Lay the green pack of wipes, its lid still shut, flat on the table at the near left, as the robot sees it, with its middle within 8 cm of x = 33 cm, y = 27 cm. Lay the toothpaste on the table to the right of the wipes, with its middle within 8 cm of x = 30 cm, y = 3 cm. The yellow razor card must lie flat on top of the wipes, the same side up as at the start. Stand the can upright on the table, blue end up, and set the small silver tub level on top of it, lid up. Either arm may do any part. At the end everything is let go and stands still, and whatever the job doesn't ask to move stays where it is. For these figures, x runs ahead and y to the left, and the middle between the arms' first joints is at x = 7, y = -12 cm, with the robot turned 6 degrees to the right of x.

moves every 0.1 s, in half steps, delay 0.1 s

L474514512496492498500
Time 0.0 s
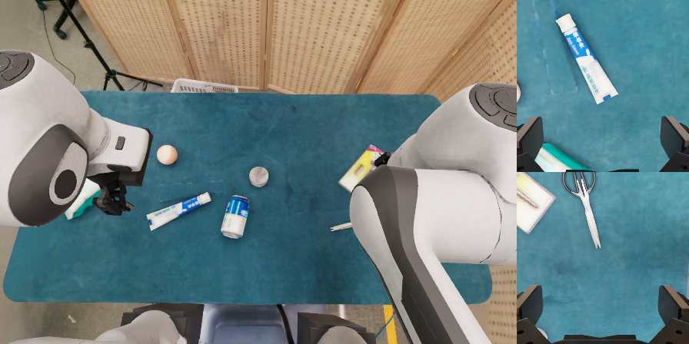C569 R557637285502600498496498400085e550551168 L433636294500600499494499400085e425551178

L446528523493484497500
L410548542488476496500
L399554550485472495500
L394554553484468494500
L391552552485468495500
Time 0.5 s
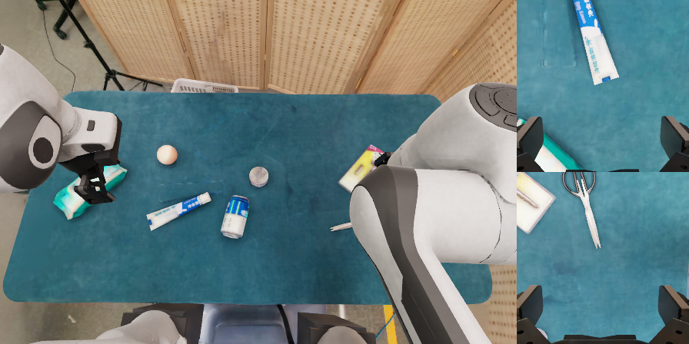C569 R557637285502600498496498400085e550551168 L414647301505599490514489402085e425546194

L392552551485470495500
L395554552486470493500
L395556554486468493500
L394554553484468494500
L395552552484470494500
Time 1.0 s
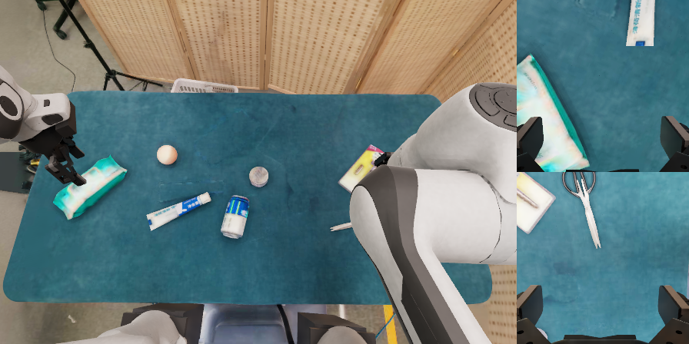C569 R557637285502600498496498400085e550551168 L386661313515597480542475413085e419546228

L394552553484468494500
L395552552486468493500
L397550551486470493500
L420538543488478493500
L440528532491484497500
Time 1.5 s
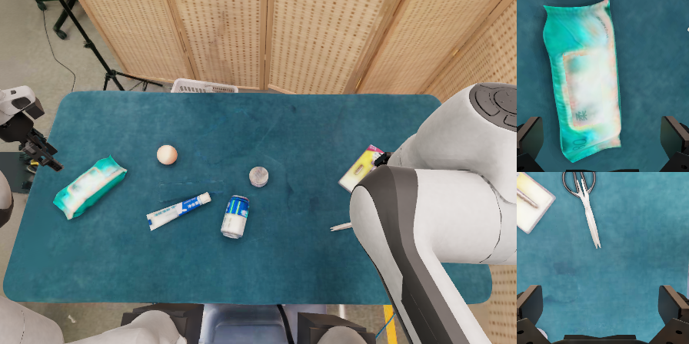C569 R557637285502600498496498400085e550551168 L358676325527593473563462432085e408560258

L475510516496492498500
L493500504
L503498498
hold
hold
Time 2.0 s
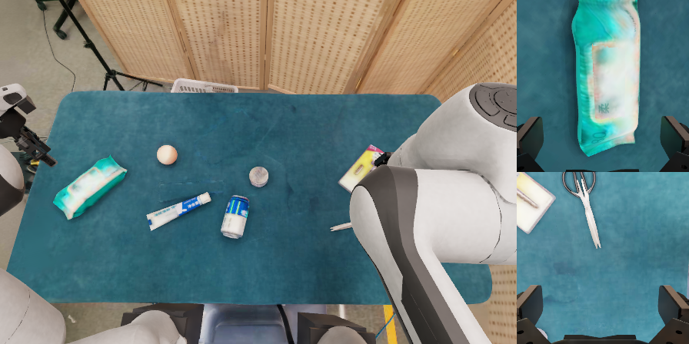C569 R557637285502600498496498400085e550551168 L353678328529591472566459436085e404567264

hold
L511530495
L520560490
L530594483
L533602481
L531586478
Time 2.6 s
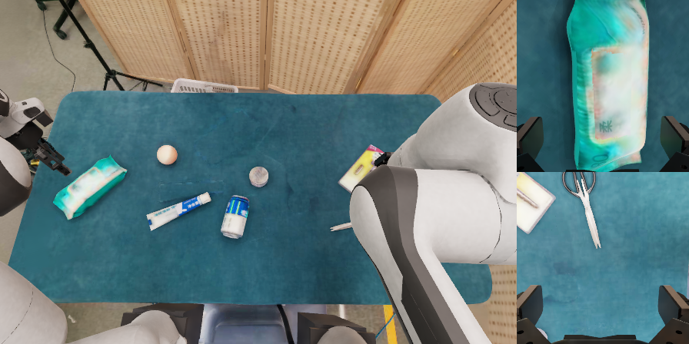C569 R557637285502600498496498400085e550551168 L358692325530591471565459436085e404569266

L528570477
L520546482
L516534487
L507518496
L503510498
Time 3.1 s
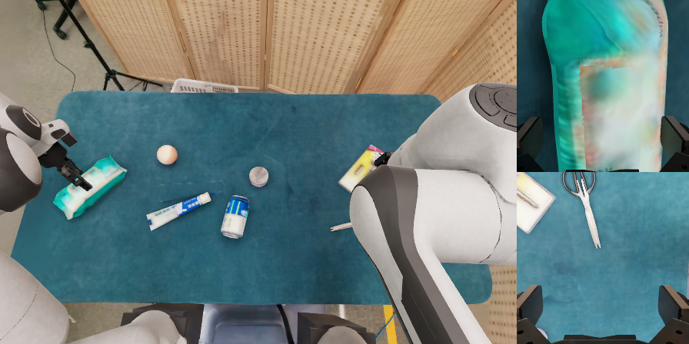C569 R557637285502600498496498400085e550551168 L363706321529591472565459436085e405571269

L500504500500500500465
L500502500500500500465
L500502500500500500468
L498502501500500500477
L502508496500500500487
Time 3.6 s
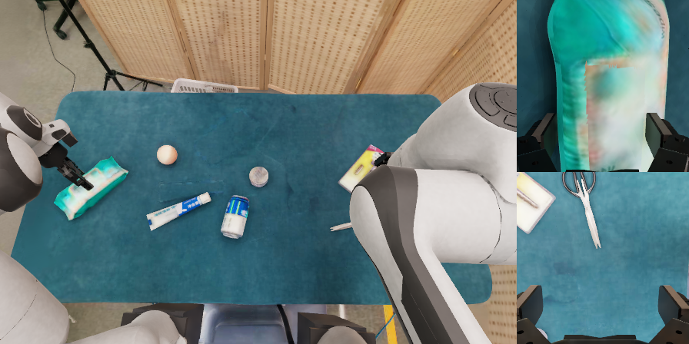C569 R557637285502600498496498400085e550551168 L363706321529591472565459436062e405571269

L501506497500500500489
L501506497500500500489
L502506499500500500489
L502506499
L502506499
L502506499
L502506499
L502506499
L502506499
L502506499
L502506499
L503472493
L504440488
L516416451500492500490
L527414418498484501490
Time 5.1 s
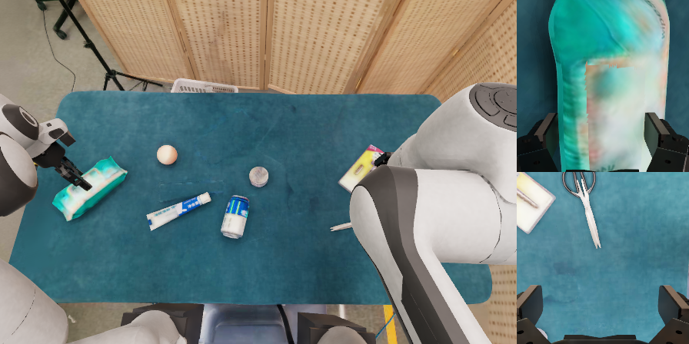C569 R557637285502600498496498400085e550551168 L364700319530591472566459437061e406567265

L541454380498478501490
L546480372501476502490
L545510375501480502490
L543522379500482500490
L532530410500486500490
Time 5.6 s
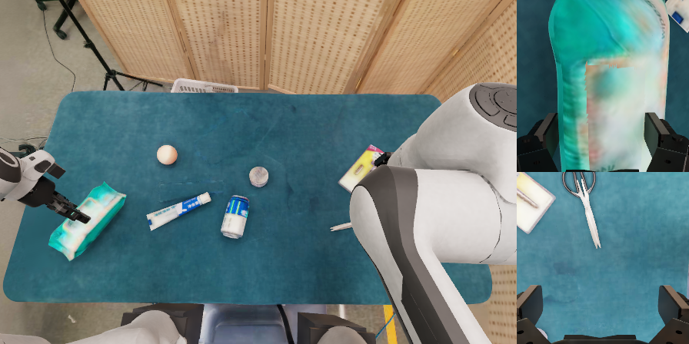C569 R557637285502600498496498400085e550551168 L375694288535591478577459451061e411551243

L523526433501490502490
L509508473
L504496495
L495490508
L498494504
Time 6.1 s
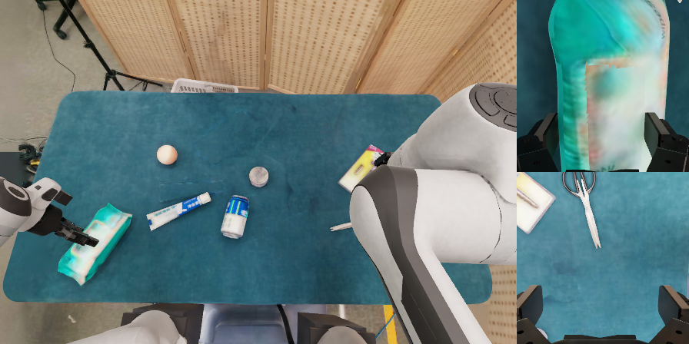C569 R557637285502600498496498400085e550551168 L379698277535592480580460456061e412549237

hold
L498496501
L499496503
L499496503
L500496500
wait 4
L498496501
hold
hold
hold
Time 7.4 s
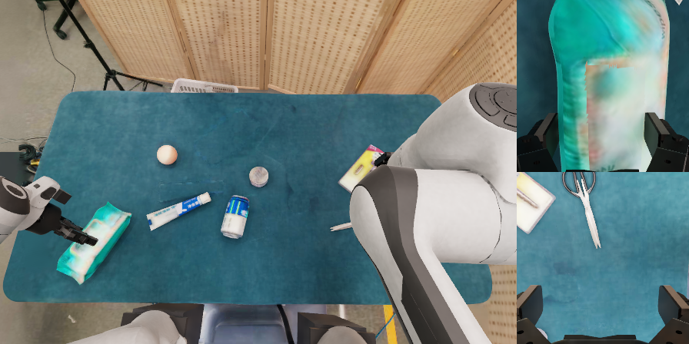C569 R557637285502600498496498400085e550551168 L379698277535591480580459456061e412549238

hold
L500518500
L501536502
L499544503
L501538504
L499518506
L498512501
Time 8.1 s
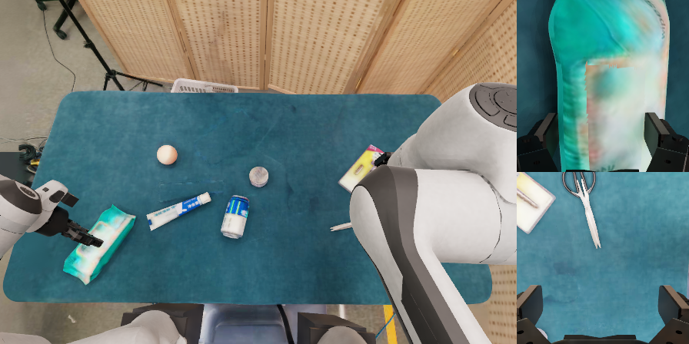C569 R557637285502600498496498400085e550551168 L379705277535591480580459456061e410552244

L498508501502500499524
L499508503502500499524
L499504503500500500524
L501504502500500500515
L500504500500500500506
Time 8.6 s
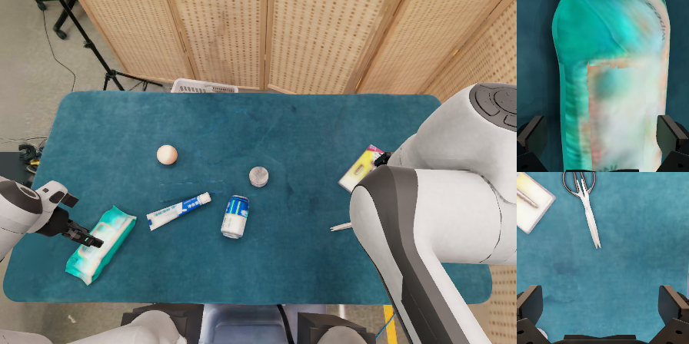C569 R557637285502600498496498400085e550551168 L379706277536591480580459456082e410552245

L500506500
L500506500
L500504500
L501504502
L501504502
L500504500
L500504500
L500504500
L500504500
L500504500
L490476507
L480446513
L501426523501506504500
L530430524503514508500
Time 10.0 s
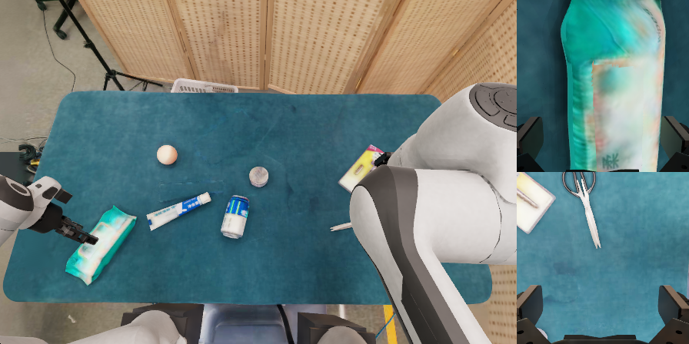C569 R557637285502600498496498400085e550551168 L377699279535592481580460455085e411550240

L582456530505524516500
L607468533509530521500
L619474537511532524500
L619474537510534522500
L614480540509530521500
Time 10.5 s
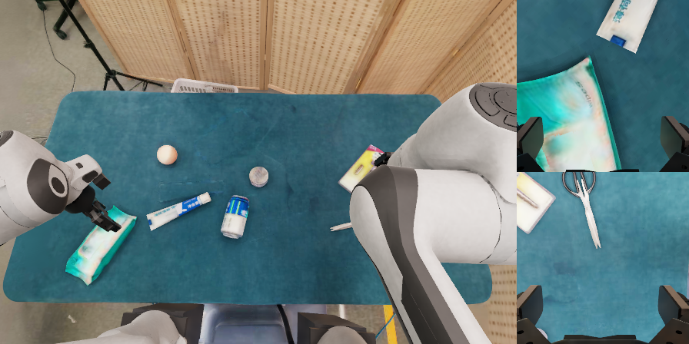C569 R557637285502600498496498400085e550551168 L400688289516597481570475433085e421544222

L617482541509526521500
L619486539508524519500
L619486539506524517500
L613488541508524516500
L609490543509526518500
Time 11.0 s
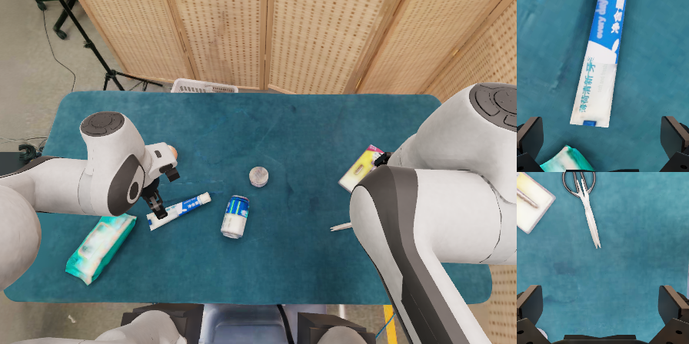C569 R557637285502600498496498400085e550551168 L432683299495599487553492415085e428544219

L586494532507522514500
L567494526503516512500
L525496512502506506500
L503498505
L493500497
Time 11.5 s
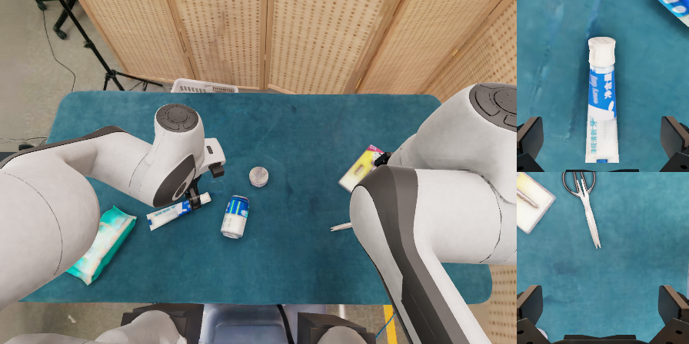C569 R557637285502600498496498400085e550551168 L449682306484598493540500408085e432544224

hold
hold
hold
hold
L494528499500500500489
L491558497500500500489
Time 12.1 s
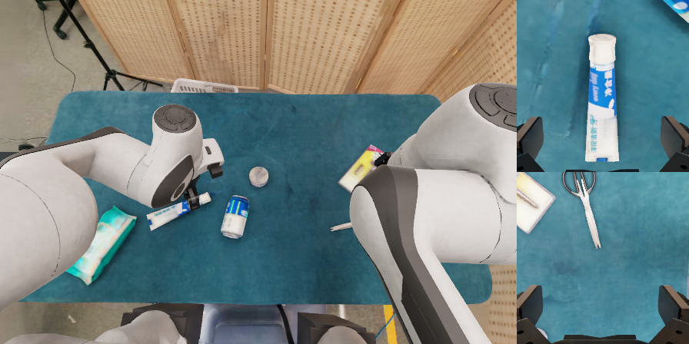C569 R557637285502600498496498400085e550551168 L449682305484599493540500408084e432545225

L485592495500500500480
L483600497500500500488
L486582500500500500490
L488564500
L492544503
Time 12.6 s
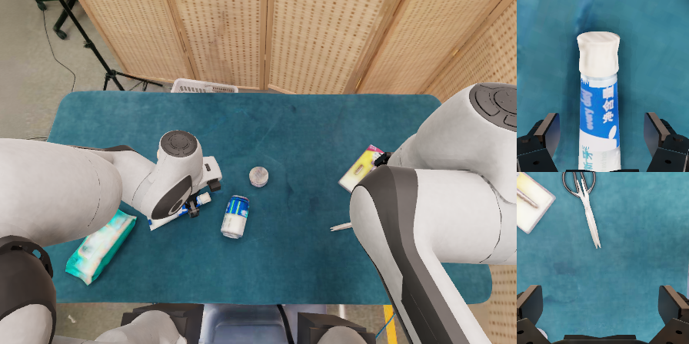C569 R557637285502600498496498400085e550551168 L445703303484598492540499408062e433549242

L494536502
L497520502500500500460
L498508504500500500460
L499498503501500502460
L498500501501500502460
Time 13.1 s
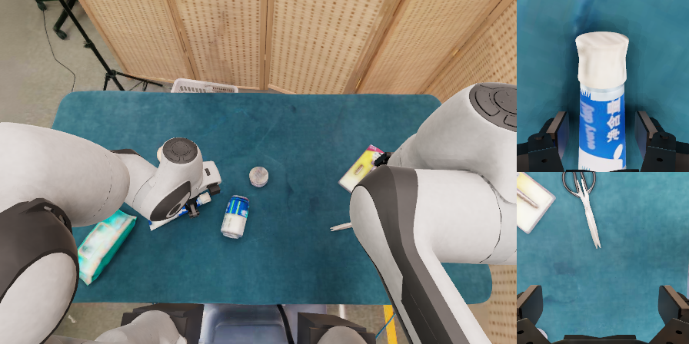C569 R557637285502600498496498400085e550551168 L444709304484598493540500408044e434552248

L500500500500500500460
L500500500500500500470
L498502501500500500471
L498502501500500500471
L499468496500500500471
L501436490
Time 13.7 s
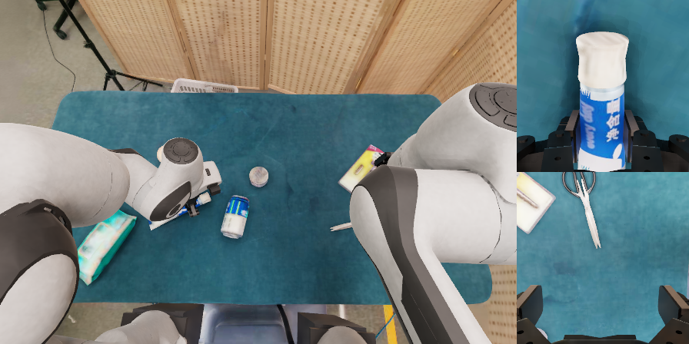C569 R557637285502600498496498400085e550551168 L444708304484598493540500408029e434551246

L508424464500474500490
L515438442500448500490
L524474420497436499490
L528484415499432498490
L524506413500434500490
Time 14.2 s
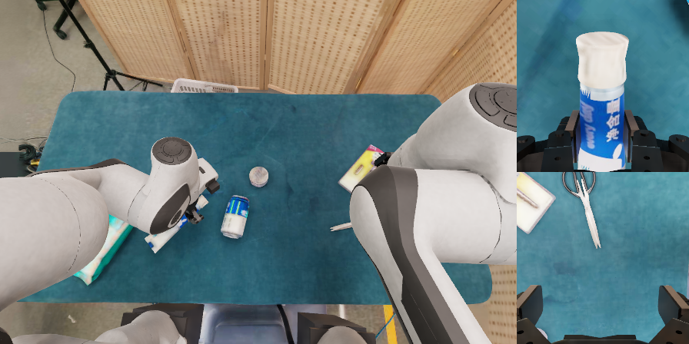C569 R557637285502600498496498400085e550551168 L448695291488598488572500430029e433545228

L524522415500436500490
L518544447500458500490
L512552478501480497490
L504552499500492500490
L501544502
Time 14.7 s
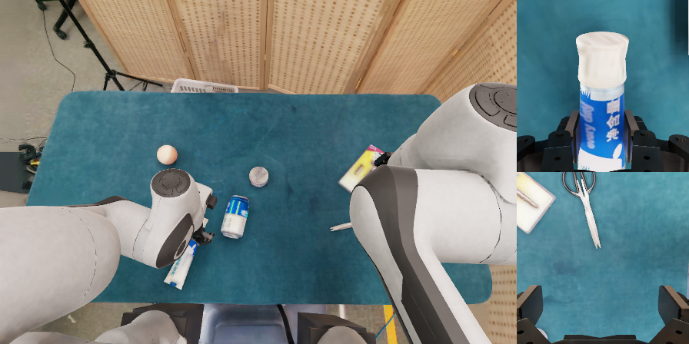C569 R557637285502600498496498400085e550551168 L451703276493598484593500463029e434545226

L501524504
L501512504
L498506504500500500533
L499504503500500500533
L499502503500500500533
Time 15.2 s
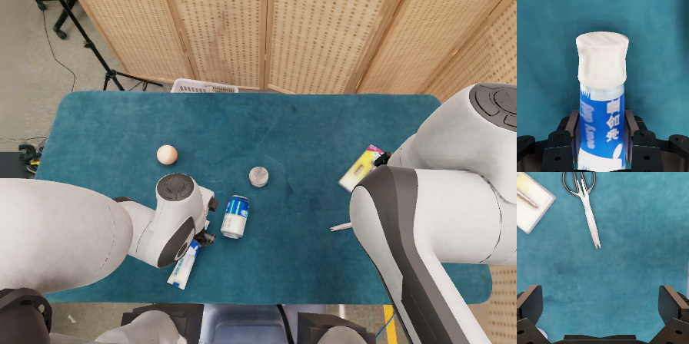C569 R557637285502600498496498400085e550551168 L452708276493598484593500463033e435547235

L499502503500500500525
L499502503500500500516
L499502503500500500507
hold
hold
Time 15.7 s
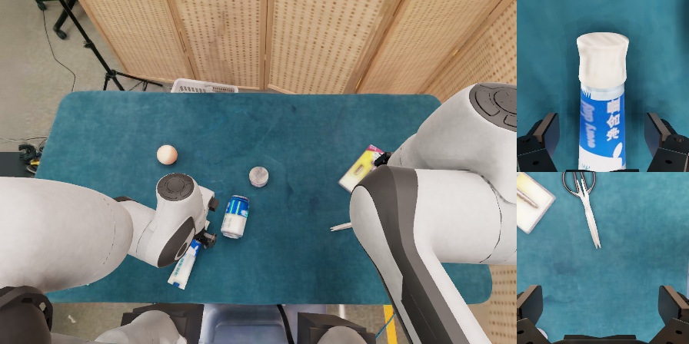C569 R557637285502600498496498400085e550551168 L452709276493598484593500463062e435547235

hold
hold
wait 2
R525500486500510500500 L502470503
R550502474500520500500 L505438508
R581502456500530500500 L516402513502502499500
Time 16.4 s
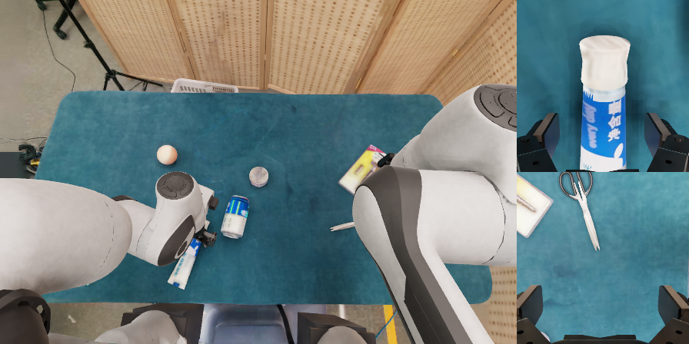C569 R560637284502600498490498400085e549552167 L452706277493598484593501463062e435547232

R594502450500536500500 L527392511501504497500
R598502448500536500500 L551404512501508497500
R594504450500536500500 L567416518501510497500
R572504460500528500500 L599446531503510498500
R557502470499522498500 L617470536501508497500
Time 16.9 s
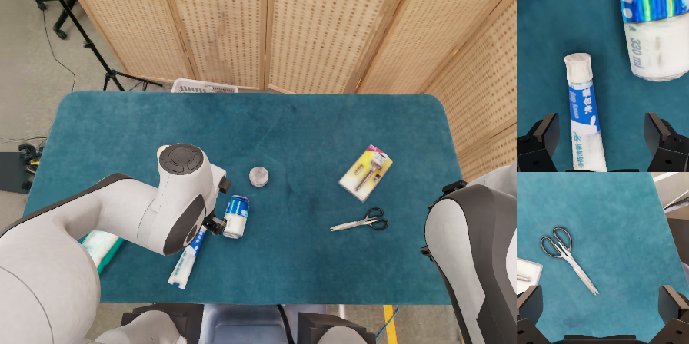C569 R584638271501600497459498409085e543556161 L464682283494599488591500458062e432544209

R527500487499510498500 L629494540501508497500
R507500496 L627502544501506497500
R497500502 L622502547503508498500
L624502543502508499500
L627502544502508499500
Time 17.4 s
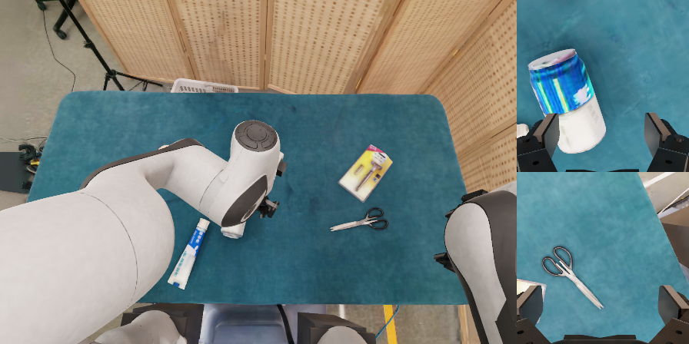C569 R589638268502600497453498412085e541556161 L496680294496599491587499451062e440546226

L625502545502508499500
L624500543504508499500
L624500543503508501500
L626498542502508499500
L625498545502510499500
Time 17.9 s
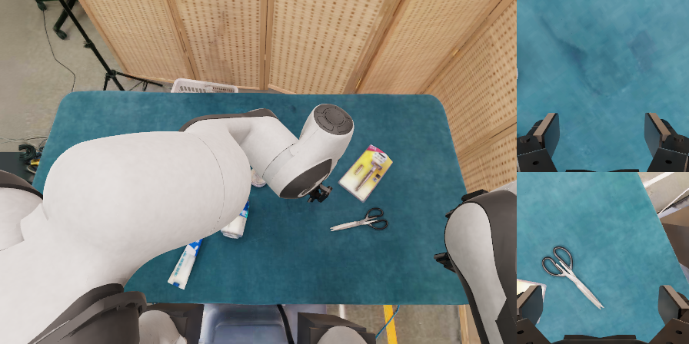C569 R589638269502600497453498412085e541556161 L529681306497600494583499444062e452555246

L622500544504510499500
L624500543503508501500
L627500544502508499500
L626498547502508499500
L622498544503508501500
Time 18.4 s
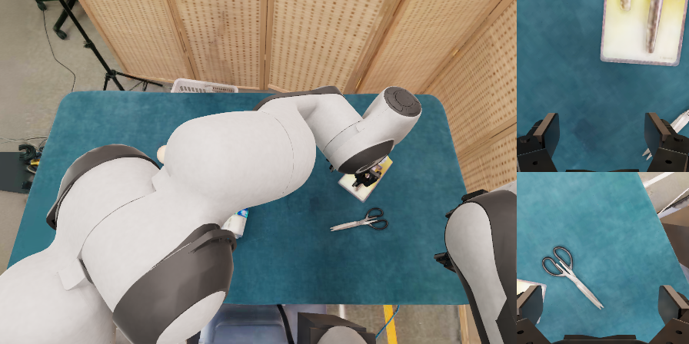C569 R589638269501600497453498412085e541556161 L561681318499600498578499438062e468573259

L620498541503508501500
L596496533502508499500
L571496525500506500500
L532494513
L513492501
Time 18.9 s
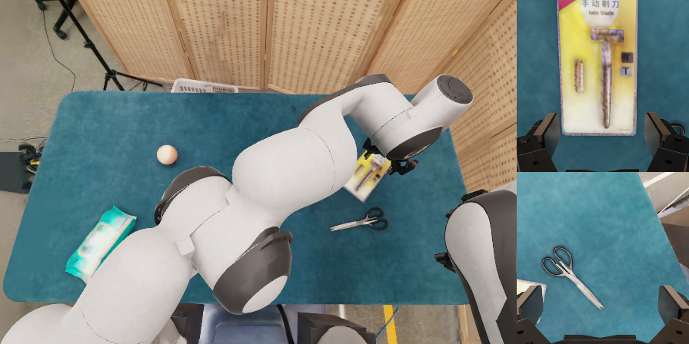C569 R589638269501600497453498412085e541556161 L585682327500600500575500433062e485597263

L501494494
L499494496
L501496494
L501496494
L501494494
L501494494
L501496494
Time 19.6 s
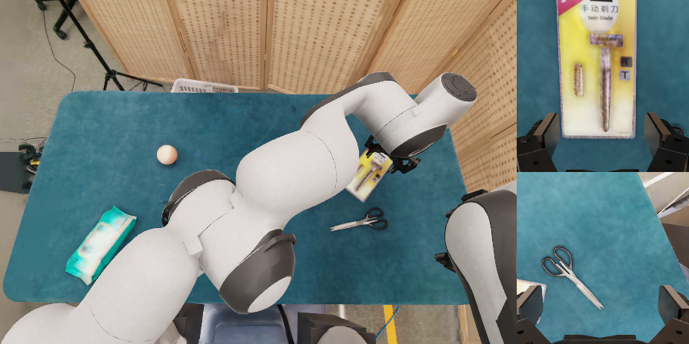C569 R589638269501600497453498412085e541556161 L585682328499600500575501433062e486599263

L504496495
L504496495
L504496495
L503496493
L503496493
L504524495499500498487
L507552496499500498487
L509584496499500498478
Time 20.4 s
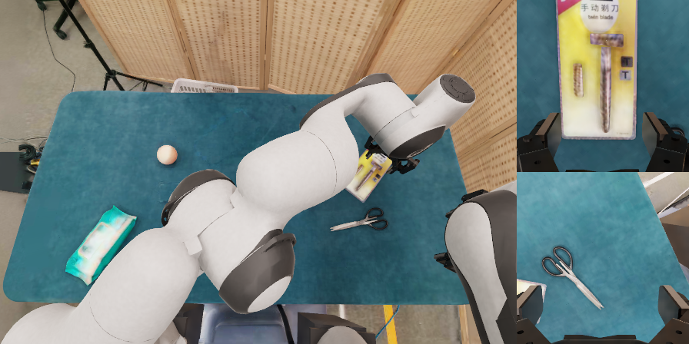C569 R589638269501600497453498412085e541556161 L585685327499600500575501433055e486600263

L511592495500500500488
L509572496502500499489
L508554497
L504534499
L503528498
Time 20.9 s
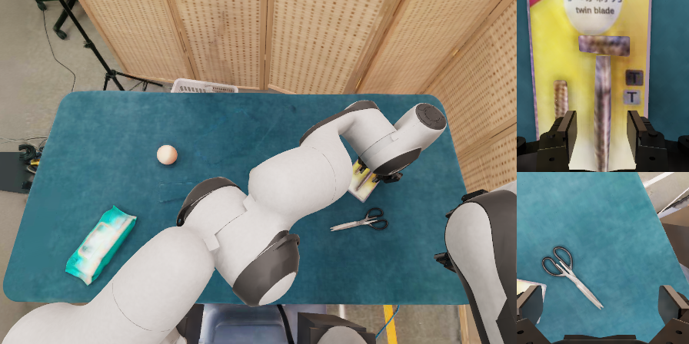C569 R589638269501600497453498412085e541556161 L586705327500600500575501434038e489610264

L505514497499502498462
L505502497500502500462
L503496498500502500466
L502496496500500500475
L504498495497500499484
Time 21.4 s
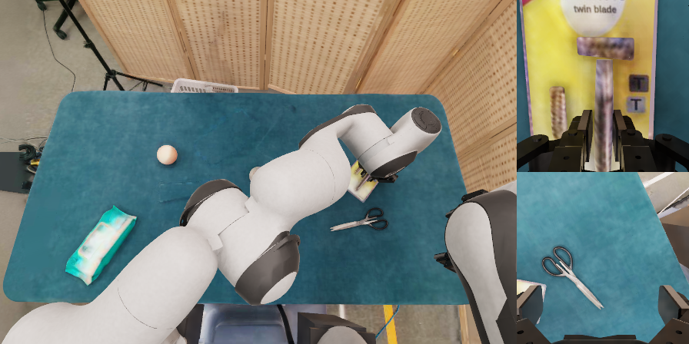C569 R589638269501600497453498412085e541556161 L586708328500600501575501434013e489613264

L502498496497500499489
L502498496497502499489
L503498493500502500489
L503498493
L503498493
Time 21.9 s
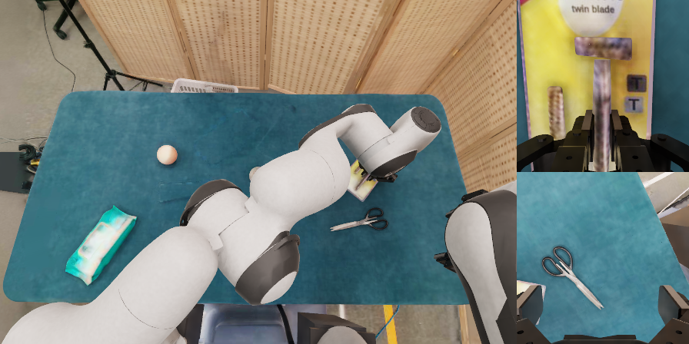C569 R589638269501600497453498412085e541556161 L586708328500600500575501433011e489613265

L503498493
L503498493
L503498493
L503498493
L503498493
L502498496
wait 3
L497468499
L494440499
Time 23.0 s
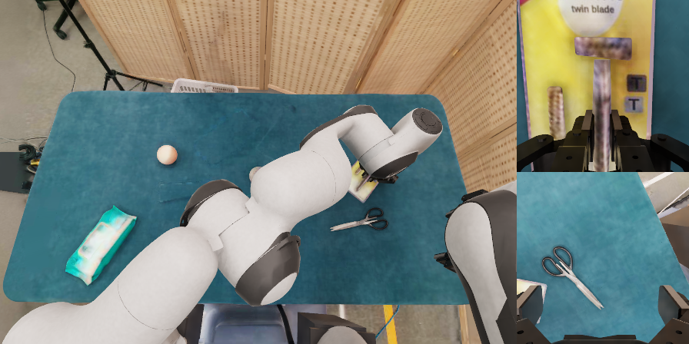C569 R589638269501600497453498412085e541556161 L587708327500600500574500433011e488610264

L459418489498498501490
L428424478
L394442469499496498490
L387448466
L379462462499496498490
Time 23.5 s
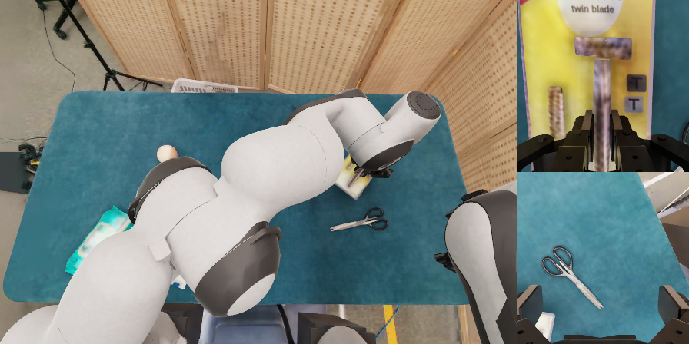C569 R589638269501600497453498412085e541556161 L571690324499600500576500435011e478585262

L379468464
L378480467500498500490
L377486468502496499490
L377490468
L378494470499498498490
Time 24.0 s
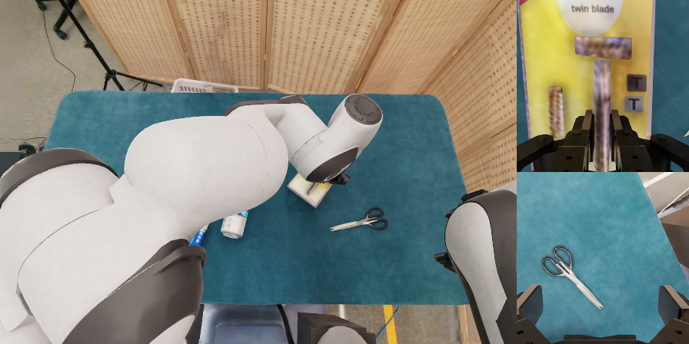C569 R589638269501600497453498412085e541556161 L538684316499600500579501438011e459561252

L374496472
L377498473501498497490
L378498470
L376498471502498499490
L378498474
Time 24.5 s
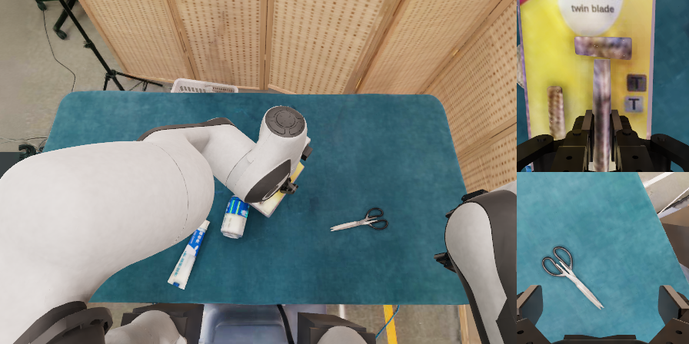C569 R589638269501600497453498412085e541556161 L505683309500600500580500441011e445550238

L378498474500498500490
L377500473
L377498473502498499490
L378498474502496499490
L377498473
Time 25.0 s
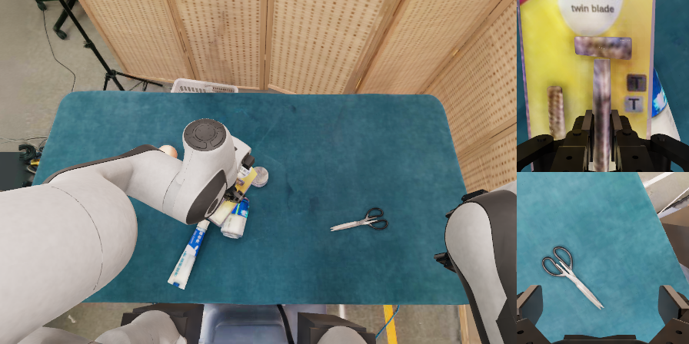C569 R589638269501600497453498412085e541556161 L471683302500600500583500444011e435544223

L377498476500498500490
L376498478
L375498477500498500490
L375498477
L374498475500500500490
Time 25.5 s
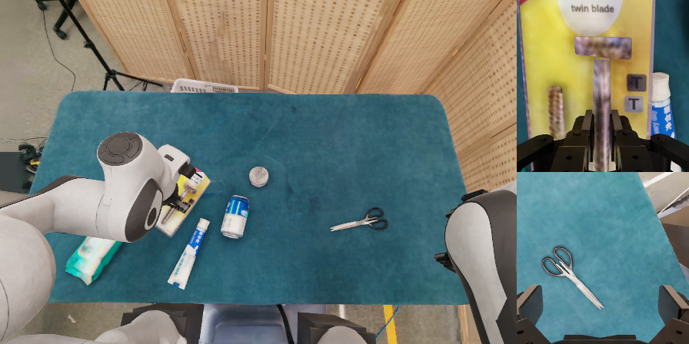C569 R589638269501600497453498412085e541556161 L438683296500600500585500447011e428543210

L374498475500498500490
L379498476
L383498478501498502490
L404502470
L420506462
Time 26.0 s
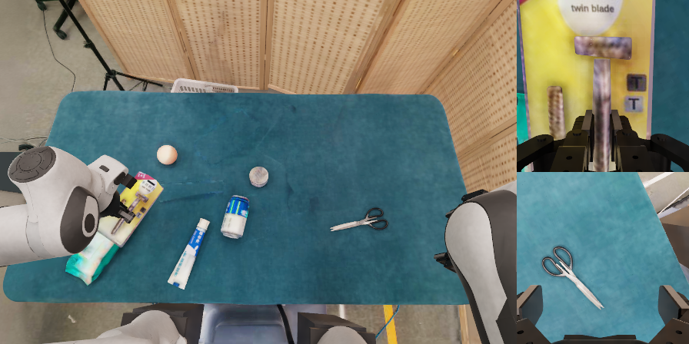C569 R589638269501600497453498412085e541556161 L407683289500600500586500449011e425544203

L420514443500500500490
L404516429500498500490
L401520429501498502490
L414522437501498502490
L454538466
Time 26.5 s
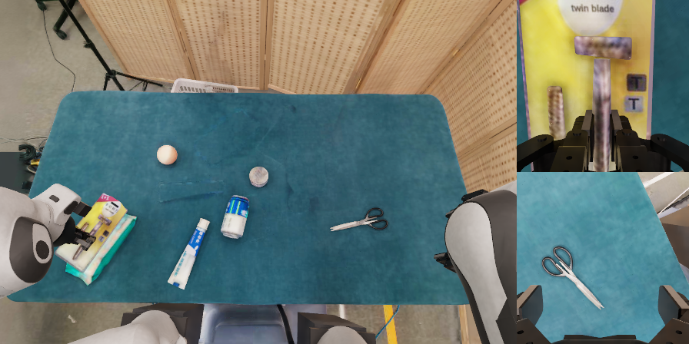C569 R589638269501600497453498412085e541556161 L384687273501600500588500452011e424544201

L477554486
L496550505
L499536506
L495516503
L497510502
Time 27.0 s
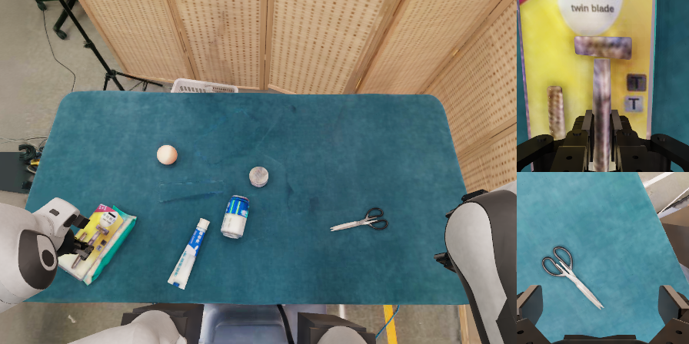C569 R589638269501600497453498412085e541556161 L380697270500600500588500452011e418544214

L499506503500502500527
L499504503500502500527
L497502502500500500526
L497502502500500500517
L499502503500502500508
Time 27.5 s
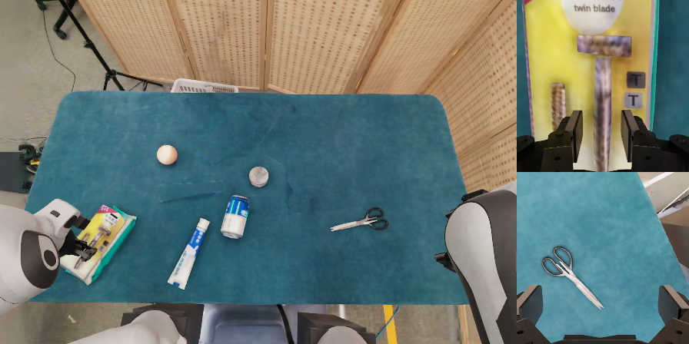C569 R589638269501600497453498412085e541556161 L379698270501600500588500452034e417544216

hold
hold
hold
R472512511496510501500 L494466506
R445526522489520502500 L489434512
R409544536481528503500 L459424539498498501520
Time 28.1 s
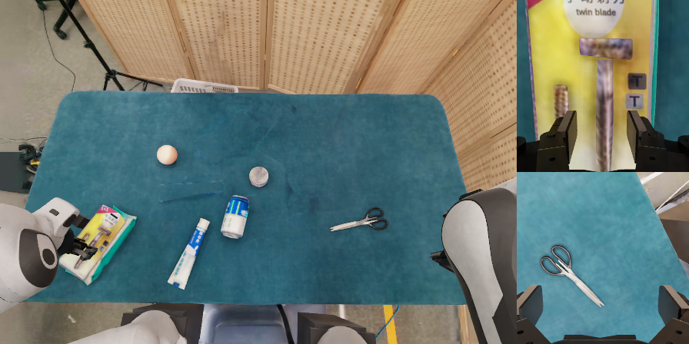C569 R585640269500600495448496415085e541554164 L379695271501600501587500451038e417544215

R395550544476534504500 L435444562498498501520
R389550549474536505500 L419456584496500501535
R389550549476536504500 L420442590497498499526
R389550546477536505500 L434432567499498498526
R389550546476536504500 L450444544499500498518
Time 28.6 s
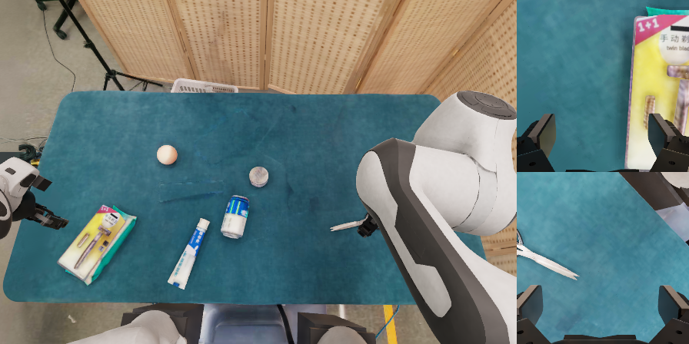C569 R557653280491596474425477438085e545546187 L362678289499600501588501453072e418544214

R387552547476536504500 L482480519499500498509
R389552549476536504500 L495496508
R387552547476536504500 L504504495
R389550549476536504500
R387550550477538505500
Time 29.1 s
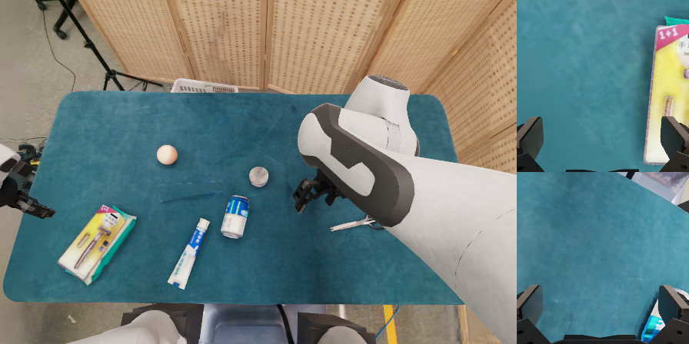C569 R528667292476588459411463474085e549545218 L357674293500600500589500454085e417544216

R386552548477538505500
R391550545476536504500
R394550546476534504500
R415538539483526504500
R436528530488520503500
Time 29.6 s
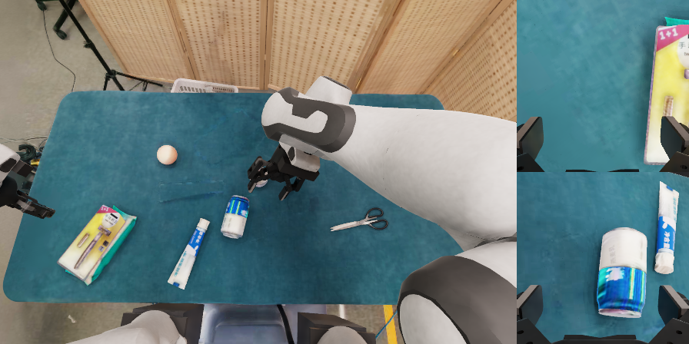C569 R499681303457576452410457513085e550554244 L357674293500600500588500453085e417544216

R470510512494510499500
R491500504
hold
hold
hold
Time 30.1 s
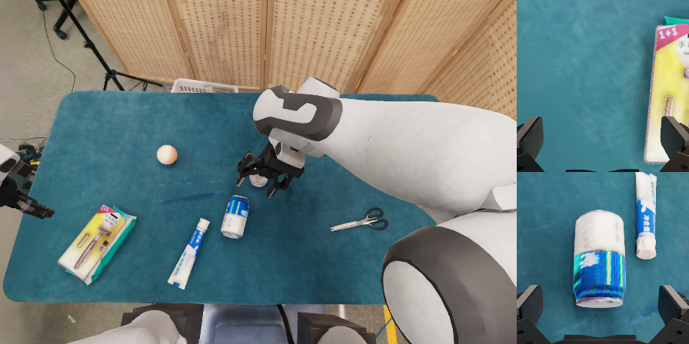C569 R493683306453574452412457520085e549558249 L357674293500600500588500453085e417544216

hold
hold
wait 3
R486524485
R473546473
R455570460
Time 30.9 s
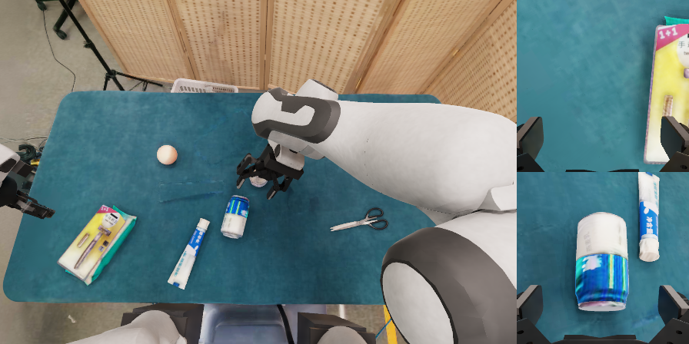C569 R492686304454575452411458520085e549558250 L357674293500600500588500453085e417544216

R451576458
R461562466
R470550472
R476532482
R480526484
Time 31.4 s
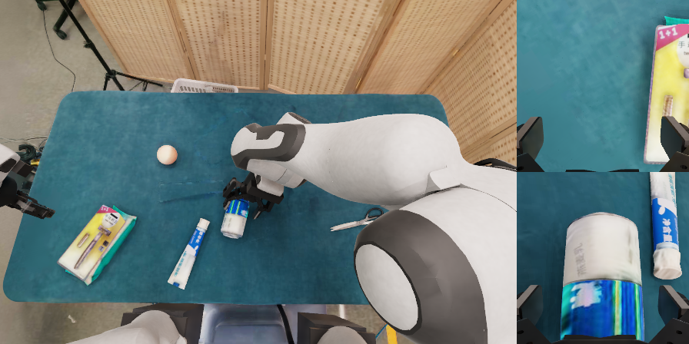C569 R482701294454575452411459520085e545563256 L357674293500600500588500453085e417544216

R488516493501500502460
R497506499499502503460
R499500503499502503460
R499500503498500501460
R497500499500500500460
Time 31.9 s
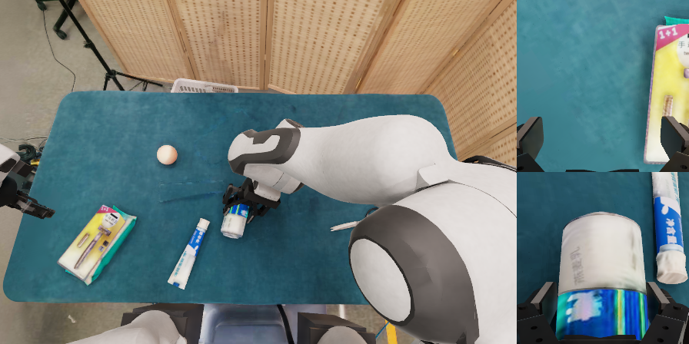C569 R481704293453574452412458520061e544565257 L357674293500600500588500453085e417544216

R498502501500500500460
R500502500500500500460
R500502500500500500460
R509472499
R521442499
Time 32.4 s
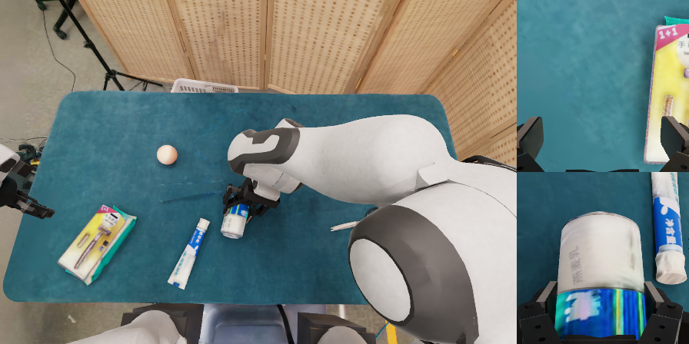C569 R481704293454574452412458520058e544564256 L357674293500600500588500453085e417544216

R516430506514488510490
R503444515528476517490
R483468521538470525490
R476474525544464531490
R475472531547462532490
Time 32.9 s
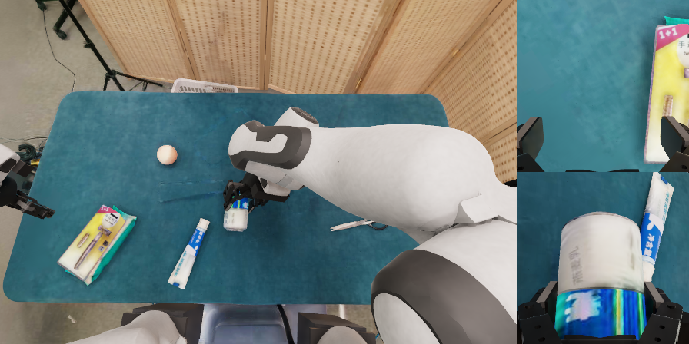C569 R481691296452578460417445491058e546557247 L357674293500600500588500453085e417544216

R474474534547462532490
R468482535547462532490
R468486535545464533490
R471492536545464533490
R469496537545462533490
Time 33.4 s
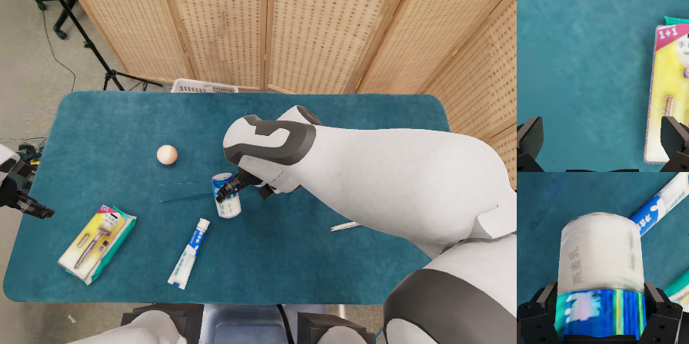C569 R474686305442577475448441439058e547555245 L357674293500600500588500453085e417544216

R470500539547462532490
R467500538547464532490
R469502540547464532490
R467504541545462533490
R465504545545464533490
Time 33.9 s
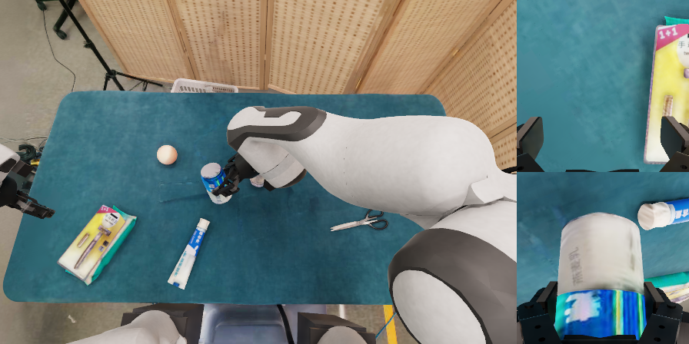C569 R467687314429569483491467406058e550561253 L357674293500600500588500453085e417544216

R465504545542464532490
R470504534534472523490
R475502528525480520490
R487498513514490510490
R497494507
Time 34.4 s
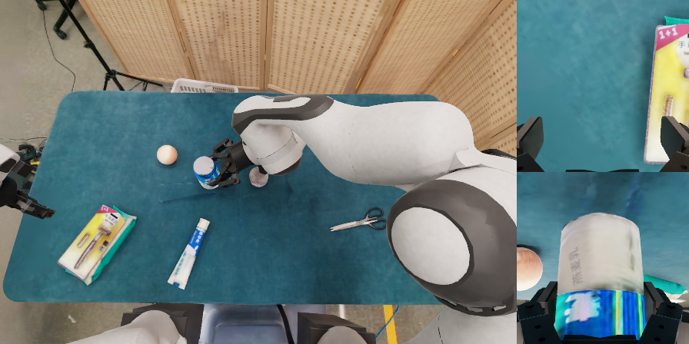C569 R460689322420558483521499402058e555570263 L357674293500600500588500453085e417544216

R501494502
R498494501
hold
R498496501
R498496501
R498496501
R498496501
R499496503
R499496503
hold
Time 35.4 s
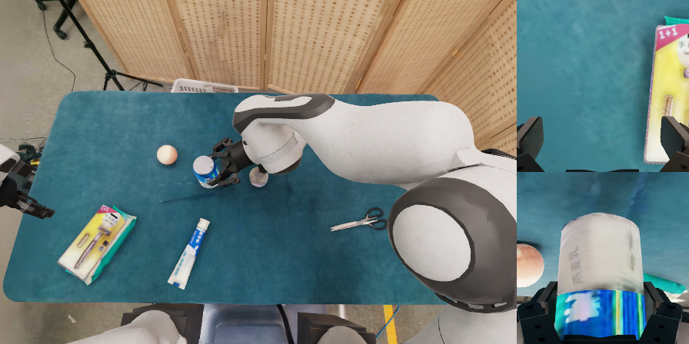C569 R460689323420558483521500402058e556571264 L357674293500600500588500453085e417544216

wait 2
R500516500
R500534500
R498542501
R498536504
R498518504
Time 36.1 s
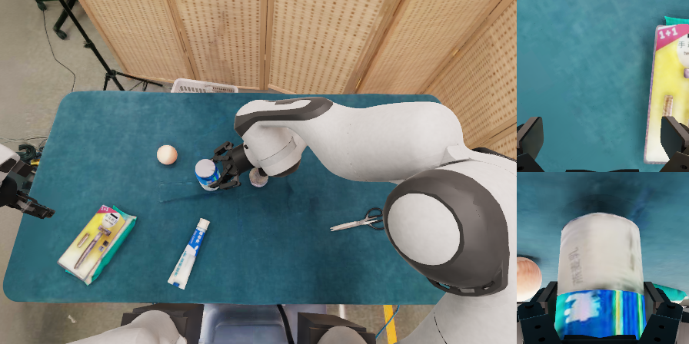C569 R460694322420557483521500402058e556574267 L357674293500600500588500453085e417544216

R499512503
R500510500500500500527
R500508500500500500527
R498504501500500500527
R500502500502500499520
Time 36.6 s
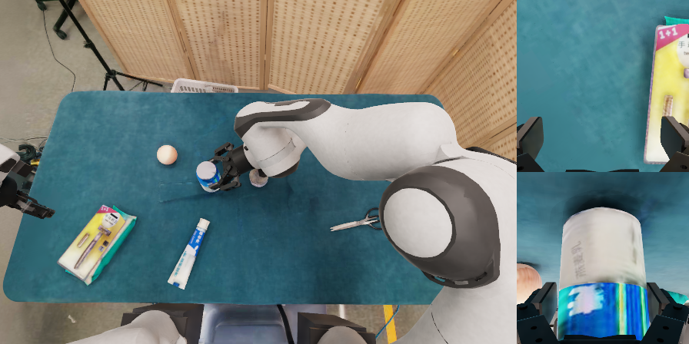C569 R460696323420557483521500402069e556576268 L357674293500600500588500453085e417544216

R502504499499500498512
R502506499
R502506499
R502506499
R502506499
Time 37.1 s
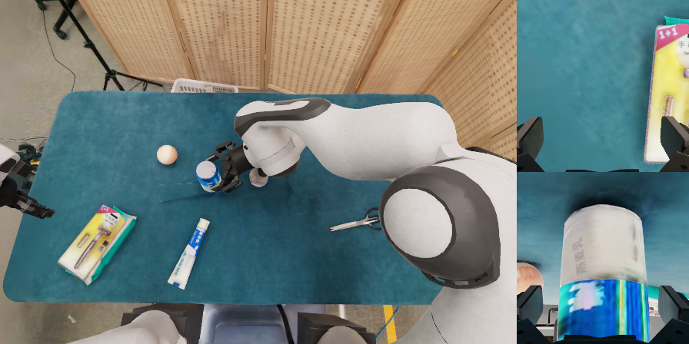C569 R460696323420557483520499402085e556576268 L357674293500600500588500453085e417544216

R502506499
R500504500
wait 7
R528482506
R553464511
R578444514
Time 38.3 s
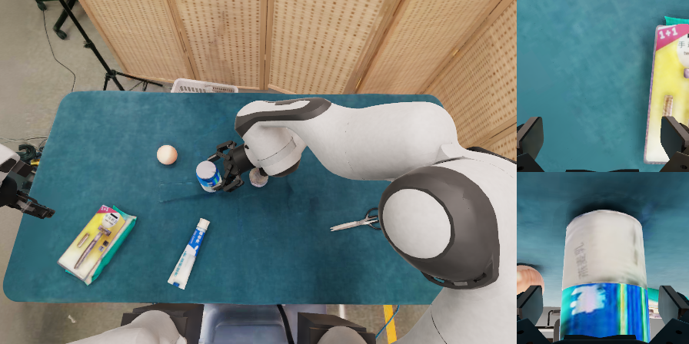C569 R462695324420558483521500402085e556575267 L357674293500600500588500453085e417544216

R583442510
R569462503509490485500
R557478499515480469500
R542488494522474452500
R541494497526470445500
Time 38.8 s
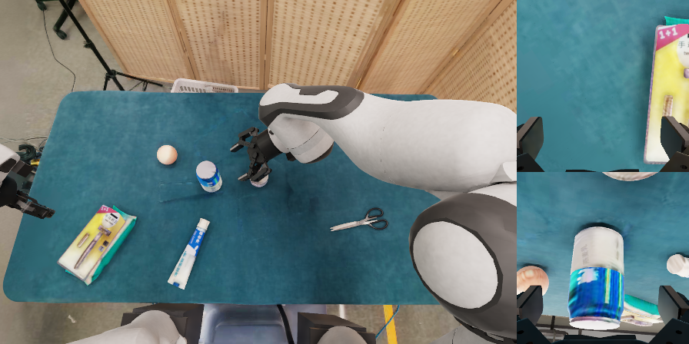C569 R481685327431570481530504405085e557563256 L357674293500600500588500453085e417544216

R550500496529470443500
R553500497529470443500
R554500496528472444500
R550498496526474445500
R540500500521478455500
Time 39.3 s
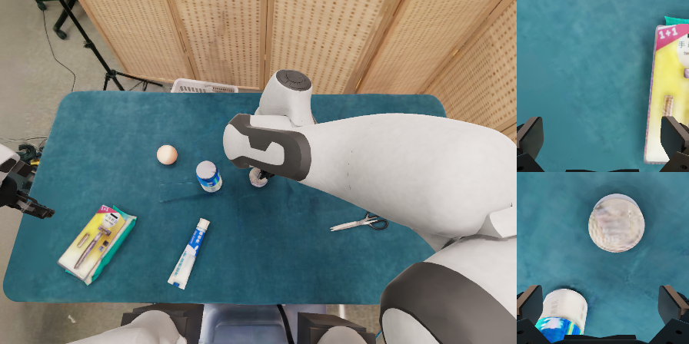C569 R493684326480598491559505419085e546555244 L357674293500600500588500453085e417544216

R533500500516484466500
R520502501509492485500
R509500499
hold
R502500496
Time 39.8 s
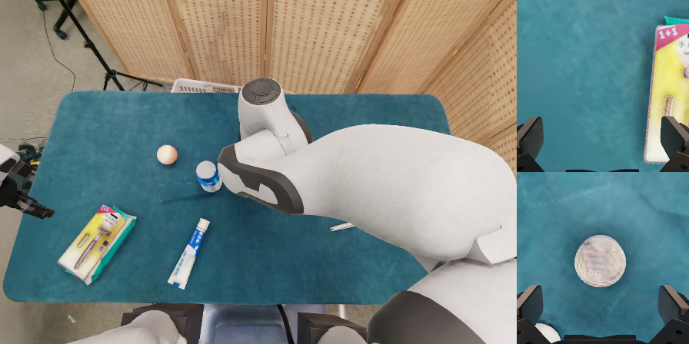C569 R498684327500600500567500426085e543553241 L357674293500600500588500453085e417544216

hold
hold
hold
hold
R501526502
R499554503
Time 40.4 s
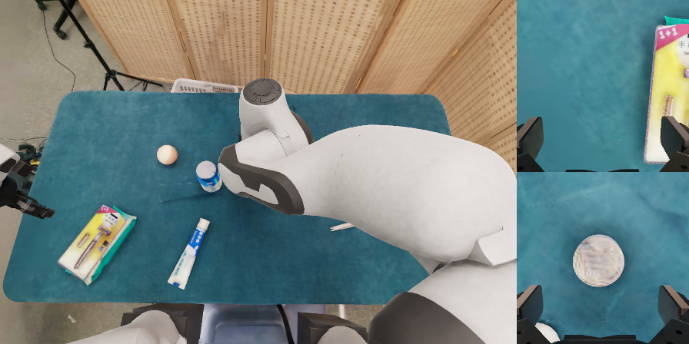C569 R498684326500600500567500426085e543554242 L357674293500600500588500453085e417544216

R499584506
R499592506
R499574506
R499556506
R499538506
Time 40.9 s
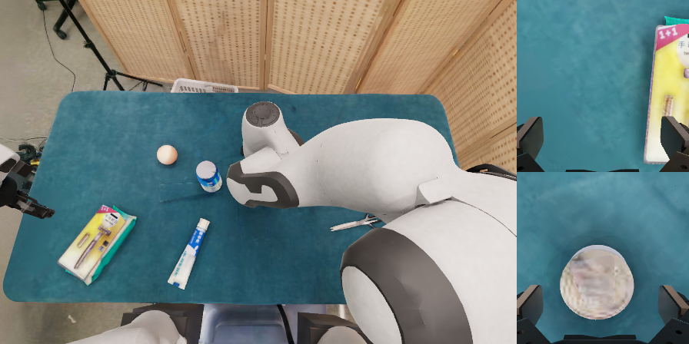C569 R498703326499600500567500426085e541561253 L357674293500600500588500453085e417544216

R499532503
R499520503499500498460
R499508503499500498460
R499498503502500499460
R500500500502500499460
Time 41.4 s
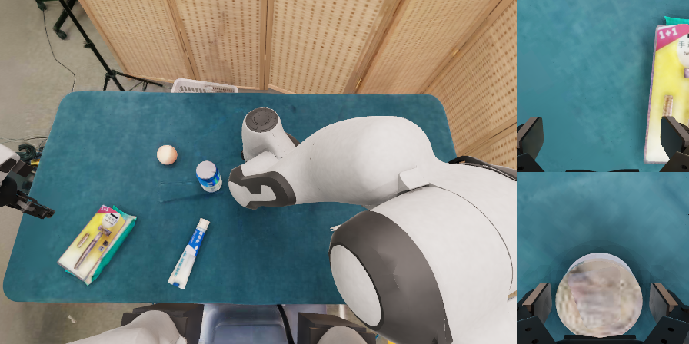C569 R498709327499600500567500426068e540565256 L357674293500600500588500453085e417544216

R502502499500500500460
R500502500499500498460
R500502500499500498460
R500502500499500498460
hold
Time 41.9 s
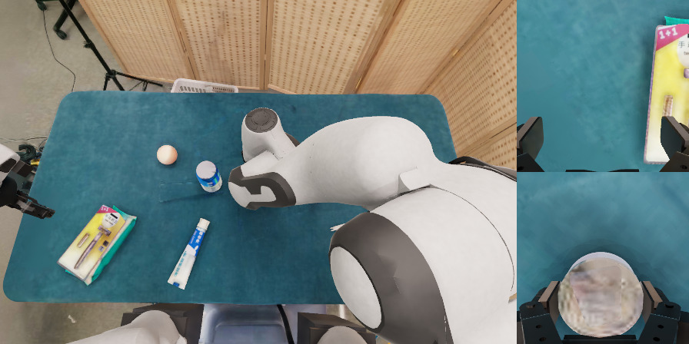C569 R498708327500600500567500426057e540564255 L357674293500600500588500453085e417544216

hold
R498470501
R498436501
R492394498
R487378492
R478374488
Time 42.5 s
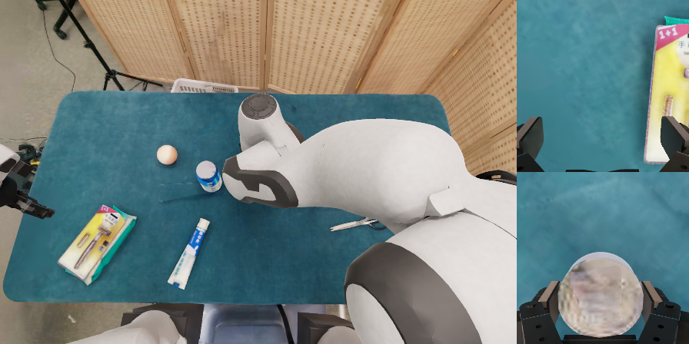C569 R497693327500600500567500426057e541558248 L357674293500600500588500453085e417544216

R472372490
R450380485
R430390481
R396438472
R378472470
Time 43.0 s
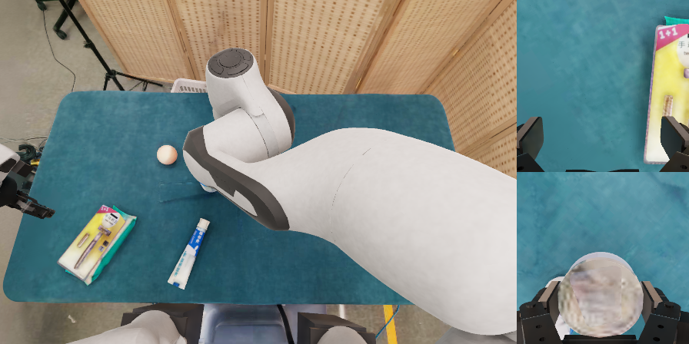C569 R483662323500600500567500426057e540550232 L357674293500600500588500453085e417544216

R373516470
R380532478
R415542486
R440544492
R478526500
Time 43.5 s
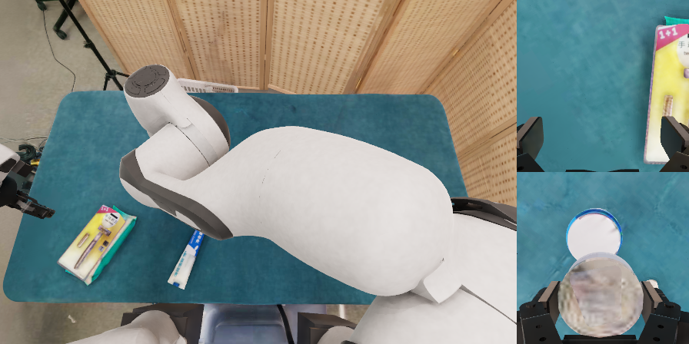C569 R455667316500600499567499426057e532555239 L357674293500600500588500453085e417544216

R495506503
R503492505
R503496501
hold
hold
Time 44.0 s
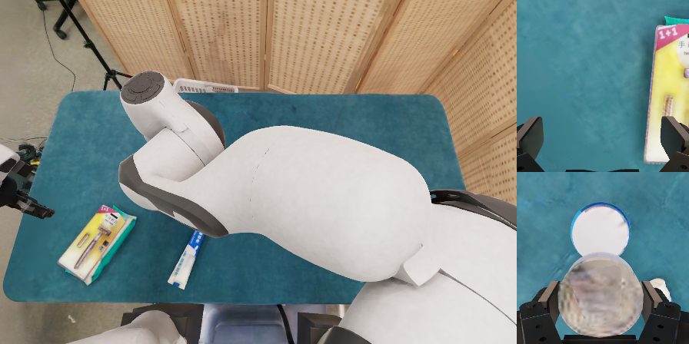C569 R453669316500600500567500426057e531556242 L357674293500600500588500453085e417544216

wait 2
R518506517
R536514534
R540522536
R526528526
R506528506
R500528500
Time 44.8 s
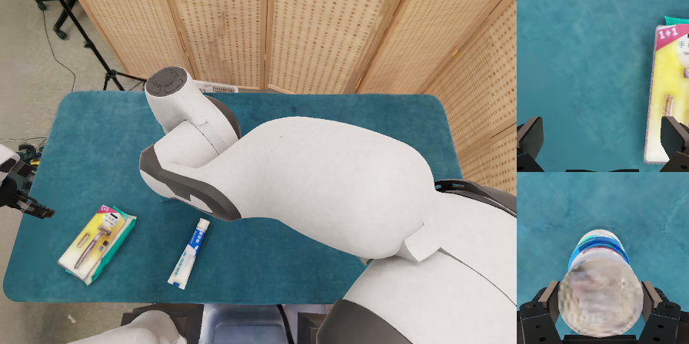C569 R460674322500600499567499426057e532558245 L357674293500600500588500453085e417544216

R500522500
R498514501
R499504503503500501528
R498502501501500502528
R500502500500502500528
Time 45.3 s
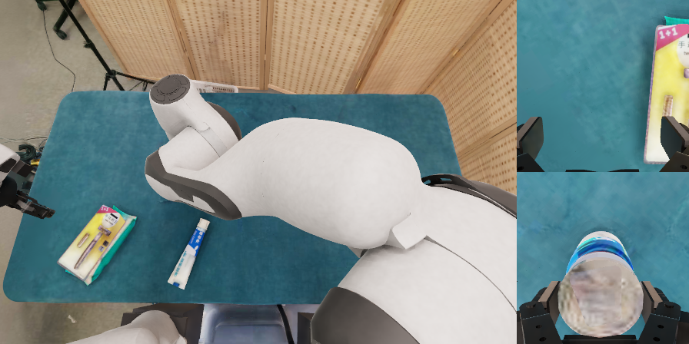C569 R460678322500600500567500426060e532559246 L357674293500600500588500453085e417544216

R502502499500502500522
R500500500500500500513
R499500498500500500505
hold
hold
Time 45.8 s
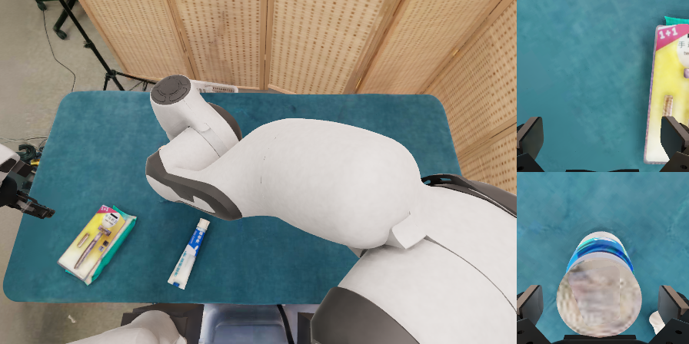C569 R460678322500600500567500426085e532558245 L357674293500600500588500453085e417544216

R500466500
R500432500
R501398497
R502392496
R501410497
R502424499
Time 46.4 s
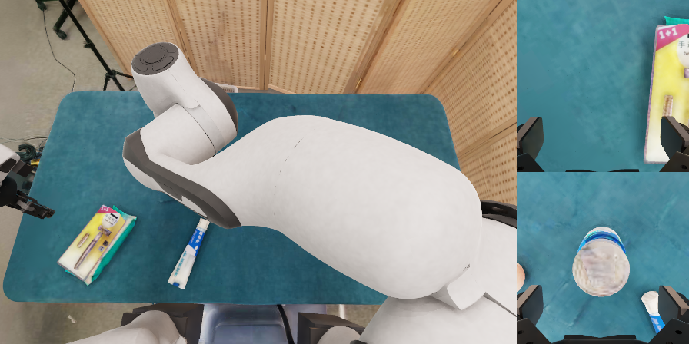C569 R460658322500600501567501426085e534554238 L357674293500600500588500453085e417544216

R501464497
R501492497
R500510500
R498504501
hold
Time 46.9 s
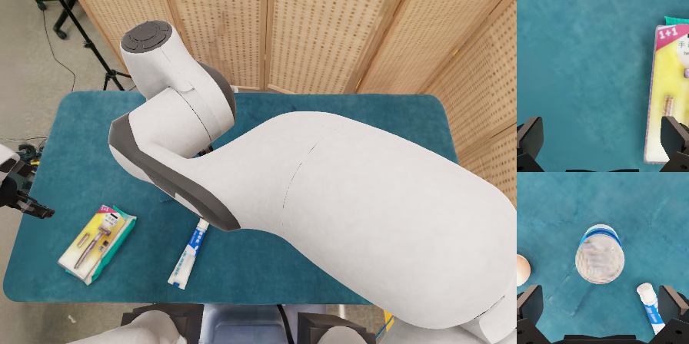C569 R460651322500600500567500426085e535552236 L357674293500600500588500453085e417544216

R502496499
hold
hold
hold
hold
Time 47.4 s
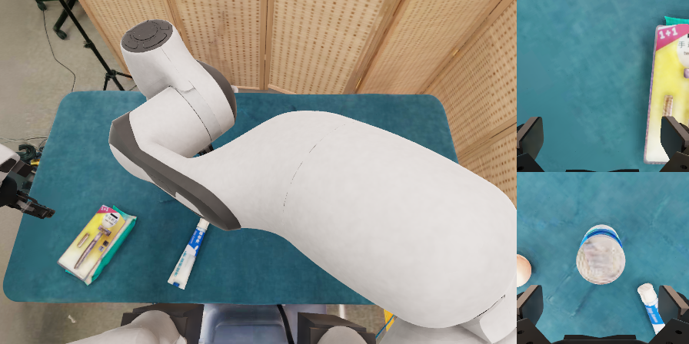C569 R460651322500600500567500426085e535552236 L357674293500600500588500453085e417544216

hold
hold
hold
hold
hold
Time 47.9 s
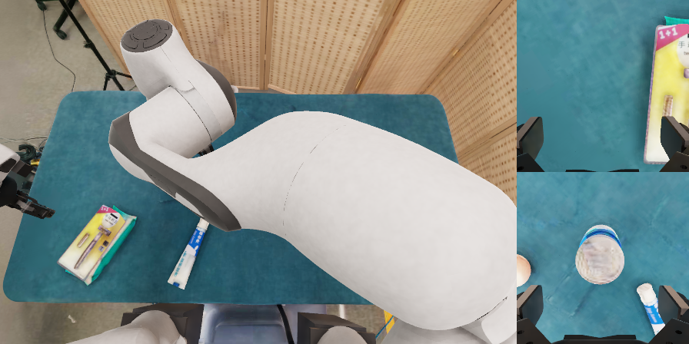C569 R460651322500600500567500426085e535552235 L357674293500600500588500453085e417544216

hold
hold
hold
hold
hold
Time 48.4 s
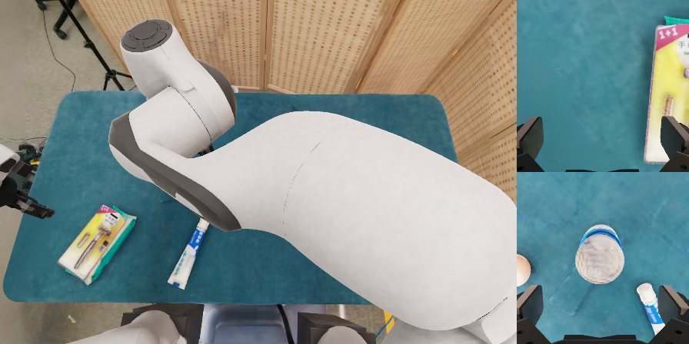C569 R460651322500600500567500426085e535552235 L357674293500600500588500453085e417544216

done
